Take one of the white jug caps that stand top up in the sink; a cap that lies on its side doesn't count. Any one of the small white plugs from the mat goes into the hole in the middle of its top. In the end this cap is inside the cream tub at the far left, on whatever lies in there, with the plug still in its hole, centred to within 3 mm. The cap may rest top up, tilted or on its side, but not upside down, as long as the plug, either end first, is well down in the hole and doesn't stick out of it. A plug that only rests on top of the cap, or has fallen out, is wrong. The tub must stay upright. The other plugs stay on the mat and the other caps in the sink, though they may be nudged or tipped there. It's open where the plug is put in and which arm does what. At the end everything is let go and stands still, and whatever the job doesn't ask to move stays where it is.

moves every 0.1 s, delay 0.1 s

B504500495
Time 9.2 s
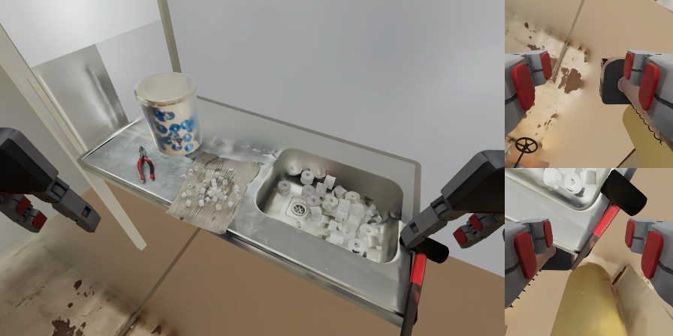C546 R606627313500600502600500495104e627574288 L397622320502600503600498496105e373571296 E500547

B507499489
B511499484
B514499482
B515498479
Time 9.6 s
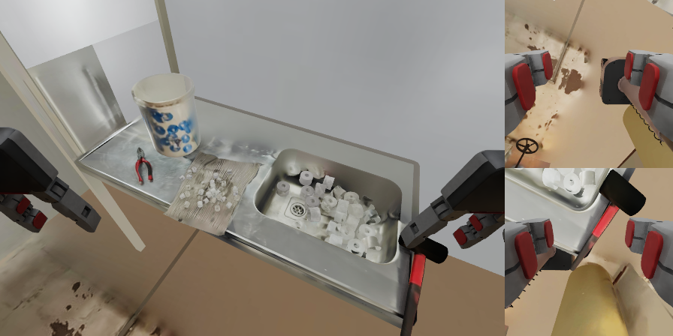C546 R606627313500600502600500495106e627574288 L397622321502600503600498495106e374571297 E500547

B515498478
B515498478
B515498478
B514498478
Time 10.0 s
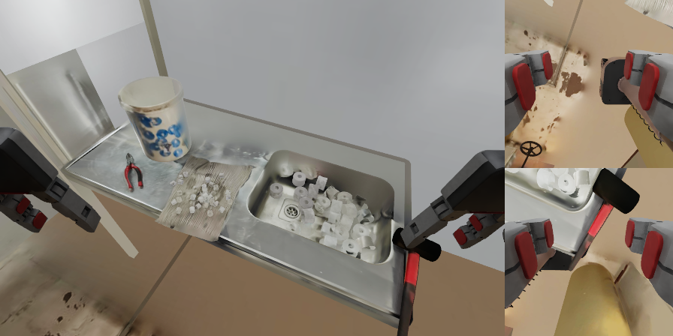C547 R607627314500600502600500496106e628574289 L398622320502600503600498496106e374571296 E500547

B514498479
B514498479
B515498479
B515498478
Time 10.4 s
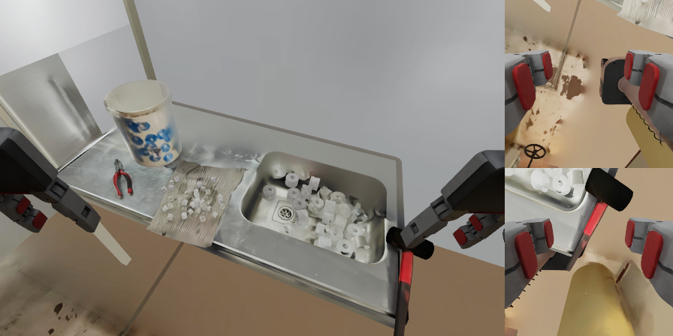C547 R602626312500600502600500496106e624574288 L393622319502600503600498497106e370570294 E500547

B515498478
B515498478
B515498478
B515498478
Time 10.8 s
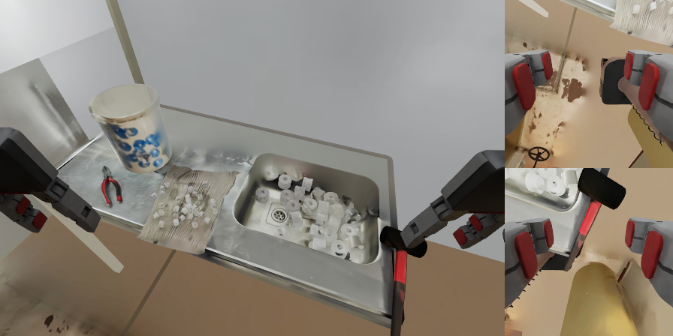C546 R607622316500600502600500496106e628570291 L398618322502600503600498496106e374566298 E500547

B515498479
B515498479
B515498479
B515498478
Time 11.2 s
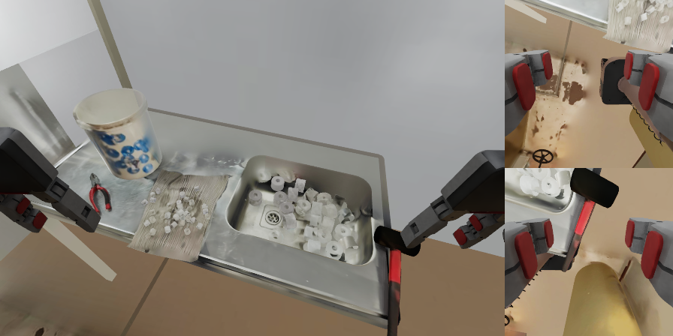C547 R606628313500600502600500496106e627576289 L397624320502600503600498497106e373573295 E500547

B515498478
B515498478
B515498478
B514498478
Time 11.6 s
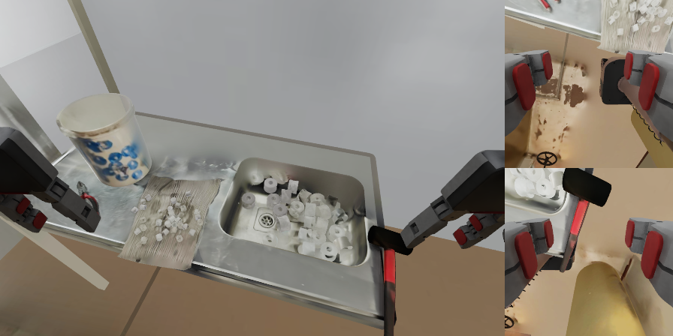C546 R609624316500600502600500496106e630572292 L400620323502600503600498497106e376568298 E500547

B514498479
B514498479
B515498478
B515498479
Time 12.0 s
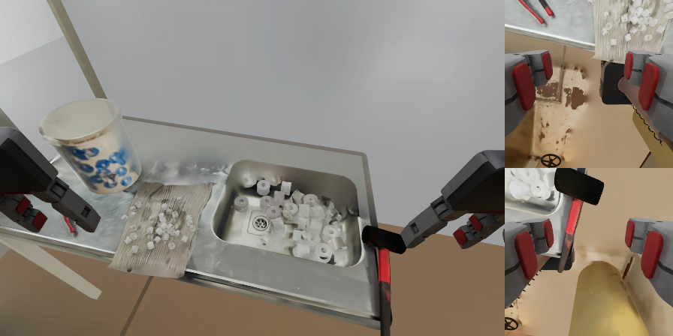C546 R610623314500600502600500496106e631571290 L401619321502600503600498496106e377568297 E500547

B515498478
B515498478
B515499478
B515499478
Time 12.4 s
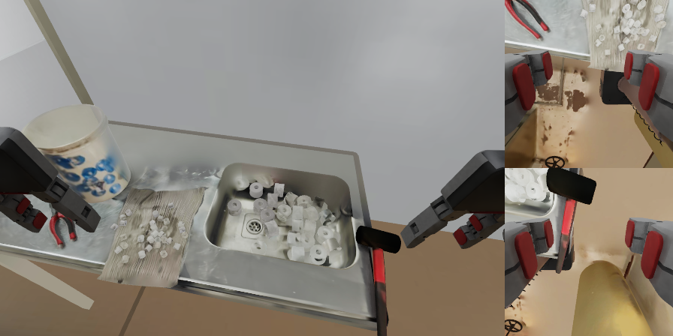C547 R606626313500600502600500496106e627574289 L397622319502600503600498497106e373571295 E500547

B515499479
B515498479
B515498478
B515498478
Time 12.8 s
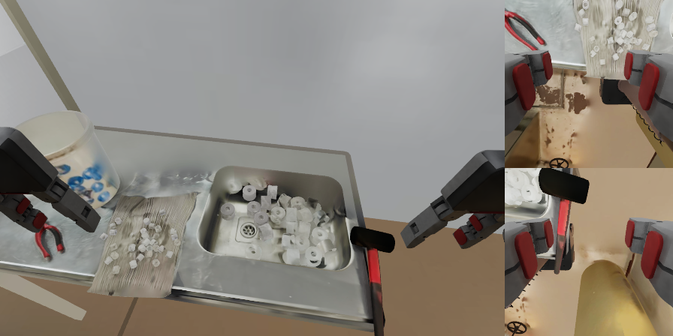C547 R604626313500600502600500494106e625574288 L395622323502600503600498495106e371570299 E500547

B515498478
B515498478
B515498478
B515498479
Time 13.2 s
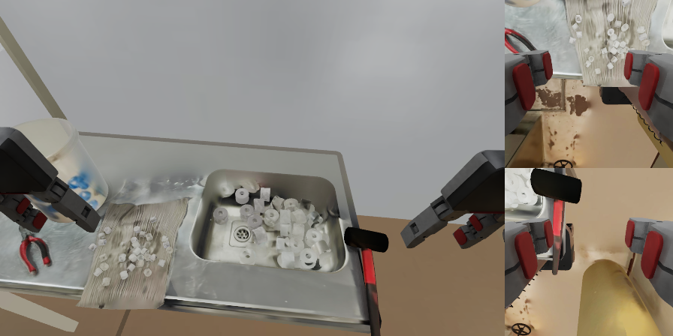C547 R610630309500600502600500495106e631578284 L401626317502600503600498496106e377575293 E500547

B515499479
B515499479
B515499478
B515498478
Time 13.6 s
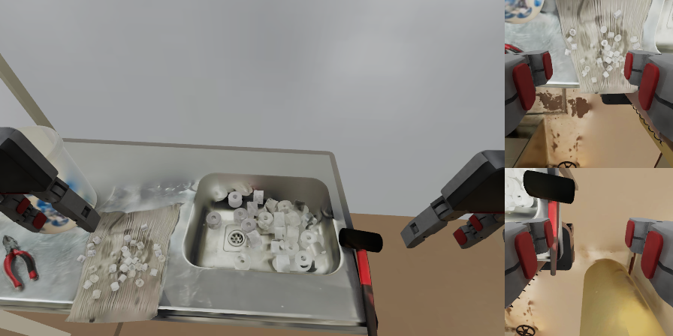C546 R606627314500600502600500495106e627574289 L397622322502600503600498496106e374571298 E500547

B515498478
B515498478
B515498478
B515499478
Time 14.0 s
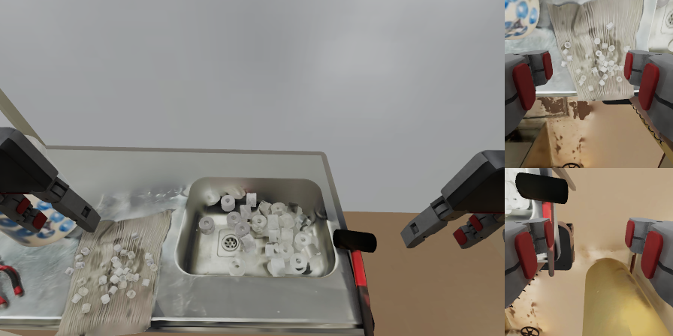C547 R606627311500600502600500495106e627575286 L397623318502600503600498496106e373572294 E500547

B515499479
B515499479
B515498479
B515498478
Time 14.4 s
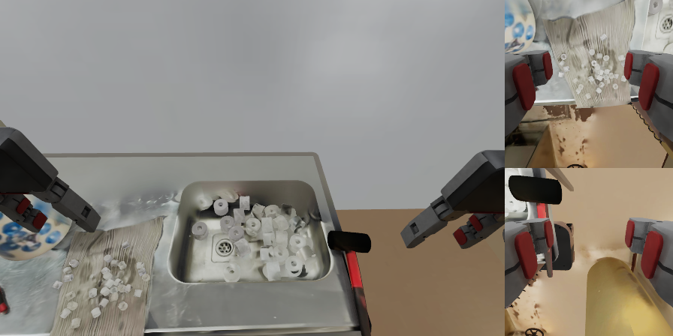C546 R608626316500600502600500497106e629574291 L399621321502600503600498497106e375570296 E500547

B515498478
B515499478
B515499478
B514499479
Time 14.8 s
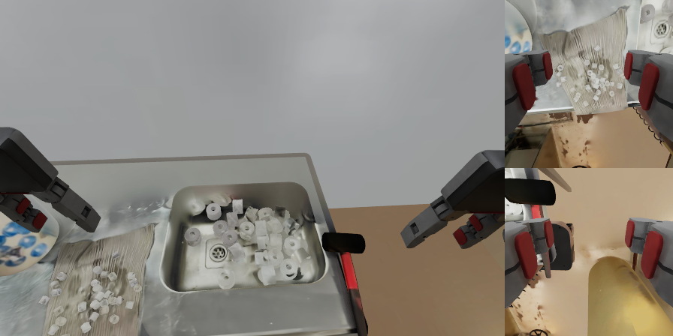C546 R608626315500600502600500496106e629574290 L399622320502600503600498497106e375571296 E500547

B514498479
B511499484
B507499490
B504500494
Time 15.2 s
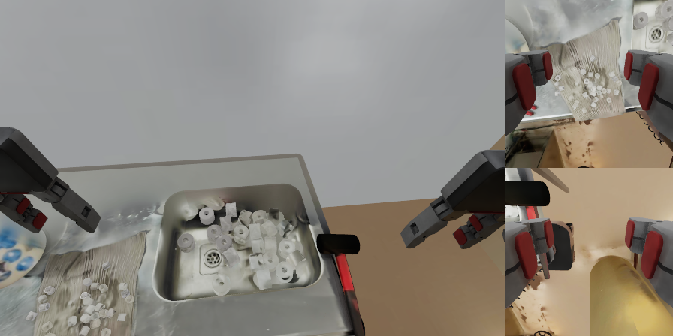C547 R607626315500600502600500496106e628574290 L397622321502600503600498497106e374570296 E500547

hold
hold
hold
hold
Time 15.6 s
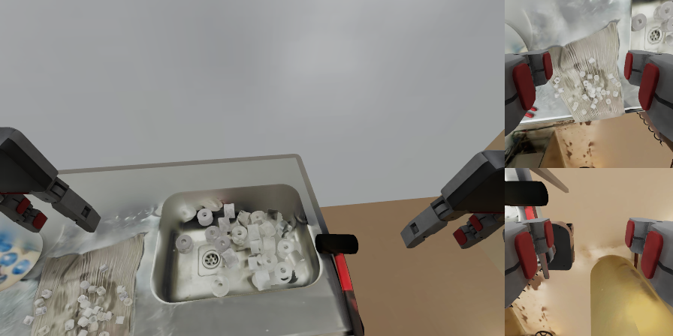C547 R603626311500600502600500496106e624574286 L394622317502600503600498497106e370571293 E500547

L500502498501509499500
L499505497501518499500
L498512494501525498495e478505487
L498518491502529497495e471508482
L494525486502533498500
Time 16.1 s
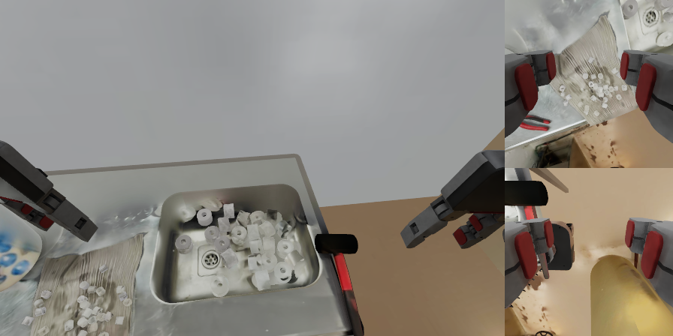C547 R603626311500600502600500496106e624574286 L394626316506600504594496466098e365574289 E500547

L495531484502537498500
L496535482502540497493e481527473
L496537480502541496494e481527469
L494536480502541497495
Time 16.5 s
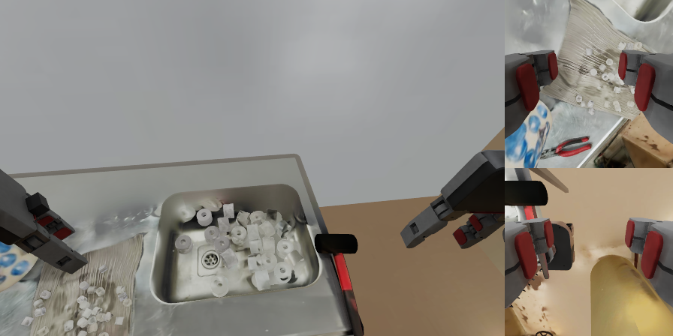C547 R603626311500600502600500496106e624574286 L392639309512599502558495419089e357584280 E500547

L496534482502541497500
L497529485502540497500
L497525486502539497500
L497519489502535497500
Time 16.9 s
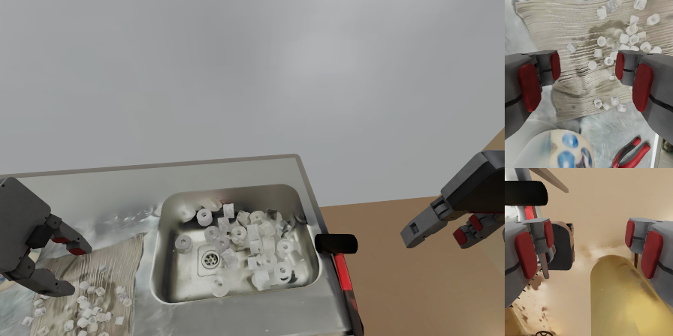C547 R603626311500600502600500496106e624574286 L391652302516599496498497400086e354593270 E500547

L497515491501531498495
L498510495501526498500
L499506497501521498500
L500503499501510499500
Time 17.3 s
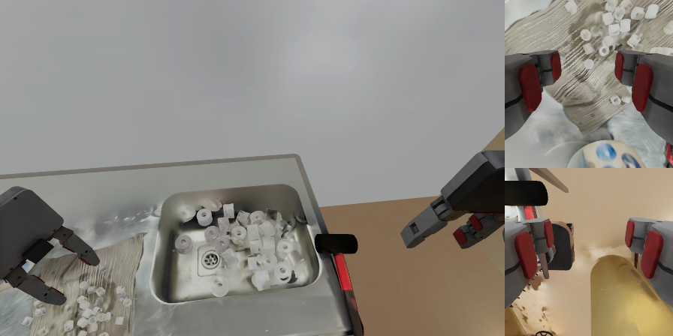C547 R603626311500600502600500496106e624574286 L390658300518598492455500410081e353595268 E500547

hold
hold
L500500500500500500505
hold
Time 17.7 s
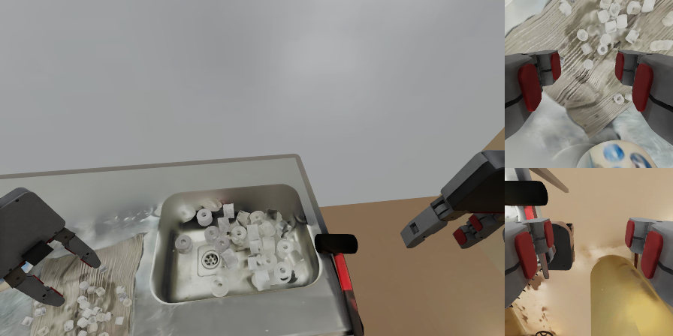C547 R603626311500600502600500496106e624574286 L390658299518598491451501413080e353595267 E500547

hold
hold
hold
L500500500500500500507
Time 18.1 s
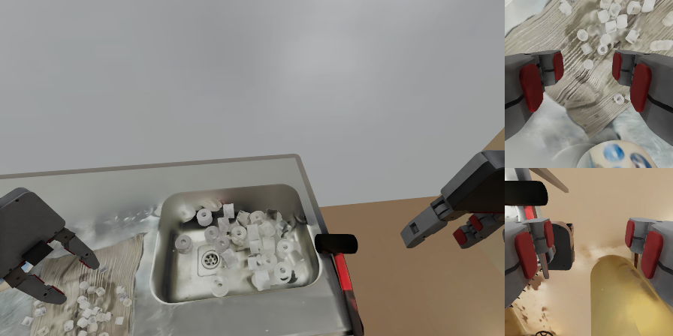C547 R603626311500600502600500496106e624574286 L390658299518598491451501413079e353595267 E500547

hold
hold
hold
hold
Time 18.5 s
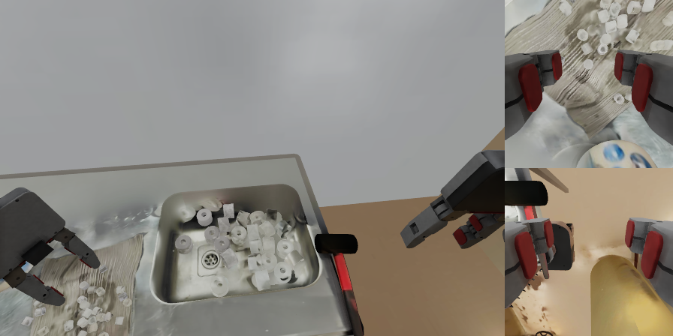C547 R603626311500600502600500496106e624574286 L390658299518598491451501413078e353595267 E500547

L500499499500500500507
L500499499
hold
hold
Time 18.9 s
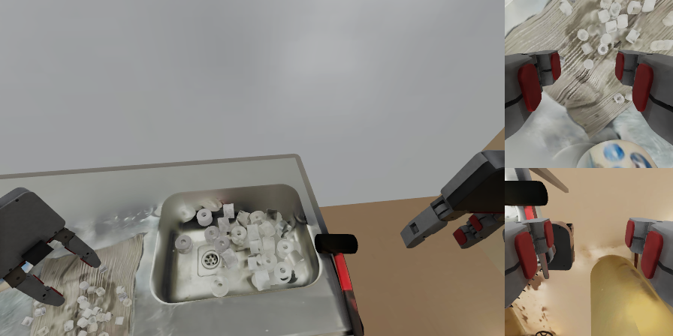C547 R603626311500600502600500496106e624574286 L390658300518598491451501413081e352595267 E500547

hold
L500500500500500500505
hold
hold
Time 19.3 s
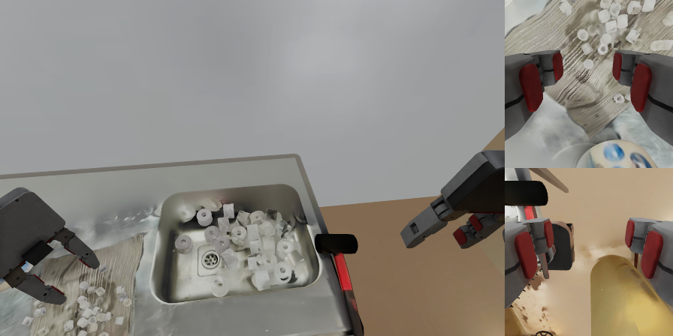C547 R603626311500600502600500496106e624574286 L390658300518598491451501413080e352595267 E500547

hold
hold
L499500500500500500505
hold
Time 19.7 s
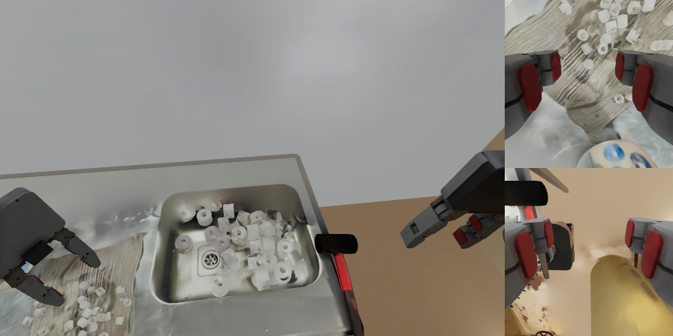C547 R603626311500600502600500496106e624574286 L390658299518598491451501413079e352595267 E500547

L500500500500500500505
hold
hold
hold
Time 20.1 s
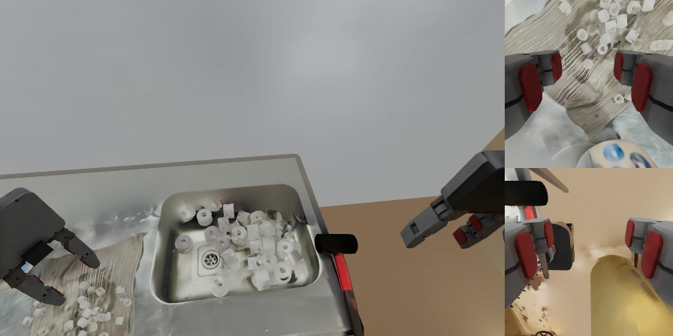C547 R603626311500600502600500496106e624574286 L390658299518598491451501413080e352595267 E500547

hold
L500500500500500500506
hold
hold
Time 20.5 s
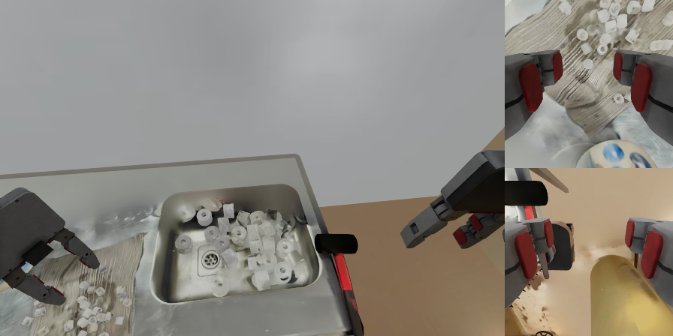C547 R603626311500600502600500496106e624574286 L390658299518598491451501413079e352595267 E500547

hold
hold
L500500500500500500507
hold
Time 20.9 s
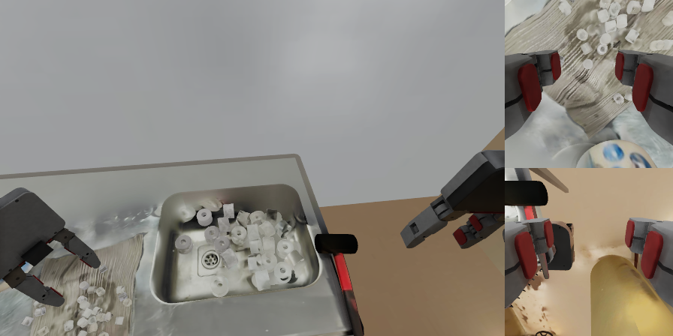C547 R603626311500600502600500496106e624574286 L390658299518598491451501413080e352595267 E500547

hold
hold
hold
L500499500500500500507
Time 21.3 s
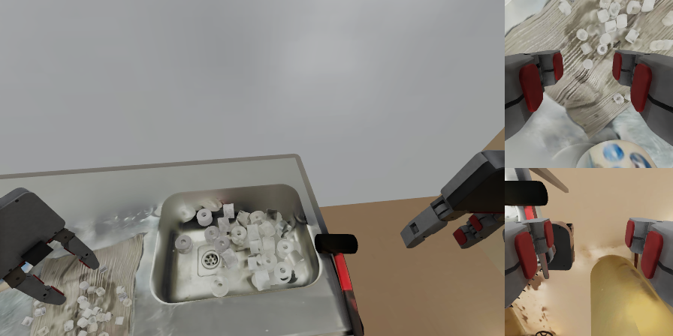C547 R603626311500600502600500496106e624574286 L390658299518598491451501413079e352595267 E500547

hold
hold
hold
hold
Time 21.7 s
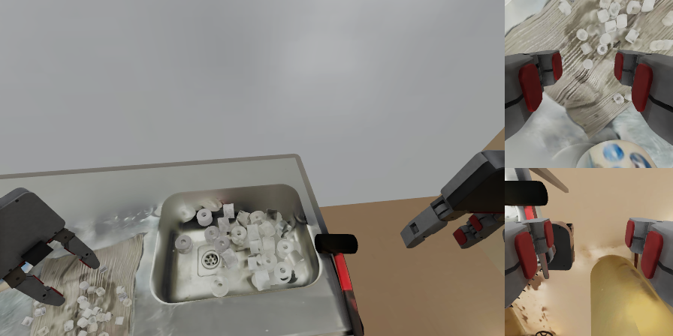C547 R603626311500600502600500496106e624574286 L390658299518598491451501413078e352595267 E500547

L500500500500500500506
hold
hold
hold
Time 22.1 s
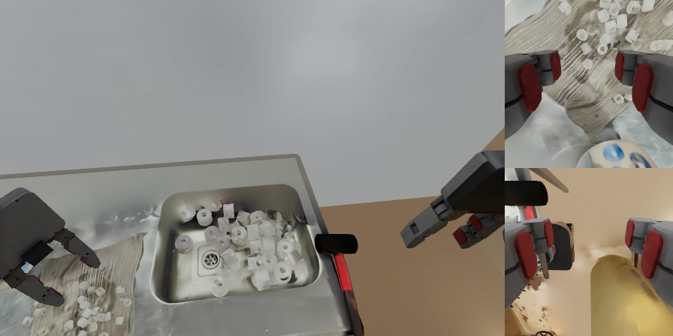C547 R603626311500600502600500496106e624574286 L390658299518598491451501413080e352595267 E500547

L500503500500500500479
L499506501500500500484
L499509501500500500494
L499511500500500500483
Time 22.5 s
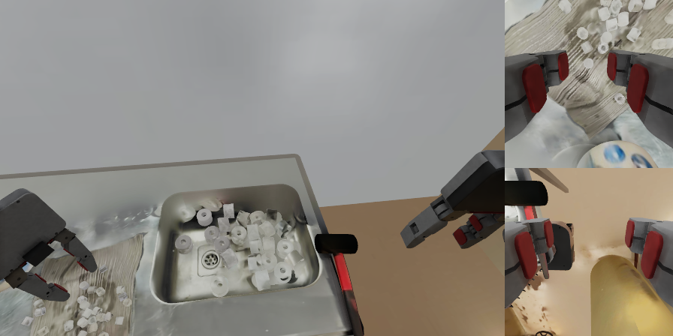C547 R603626311500600502600500496106e624574286 L389660300518598491451501413048e352595266 E500547

L499513499
L499514500500500500495
L500513500500500500493
L500512499499500500506
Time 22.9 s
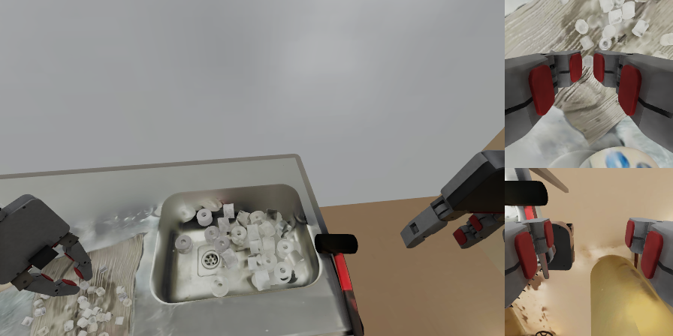C547 R603626311500600502600500496106e624574286 L389665300517598492451501413031e353598264 E500547

L500509499499500500493
L500507499
L500505499500500500506
L500503500500500500493
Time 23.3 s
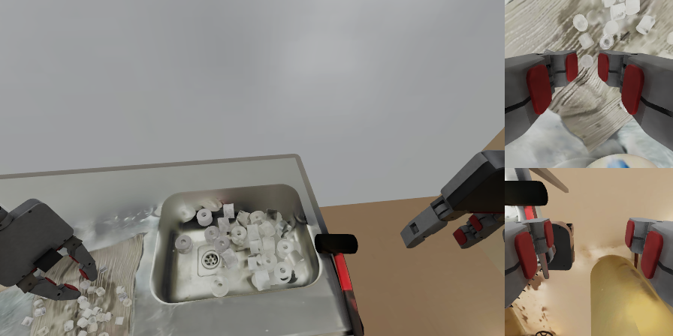C547 R603626311500600502600500496106e624574286 L389669300517598491451501413033e353599263 E500547

L500501500500500500493
L500501500
hold
hold
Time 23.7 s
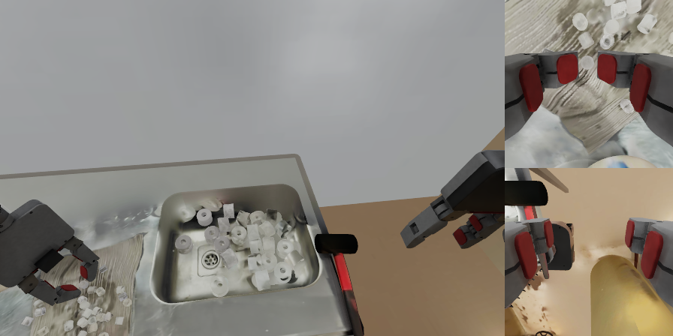C547 R603626311500600502600500496106e624574286 L389669300517598491451501413013e353599263 E500547

Le504504501
Le504504501
hold
hold
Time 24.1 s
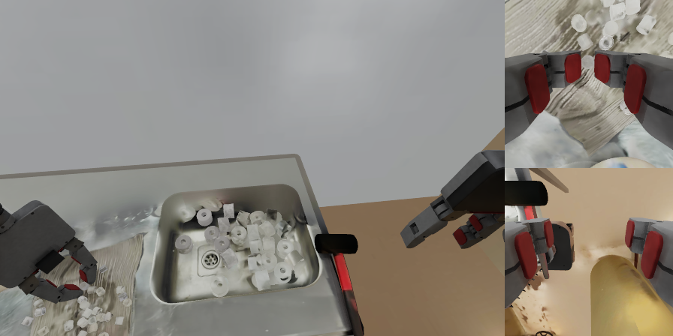C547 R603626311500600502600500496106e624574286 L389670300517598490451500413017e354600263 E500547

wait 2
L500497500
L500494500
L500485500501500502500
L500478500502500503500
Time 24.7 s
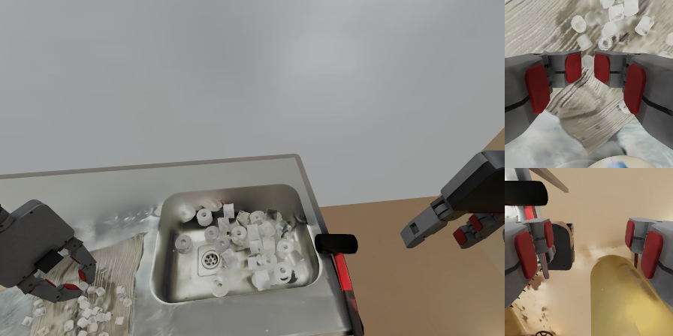C547 R603626311500600502600500496106e624574286 L389668299517598491451500413017e354600264 E500547

L501478502502501503500
L500482501502501503500
L500490501
L500497501
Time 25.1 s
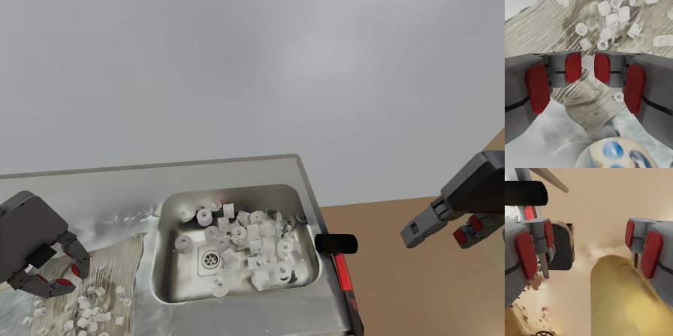C547 R603626311500600502600500496106e624574286 L389660300513599493451501413017e354597268 E500547

hold
hold
L505500504500496501500
L511500509500493501500
L523500520501491502500
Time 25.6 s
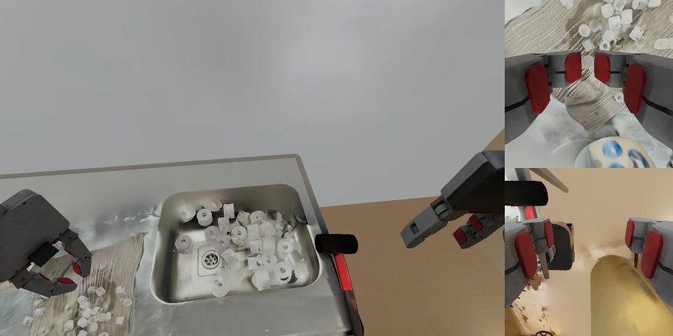C547 R603626311500600502600500496106e624574286 L390660301512599494454500411017e356597270 E500547

L533500529501488503500
L542499536501487503500
L546499540501486504500
L548499541501486504500
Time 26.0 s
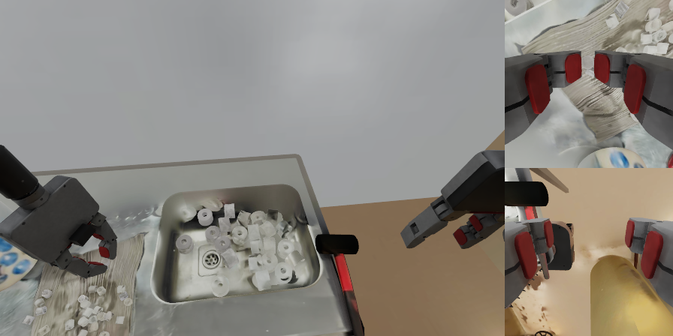C547 R603626311500600502600500496106e624574286 L405660313509600497472499404017e368595281 E500547

L549499541501486504500
L549500541501486504500
L548500541501487503500
L541514536501489503500
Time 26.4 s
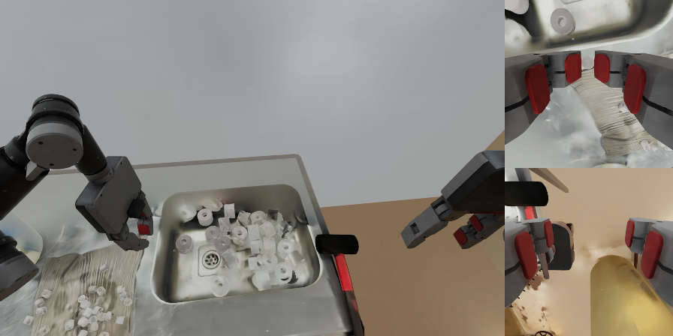C547 R603626311500600502600500496106e625574286 L426660330504600499494499400017e388589292 E500547

L534527530501490503500
L520533516500493502500
L508533506500497501500
L501524500
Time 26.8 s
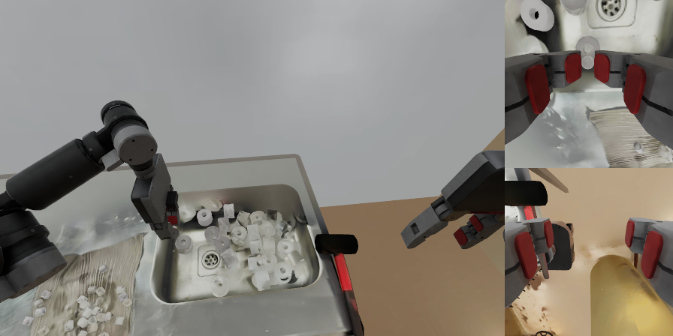C547 R604626311500600502600500496106e625574286 L439671341501600501507501400017e402584295 E500547

L500514499
L500506500
hold
hold
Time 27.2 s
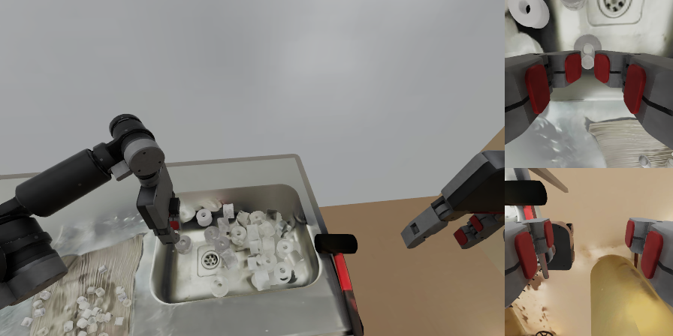C547 R603626311500600502600500496106e624574286 L438676340501600501507501400017e403587294 E500547

hold
L499505500e502502499
L497516500e503508496
L496519500e504509495
L497510499e503504497
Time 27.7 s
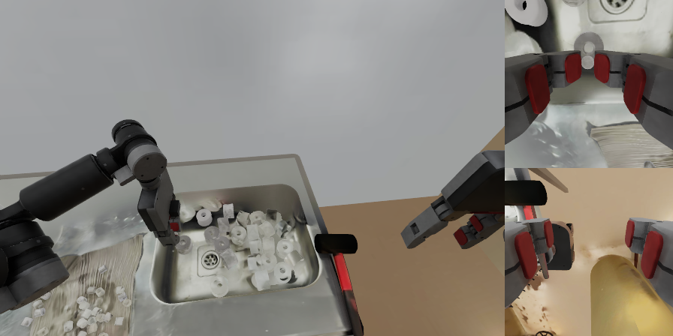C547 R603626311500600502600500496106e624574286 L437681341500600501506501400017e403588293 E500547

L500502499
hold
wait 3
L501502500
L503505500
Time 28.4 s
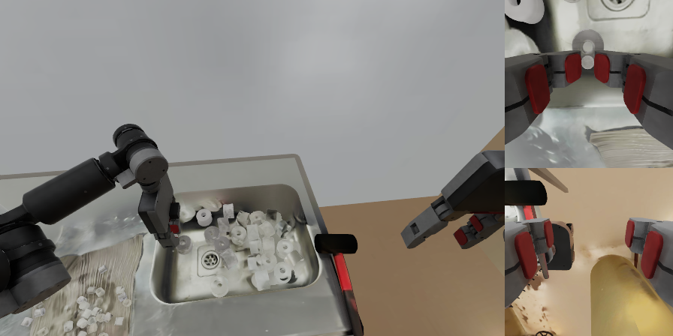C547 R603626311500600502600500496106e624574286 L437682341500600501507501400017e404590292 E500547

L504506500
L504507500
L503507500
L503506500
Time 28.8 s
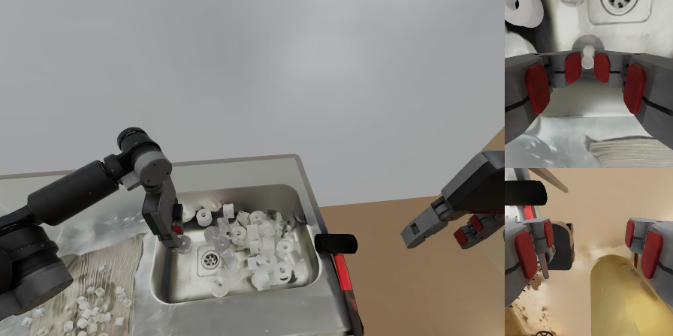C547 R603626311500600502600500496106e624574286 L439685341501600501507501400017e405590292 E500547

L502505500
L502505500
L501503500
hold
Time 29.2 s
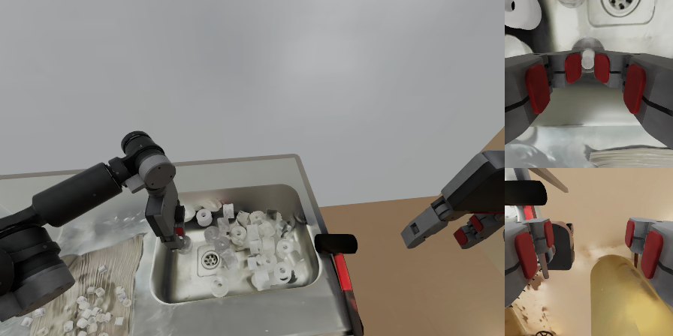C547 R603626311500600502600500496106e624574286 L440687341500600501507501400017e406590292 E500547

hold
hold
L502501500
L503502500
L503503500
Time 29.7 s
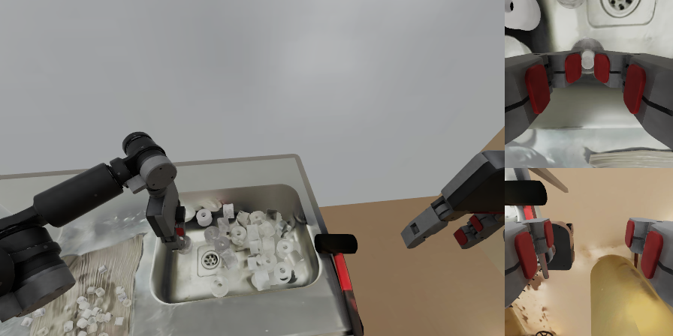C547 R603626311500600502600500496106e624574286 L440688341500600501507501400017e406590292 E500547

L502504500
L502503500
L502503500
L502502500
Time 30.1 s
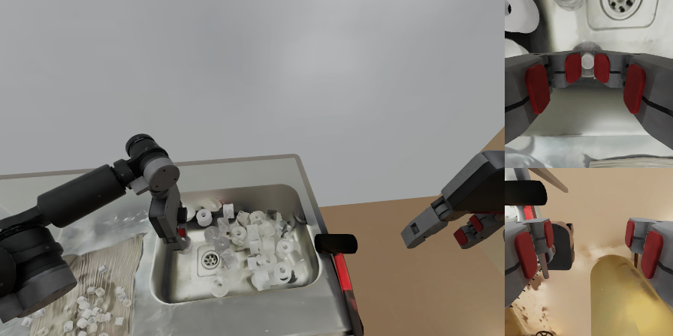C547 R603626311500600502600500496106e624574286 L441689341501600501507501400017e407590292 E500547

L502502500
L501502500
L501502500
hold
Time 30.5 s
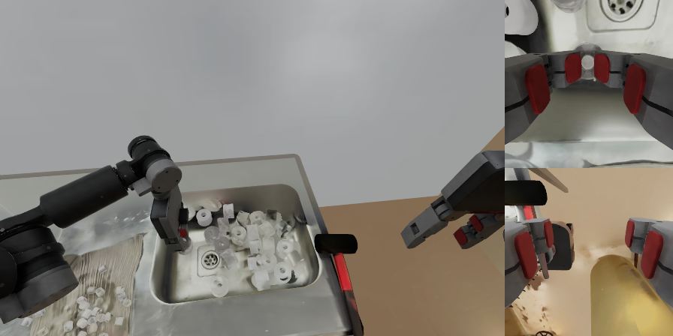C547 R603626311500600502600500496106e624574286 L442690341501600501507500400017e408590291 E500547

hold
hold
hold
L500499500500500501515
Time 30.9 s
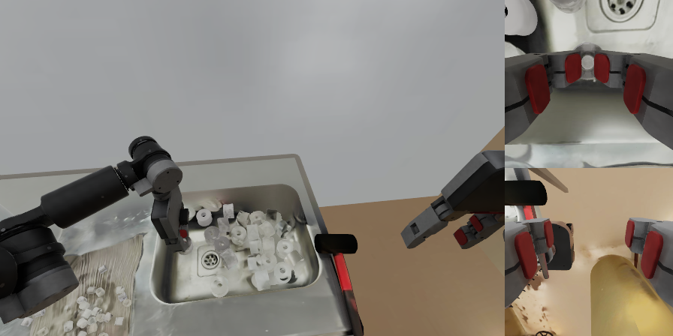C547 R603626311500600502600500496106e624574286 L442690341500600500507500400017e408590291 E500547

L500499500500500501515
L500498500500500500513
L499497500500500500512
L500495500500500500516
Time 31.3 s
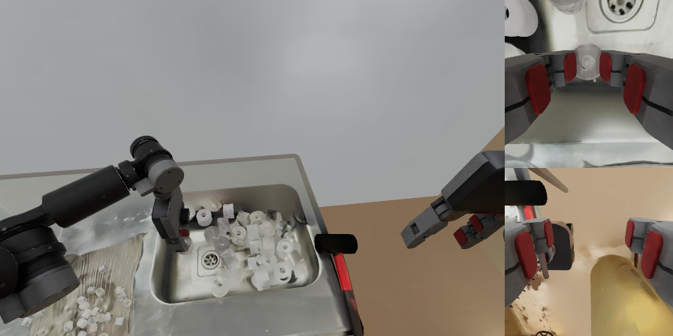C547 R603626311500600502600500496106e624574286 L443690341500600501507501400038e409589292 E500547

L500494500500500500513
L500494500500500500524
L499494500500499500522
L499494500500499500521
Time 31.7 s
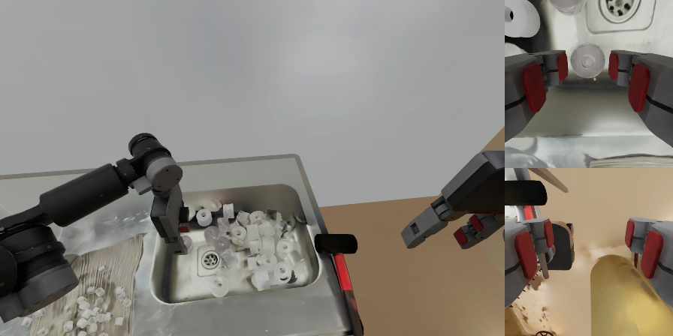C547 R603626311500600502600500496106e624574286 L443688341500600501506501400068e408589292 E500547

L500495500500500501514
L500498500500500501505
hold
hold
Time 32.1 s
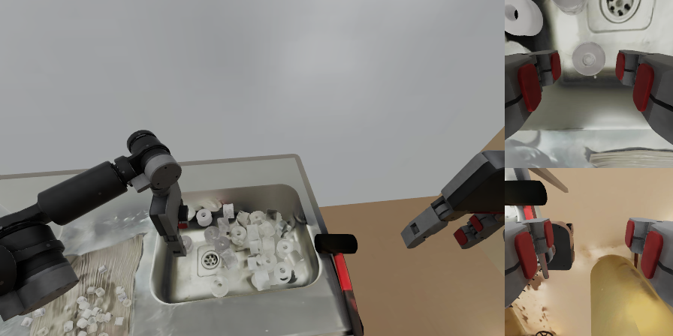C547 R603626311500600502600500496106e624574286 L442686341500600501507501400082e408589292 E500547

L500499500500500500505
hold
L500500500500500500506
hold
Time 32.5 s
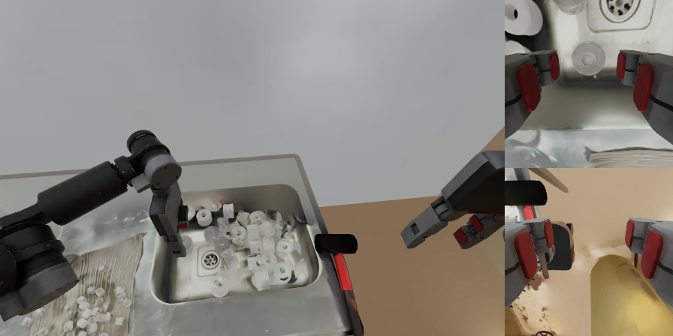C547 R603626311500600502600500496106e624574286 L442686341500600501507501400084e408589292 E500547

hold
hold
hold
L500500500500500500507
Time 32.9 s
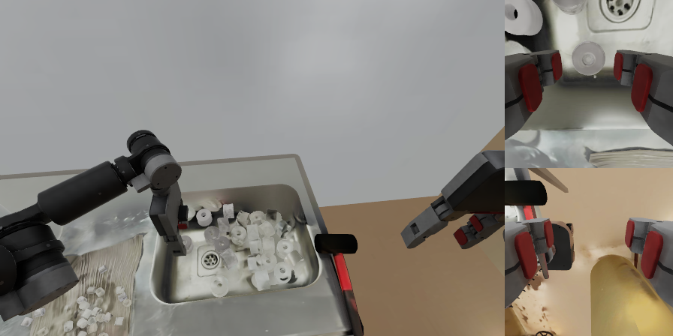C547 R603626311500600502600500496106e624574286 L442686341500600501507501400083e408589292 E500547

hold
L499500500500500500505
hold
hold
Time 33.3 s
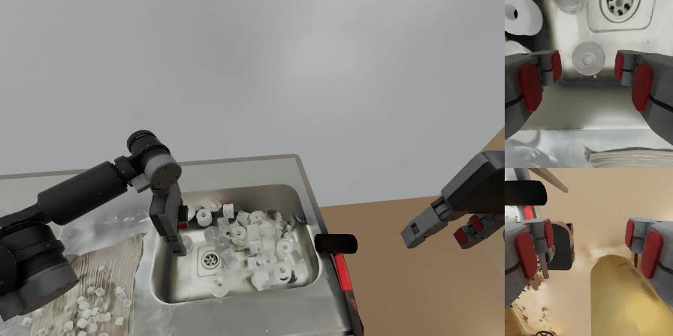C547 R603626311500600502600500496106e624574286 L442686341500600501507501400082e408589292 E500547

hold
hold
L500499500500500500508
hold
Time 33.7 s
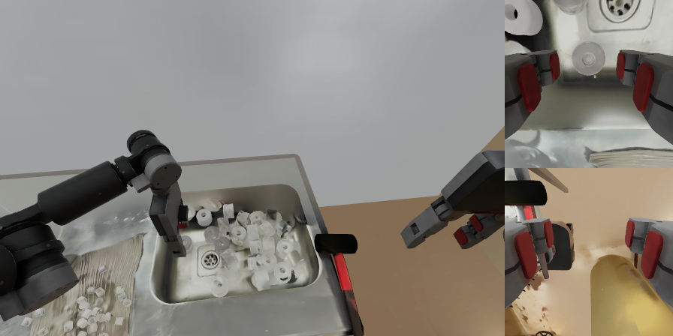C547 R603626311500600502600500496106e624574286 L442686341500600501507501400086e408589292 E500547

hold
hold
hold
L500500500500500500505
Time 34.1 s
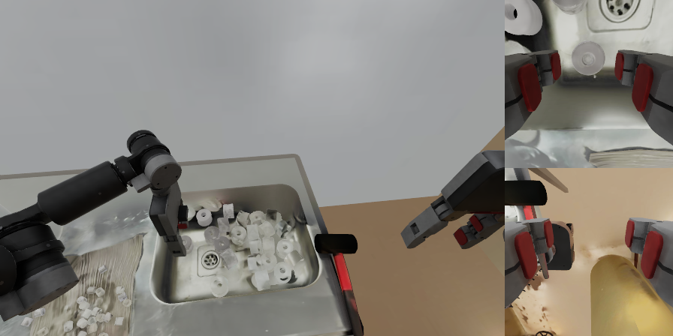C547 R603626311500600502600500496106e624574286 L442686341500600501507501400084e408589292 E500547

hold
L500500499500500500507
hold
hold
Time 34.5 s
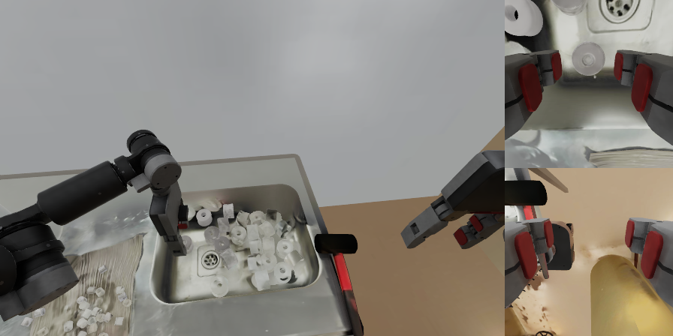C547 R603626311500600502600500496106e624574286 L442686341500600501507501400083e408589292 E500547

hold
hold
L500500500500500500505
hold
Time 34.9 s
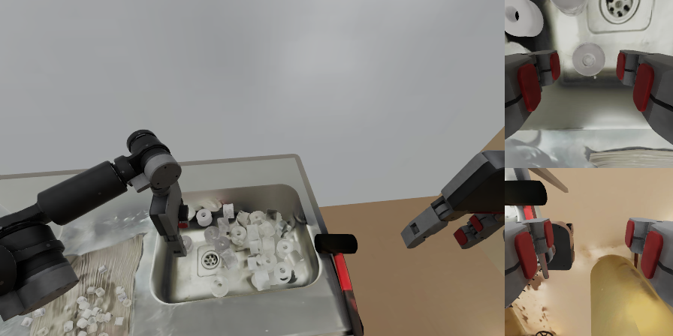C547 R603626311500600502600500496106e624574286 L442686341500600501507501400083e408589292 E500547

L500500500500500500506
hold
hold
hold
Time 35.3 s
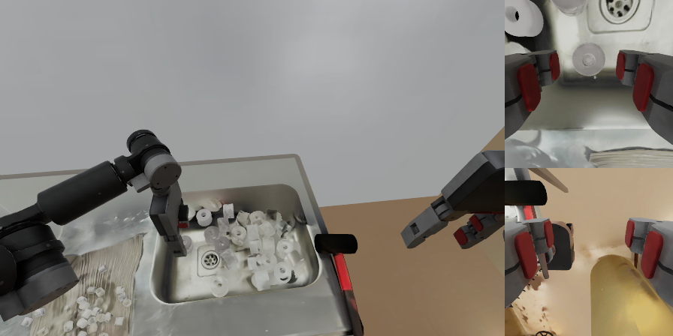C547 R603626311500600502600500496106e624574286 L442686341500600501507501400085e408589292 E500547

hold
L500500500500500500507
hold
hold
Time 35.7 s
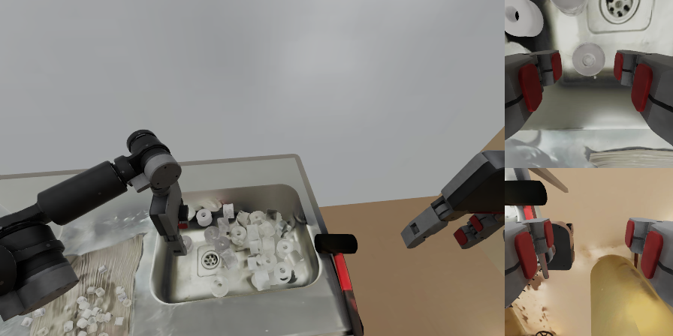C547 R603626311500600502600500496106e624574286 L442686341500600501507501400083e408589292 E500547

hold
hold
hold
hold
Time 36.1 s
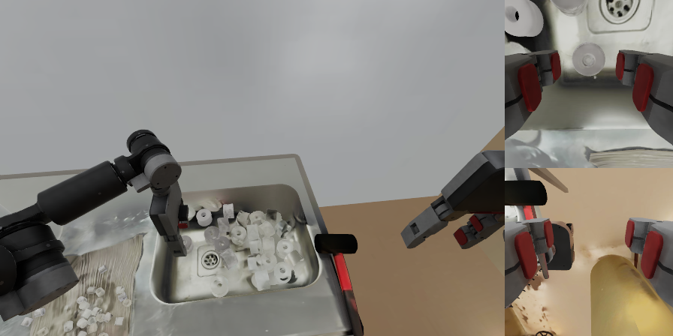C547 R603626311500600502600500496106e624574286 L442686341500600501507501400083e408589292 E500547

L500500500500500500505
L501506499
L502512498500500500506
L501517498
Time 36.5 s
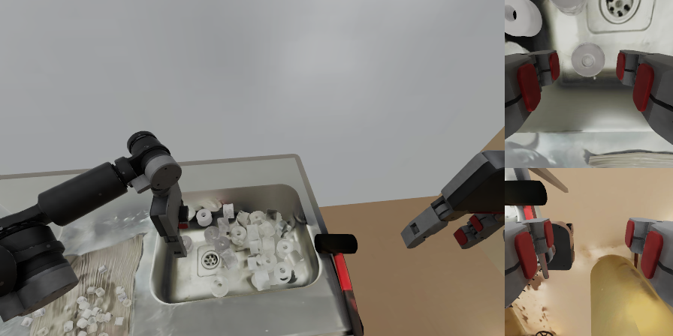C547 R603626311500600502600500496106e624574286 L442687341500600501507501400086e408589292 E500547

L501520499
L500517499500500500489
L500513499500500500489
L500507499
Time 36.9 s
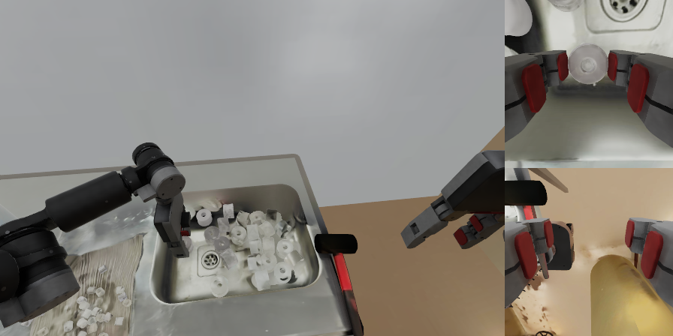C547 R603626311500600502600500496106e624574286 L443695340500600501508501400068e409591291 E500547

L500501499499500500487
L500499500500500500485
hold
hold
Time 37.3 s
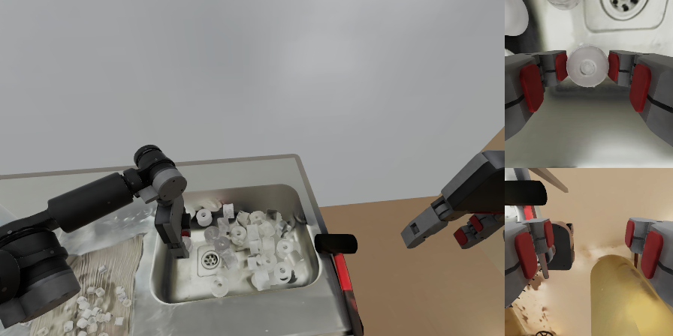C547 R603626311500600502600500496106e624574286 L443696340500600501507501400054e409591291 E500547

L499501500500500500496
hold
L500500500500500500513
L500495500
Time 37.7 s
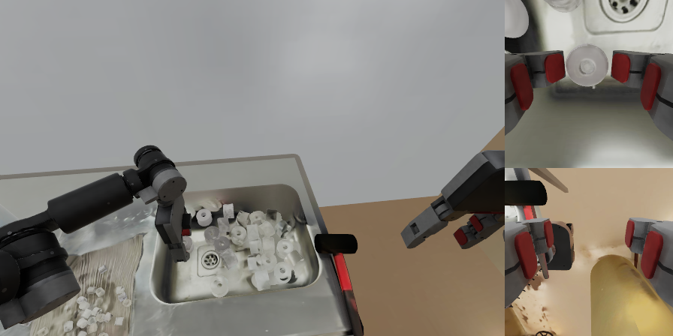C547 R603626311500600502600500496106e624574286 L443696340500600501507501400046e409591290 E500547

L500491500500500500506
L500474501500500500505
L500458501500500500505
L501444502500500500506
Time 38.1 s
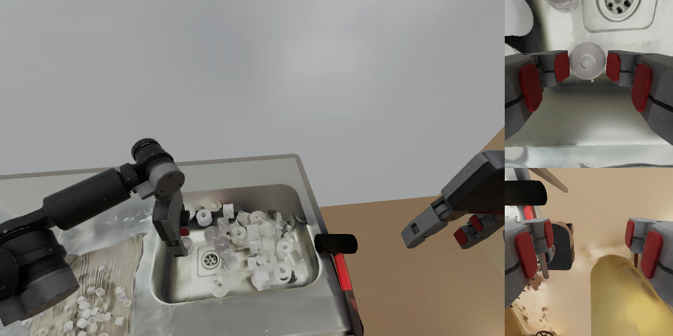C547 R603626311500600502600500496106e624574286 L443688340499600500507500400049e409589292 E500547

L501436502
L502446503
L502460502501500499508
L501480501
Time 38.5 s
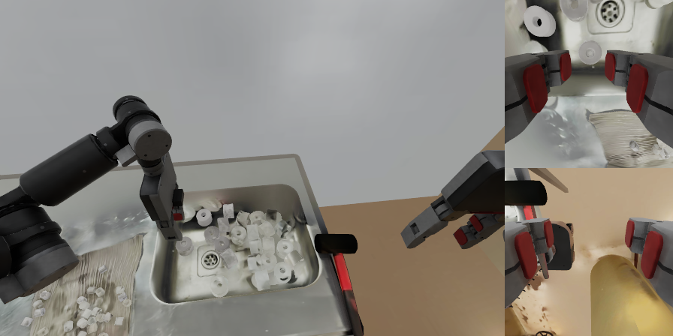C547 R603626311500600502600500496106e624574286 L442667341499600501507501400052e408581295 E500547

L500495501
L500500500500500500508
hold
hold
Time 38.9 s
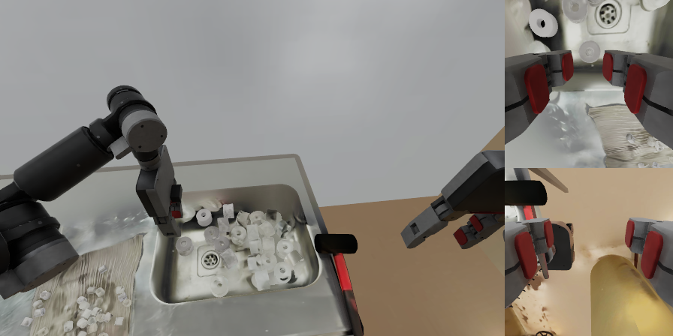C547 R603626311500600502600500496106e624574286 L442662340499600501507501400046e408579296 E500547

L500500500500500500507
hold
hold
L500500500500500500507
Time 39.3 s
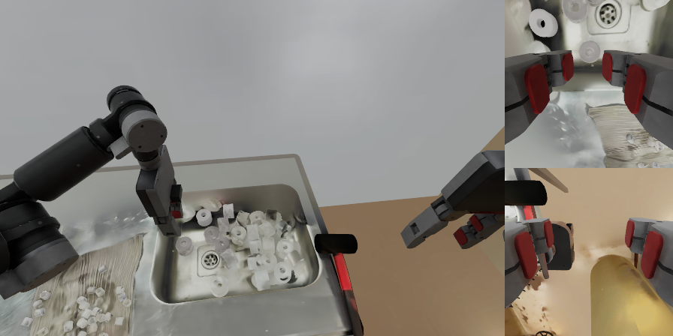C547 R603626311500600502600500496106e624574286 L442662340499600501507501400049e408579296 E500547

hold
hold
L500499500500500500505
hold
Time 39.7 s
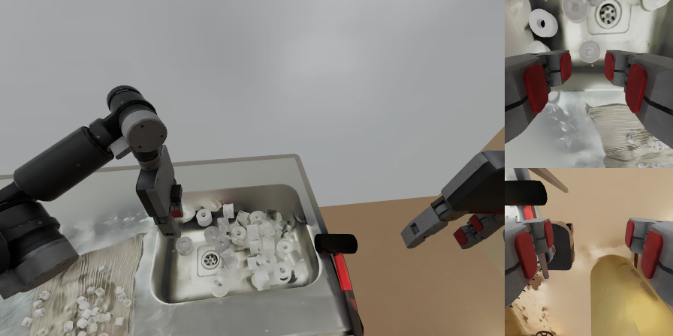C547 R603626311500600502600500496106e624574286 L442662340499600501507501400050e408579296 E500547

hold
L500500500500500500509
hold
hold
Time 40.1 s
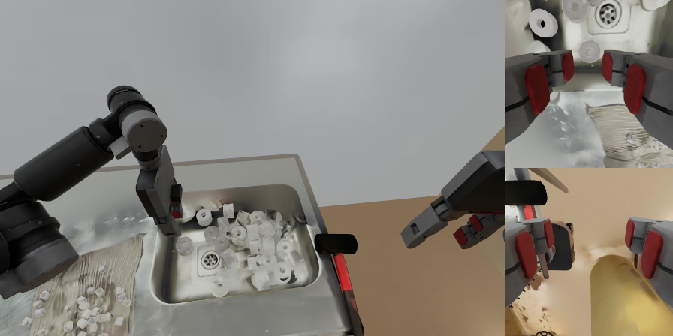C547 R603626311500600502600500496106e624574286 L442662340499600501507501400047e408579296 E500547

L500500500500500500505
hold
hold
L500500500500500500505
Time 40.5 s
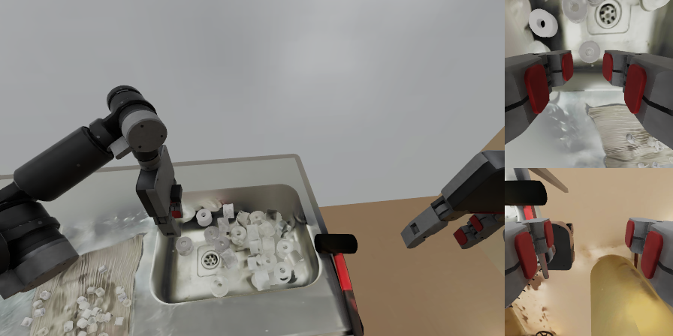C547 R603626311500600502600500496106e624574286 L442662340499600501507501400048e408579296 E500547

hold
hold
hold
hold
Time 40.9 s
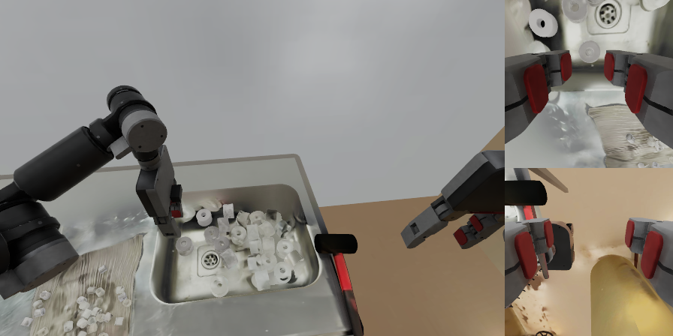C547 R603626311500600502600500496106e624574286 L442662340499600501507501400048e408579296 E500547

hold
L500500500500500500505
hold
hold
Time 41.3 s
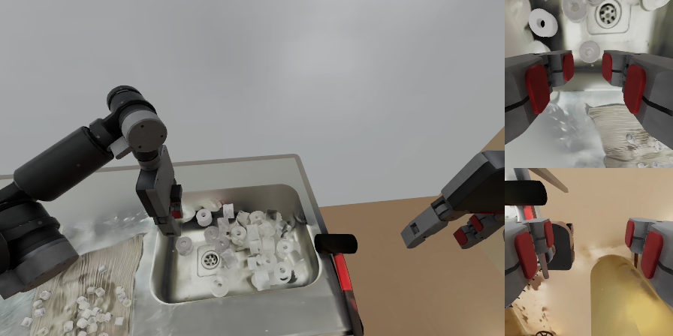C547 R603626311500600502600500496106e624574286 L442662340499600501507501400047e408579296 E500547

hold
hold
hold
hold
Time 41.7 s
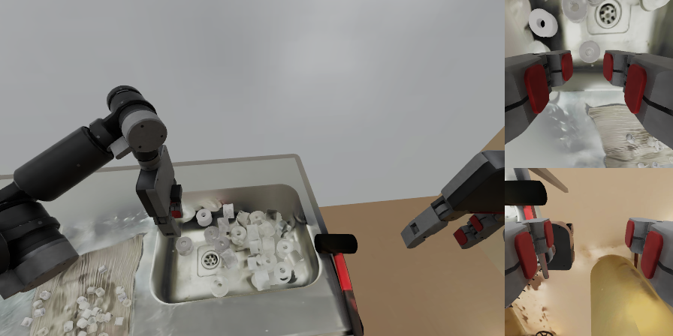C547 R603626311500600502600500496106e624574286 L442662340499600501507501400051e408579296 E500547

hold
hold
hold
hold
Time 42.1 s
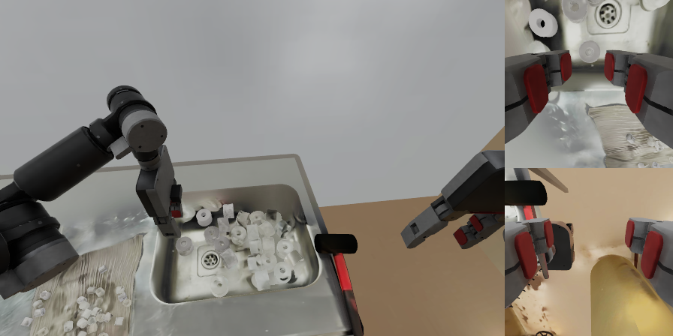C547 R603626311500600502600500496106e624574286 L442662340499600501507501400048e408579296 E500547

L500500500500500500505
hold
hold
L500499500500500500507
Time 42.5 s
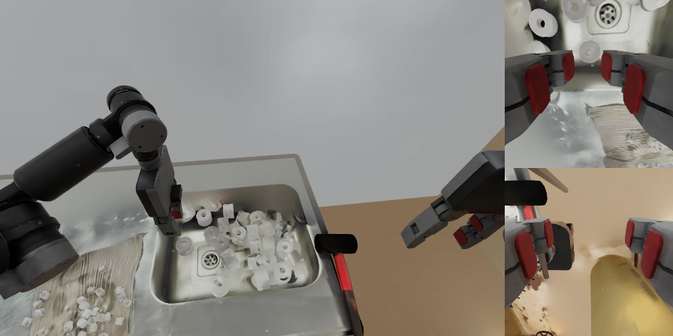C547 R603626311500600502600500496106e624574286 L442662340499600501507501400048e408579296 E500547

hold
hold
L500500500500500500507
hold
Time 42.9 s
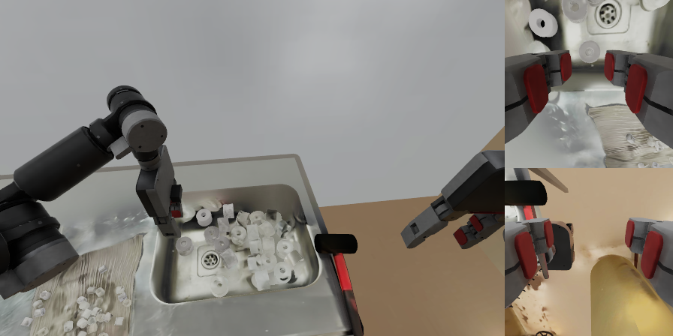C547 R603626311500600502600500496106e624574286 L442662340499600501507501400050e408579296 E500547

hold
L500500500500500500509
hold
hold
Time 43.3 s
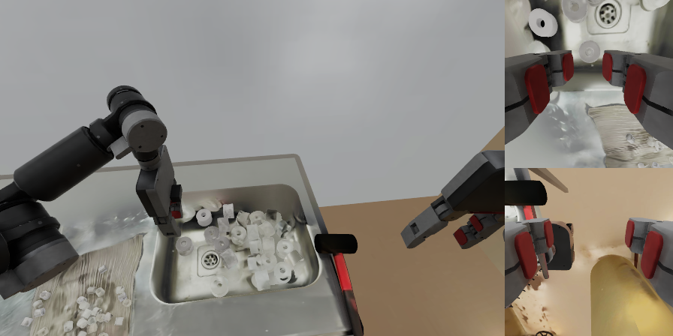C547 R603626311500600502600500496106e624574286 L442662340499600501507501400046e408579296 E500547

L500500500500500500507
hold
hold
L500500500500500500506
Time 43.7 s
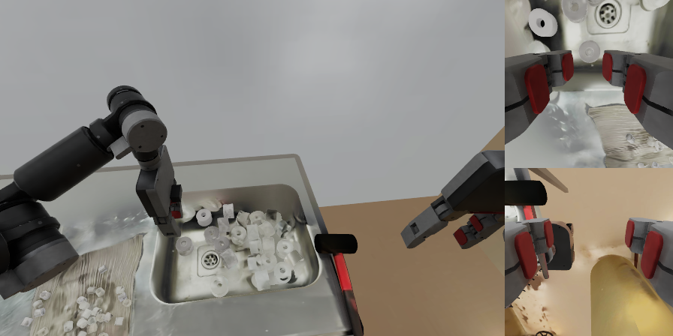C547 R603626311500600502600500496106e624574286 L442662340499600501507501400049e408579296 E500547

hold
hold
L499500500500500500505
hold
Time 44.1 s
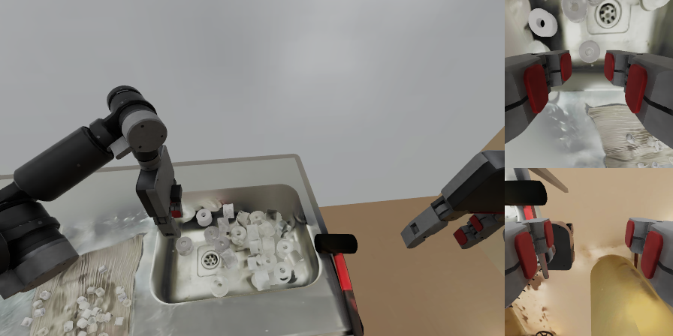C547 R603626311500600502600500496106e624574286 L442662340499600501507501400049e408579296 E500547

hold
L500500500500500500505
hold
hold
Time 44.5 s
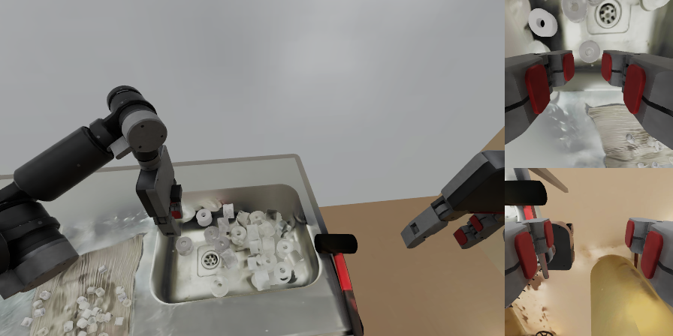C547 R603626311500600502600500496106e624574286 L442662340499600501507501400044e408579296 E500547

hold
hold
hold
hold
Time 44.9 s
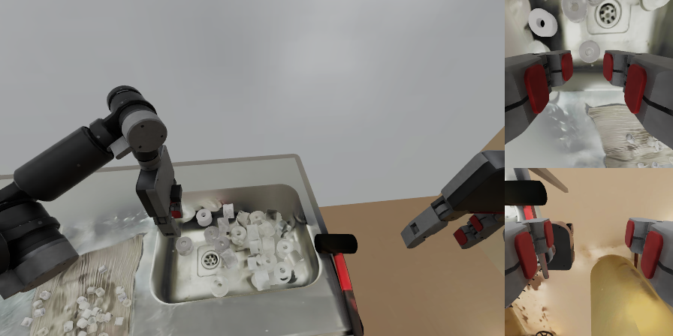C547 R603626311500600502600500496106e624574286 L442662340499600501507501400050e408579296 E500547

hold
L500499500500500500505
hold
hold
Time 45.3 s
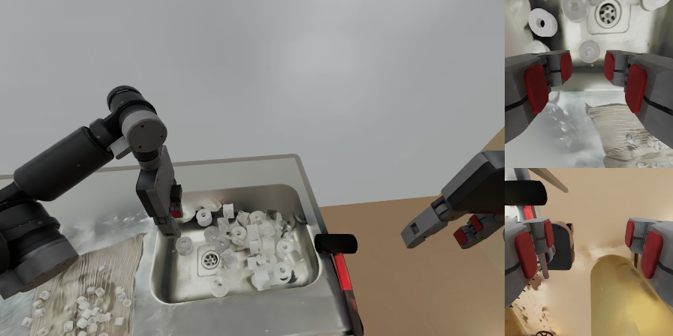C547 R603626311500600502600500496106e624574286 L442662340499600501507501400048e408579296 E500547

hold
hold
hold
L500500500500500500506
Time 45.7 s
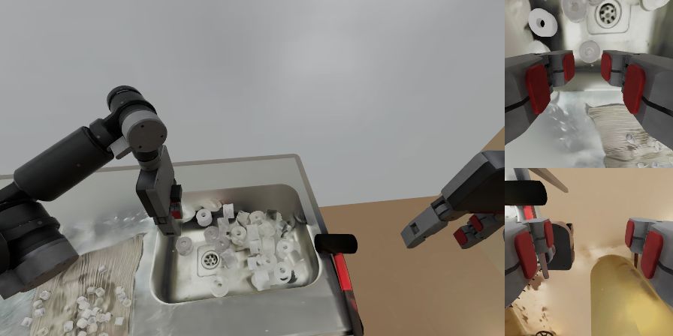C547 R603626311500600502600500496106e624574286 L442662340499600501507501400048e408579296 E500547

hold
hold
L500500500500500500508
hold
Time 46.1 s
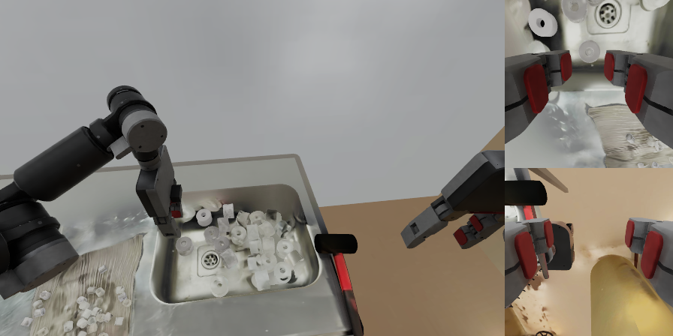C547 R603626311500600502600500496106e624574286 L442662340499600501507501400051e408579296 E500547

hold
L500500500500500500508
hold
hold
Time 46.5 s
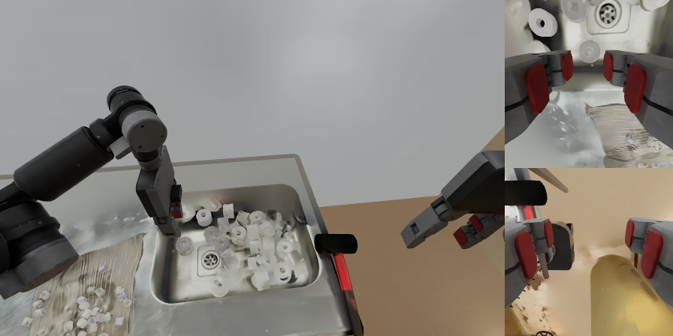C547 R603626311500600502600500496106e624574286 L442662340499600501507501400046e408579296 E500547

L500500500500500500508
hold
hold
L500500500500500500508
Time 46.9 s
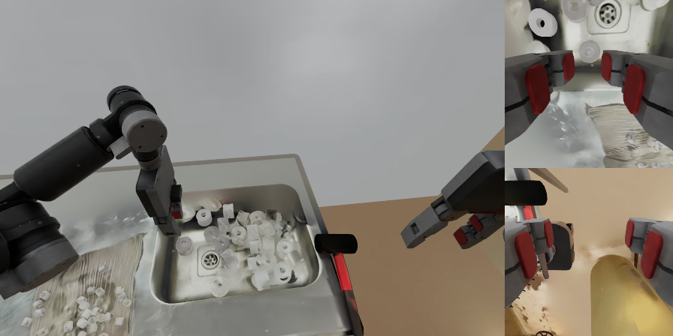C547 R603626311500600502600500496106e624574286 L442662340499600501507501400048e408579296 E500547

hold
hold
L500500500500500500508
hold
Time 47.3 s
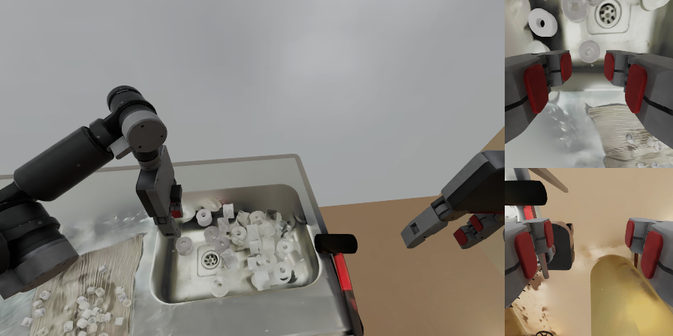C547 R603626311500600502600500496106e624574286 L442662340499600501507501400051e408579296 E500547

hold
L500500500500500500508
hold
hold
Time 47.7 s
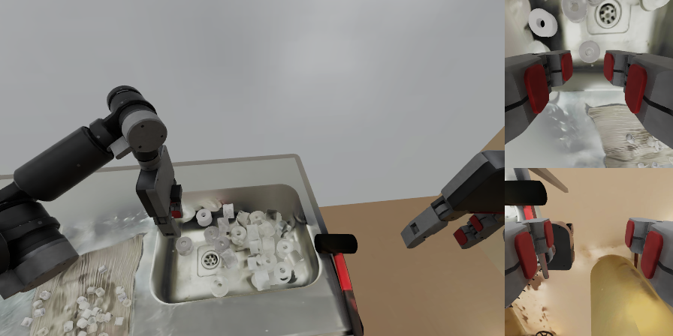C547 R603626311500600502600500496106e624574286 L442662340499600501507501400047e408579296 E500547

L500499500500500500508
hold
hold
L500500500500500500508
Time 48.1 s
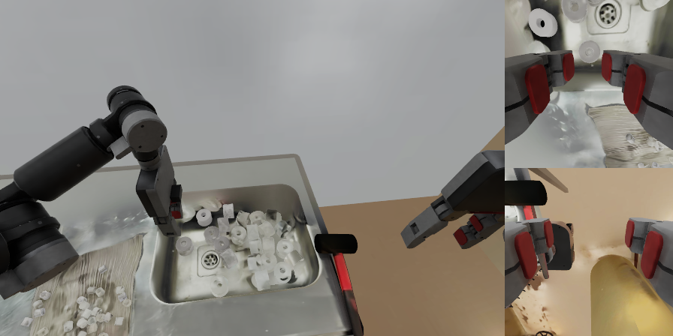C547 R603626311500600502600500496106e624574286 L442662340499600501507501400048e408579296 E500547

hold
L500506499500500500521
L501512499500500500526
L502525498500500500522
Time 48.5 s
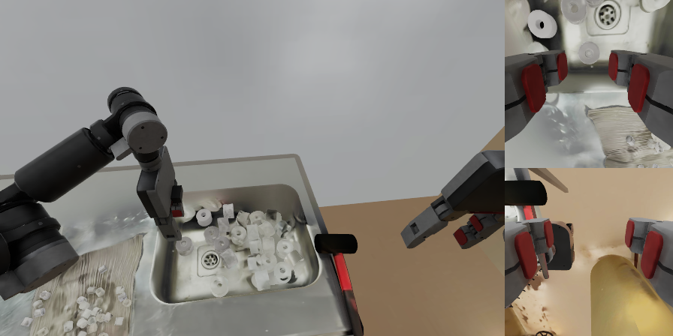C547 R603626311500600502600500496106e624574286 L443663340500600501507501400068e408581295 E500547

L502535498500500500515
L500541497499500500505
L500543498
L500540498
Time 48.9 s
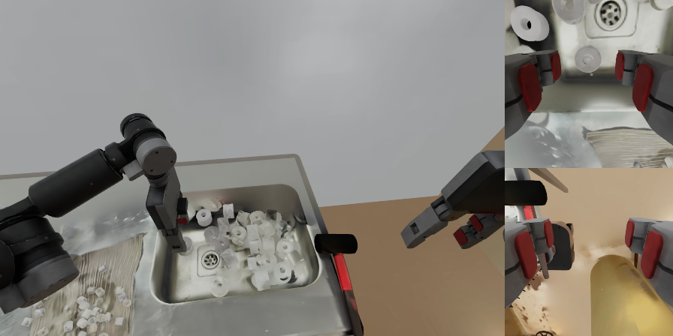C547 R603626311500600502600500496106e624574286 L444678340501600500507500400082e408586293 E500547

L500536498500500501506
L500529498
L500523498
L500514499500500500489
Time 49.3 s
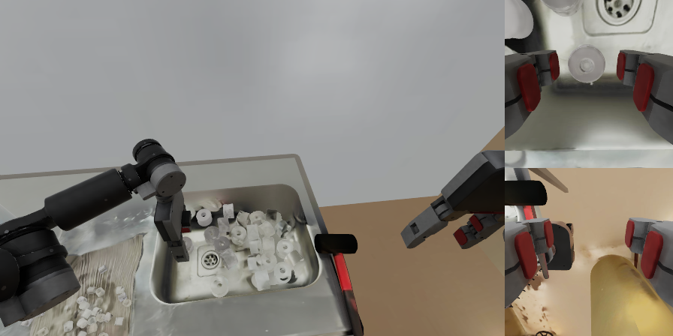C547 R603626311500600502600500496106e624574286 L444692340500600500508500400084e409590291 E500547

L499509499500500500492
L499504500
L499501500500500500485
L500500500500500500484
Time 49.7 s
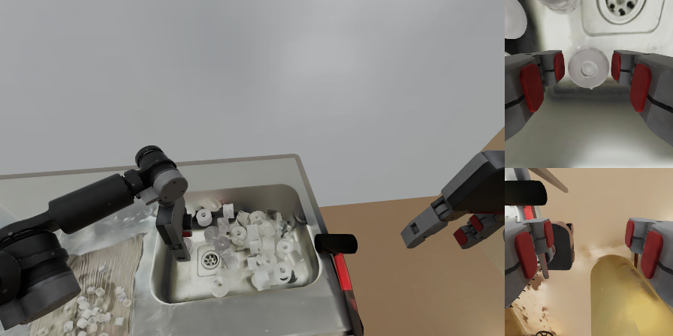C547 R603626311500600502600500496106e624574286 L444695339500600501508501400065e410591290 E500547

hold
hold
L501500500500500500496
L500500500
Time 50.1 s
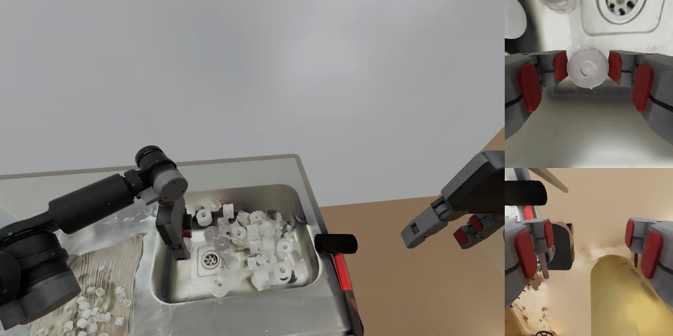C547 R603626311500600502600500496106e624574286 L444695339500600500508500400051e410591290 E500547

L499500500500500500510
hold
L500500501500500500505
L500500500
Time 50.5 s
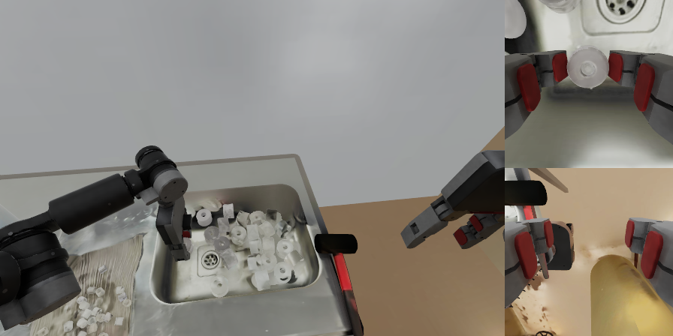C547 R603626311500600502600500496106e624574286 L444696339500600500508500400049e410591290 E500547

L500499500500500500507
hold
L500500500500500500505
hold
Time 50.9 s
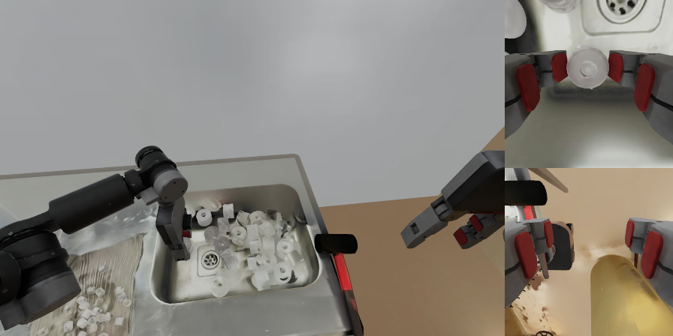C547 R603626311500600502600500496106e624574286 L444696339500600500508500400047e410591290 E500547

L500500500500500500505
L500500500500500500506
L500496500500500500506
L500492500500500500505
L501479500
L500468500500500500505
L500458502500500500505
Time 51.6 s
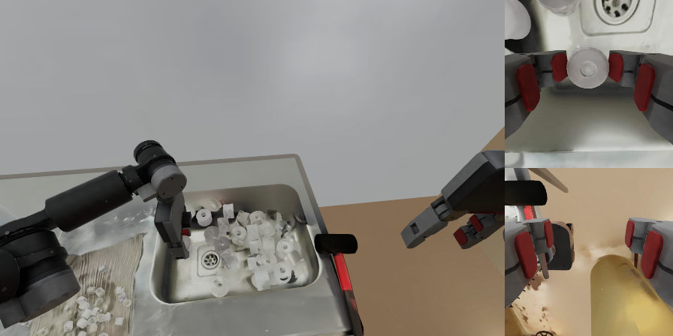C547 R603626311500600502600500496106e624574286 L444690339499600500507500400047e409590291 E500547

L500452502
L501452502
L501456502501500499505
L501466502501500499505
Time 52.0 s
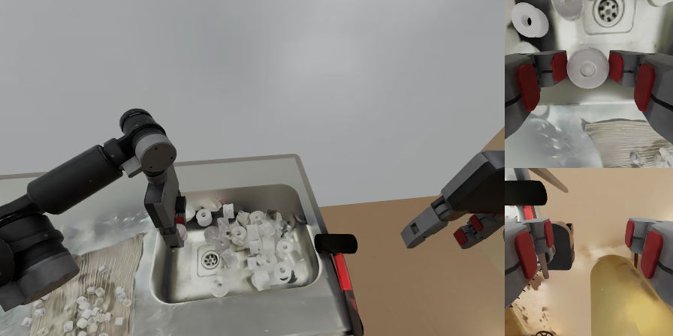C547 R603626311500600502600500496106e624574286 L443671339499600500507500400047e409584294 E500547

L501476501
L501488500
L501496501
L500499500
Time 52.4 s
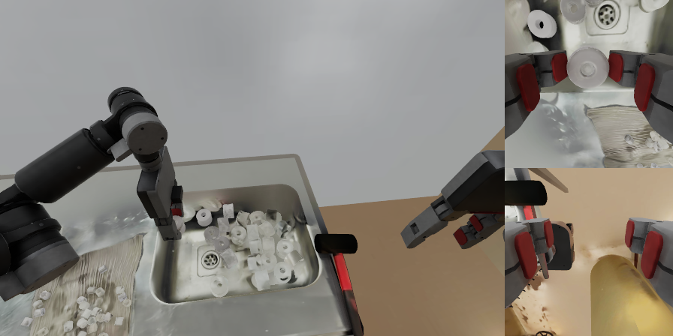C547 R603626311500600502600500496106e624574286 L443662340499600501507501400047e409580295 E500547

hold
hold
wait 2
L498494500
L496488500
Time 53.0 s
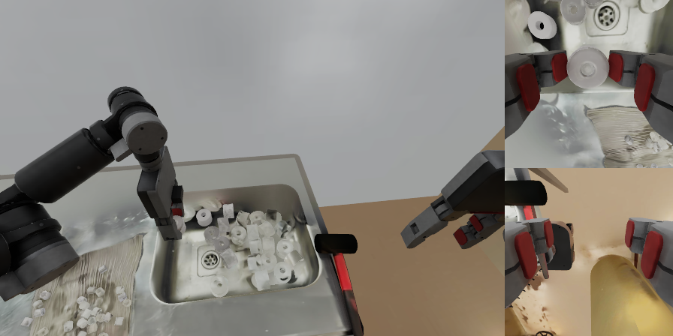C547 R603626311500600502600500496106e624574286 L443662339500600501507501400047e408580296 E500547

L485477500
L474469500
L463463501
L457461500
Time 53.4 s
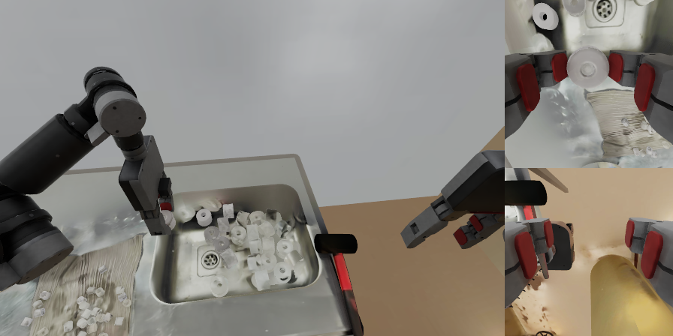C547 R603626311500600502600500496106e624574286 L435651339500600500507500400047e404577297 E500547

L454461500
L453461499
L453461498
L454461498
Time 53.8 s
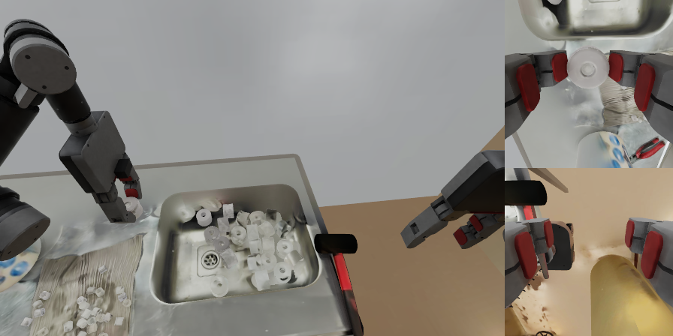C547 R603626311500600502600500496106e624574286 L416635338500600500507500400047e393569299 E500547

L454460497
L453460495
L454460493
L455460492
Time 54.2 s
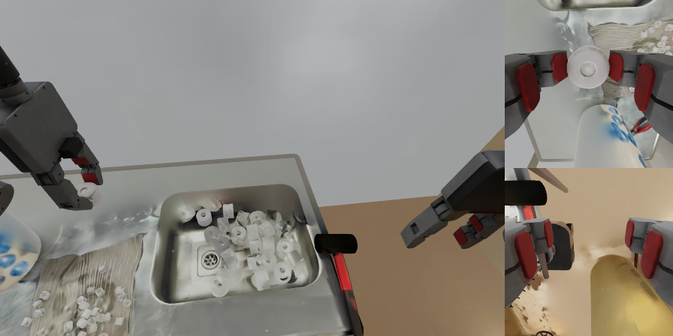C547 R603626311500600502600500496106e625574286 L396618337500600501507501400047e383559298 E500547

L454460492
L454461490502500501500
L476476495499500500500
L472477494e486476494
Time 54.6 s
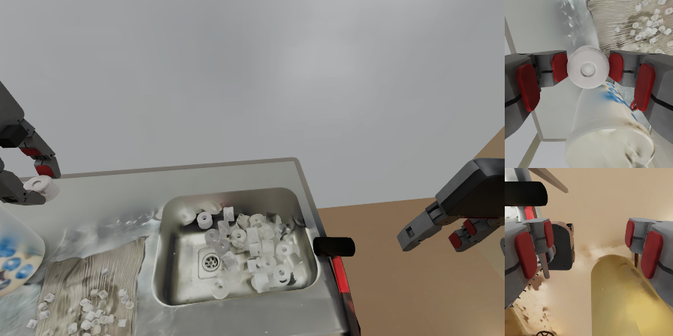C546 R608629314500600501600500497106e630576288 L383607334499600501508502400047e380551296 E500547

R500503500 L457470488500499500500
R500506499 L448472485502499501500
R500508500 L445478483502499501500
R500509500 L444487480502499501500
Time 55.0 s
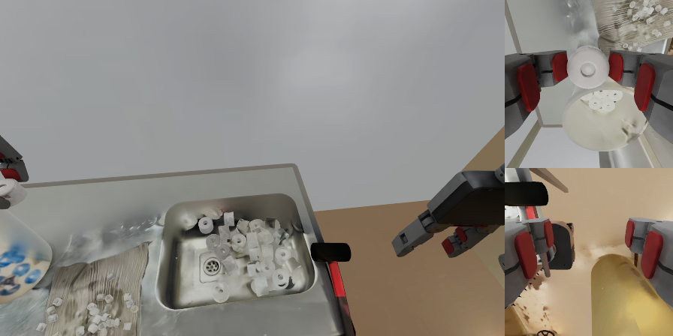C547 R608639315500600501600500496106e631584286 L365608330498600502507502400047e370553293 E500547

R500508500 L444492478502499502500
R500508501 L446498478e464496470
R500506500 L449502478502499502500e466497469
R500504500 L458503480
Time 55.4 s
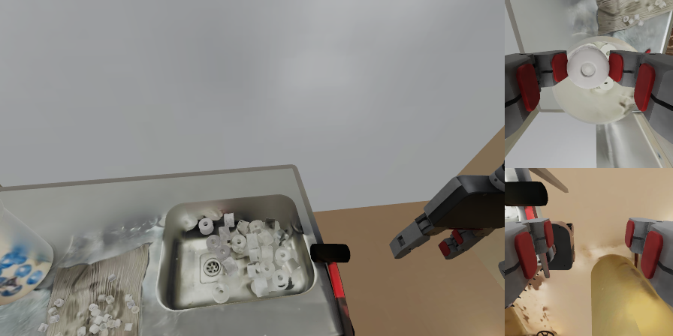C546 R604637317500600501600500496106e628581287 L339603325497600505507506400047e352547285 E500547

R500503500 L467503485501500502500
L478501491
L487501494
L494500497
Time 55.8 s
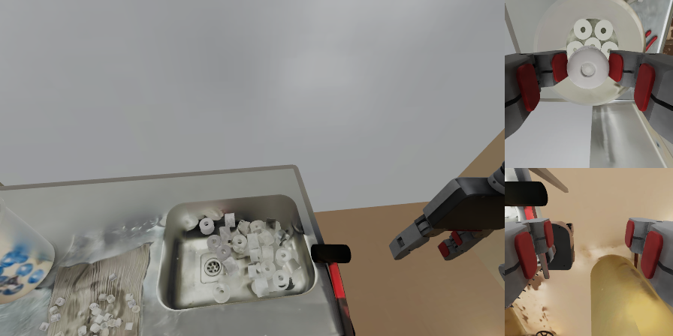C546 R605638317500600501600500496106e628582286 L327604320494600506507507400047e345548278 E500547

L498500499
hold
hold
L500506502
L499512503
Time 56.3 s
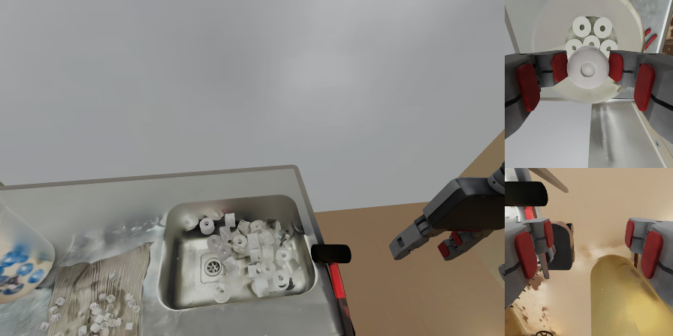C546 R605638317500600501600500496106e628582286 L326605319495600506507507400047e345548278 E500547

L498526505499500499500
L498539506498500499500
L499550502498500499500
L500555500498500499500
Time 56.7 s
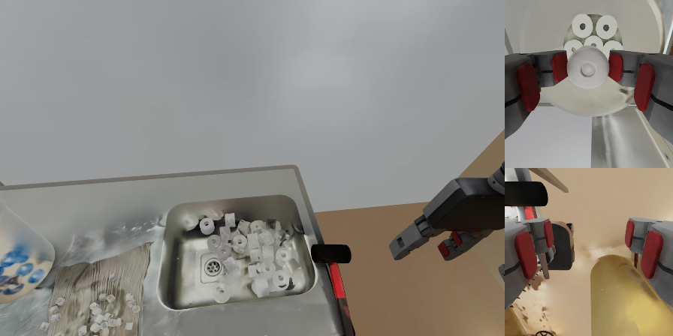C546 R605638317500600501600500496106e628582286 L325618322496600505507505400047e344556277 E500547

L500552498498499498500
L500547498
L500540498498500499500
L500535498
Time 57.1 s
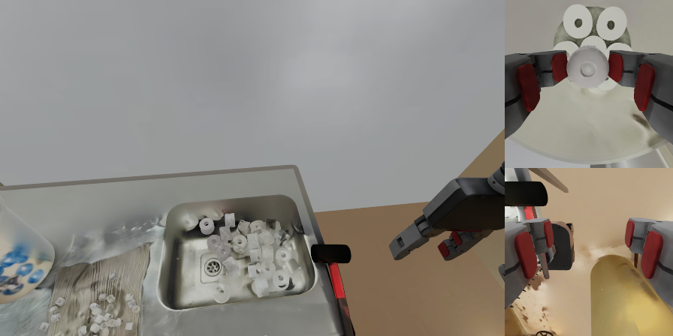C546 R605638317500600501600500496106e628582286 L325638322497600503508503400047e344569273 E500547

L500526499498500499500
L501521499
L500513499
L500509499499500499500
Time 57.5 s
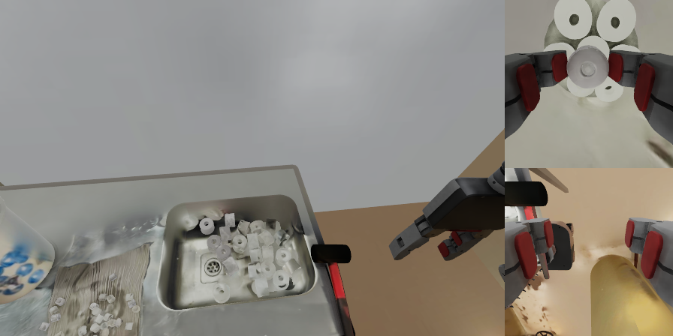C546 R605638317500600501600500496106e628582286 L325649321499600501508501400047e345574272 E500547

L500504500
hold
hold
hold
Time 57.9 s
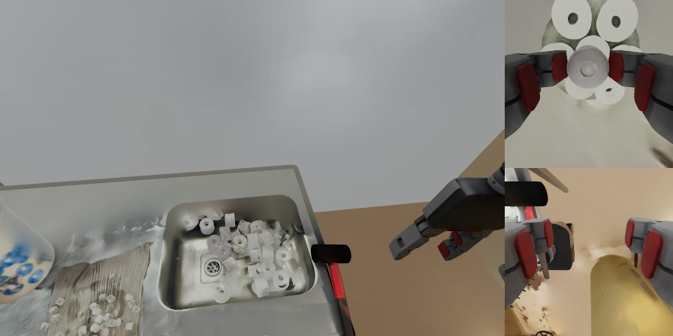C546 R605638317500600501600500496106e628582286 L325650322499600501508501400047e345574272 E500547

L500500500500500500517
L501499500500500500517
L500499500500500500516
L500499500500500500517
L500498500500500500514
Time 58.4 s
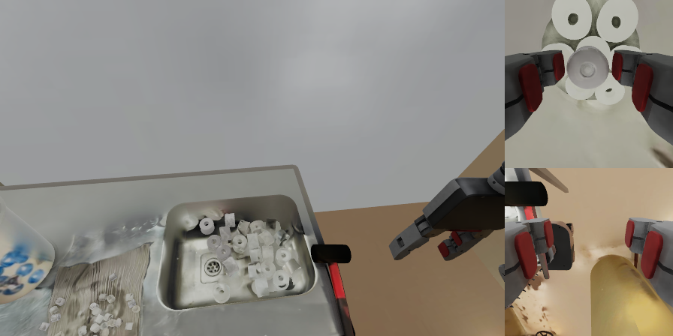C546 R605638317500600501600500496106e628582286 L325650322500600501508501400072e345574272 E500547

L500497500500500500510
L500492500
L500488500
L500476500
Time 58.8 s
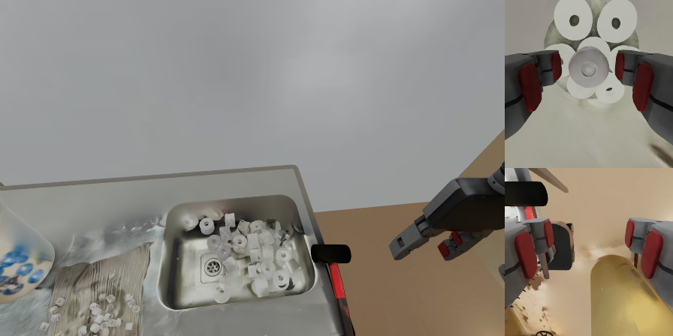C546 R605638317500600501600500496106e628582286 L325648322500600501508501400080e345572273 E500547

L500465500500500500507
L500453502
L500446502500500500505
L499448502501500500508
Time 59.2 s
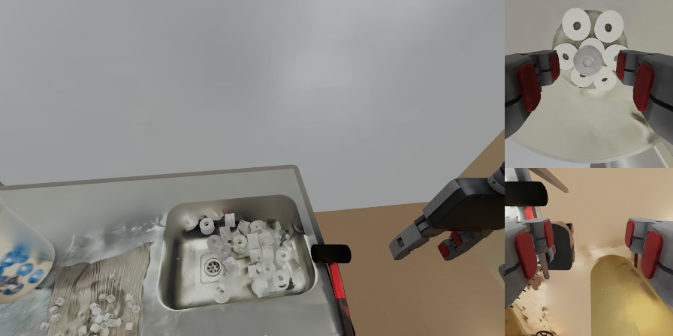C546 R605638317500600501600500496106e628582286 L325632322500600500508500400084e345563276 E500547

L499452501501500500509
L500461501501500500510
L500468501501500500511
L500479501500500500510
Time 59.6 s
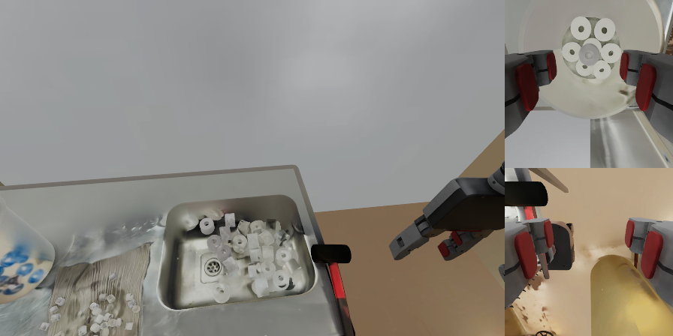C546 R605638317500600501600500496106e628582286 L325614322500600501508501400098e346549279 E500547

L500487501500500500507
L500494500
hold
hold
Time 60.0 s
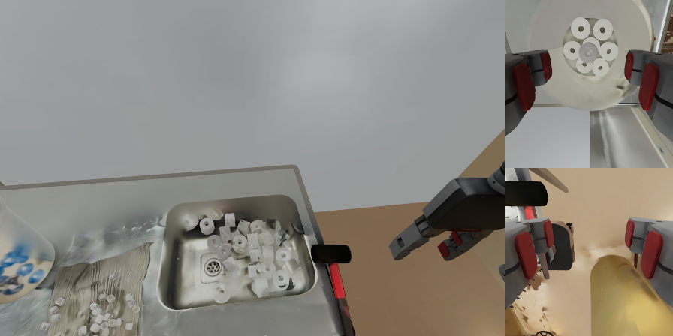C546 R605638317500600501600500496106e628582286 L325610321499600501508501400106e347544280 E500547

hold
hold
hold
hold
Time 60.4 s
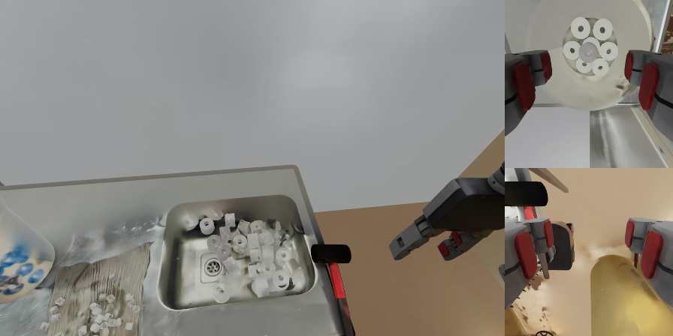C546 R605638317500600501600500496106e628582286 L325610321499600501508501400106e347544280 E500547

hold
hold
hold
hold
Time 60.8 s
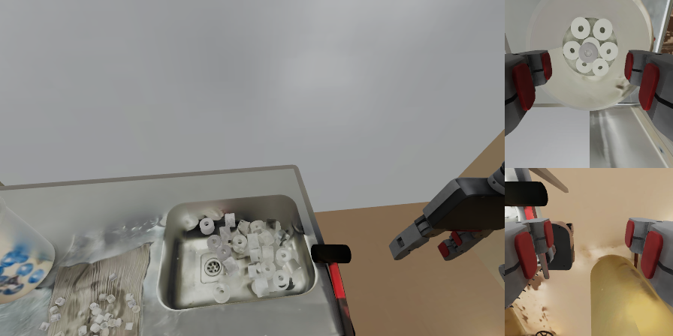C546 R605638317500600501600500496106e628582286 L325610321499600501508501400106e347544280 E500547

hold
hold
hold
hold
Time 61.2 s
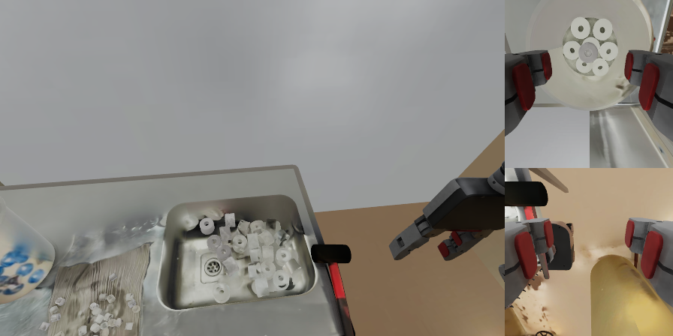C546 R605638317500600501600500496106e628582286 L325610321499600501508501400106e347544280 E500547

done
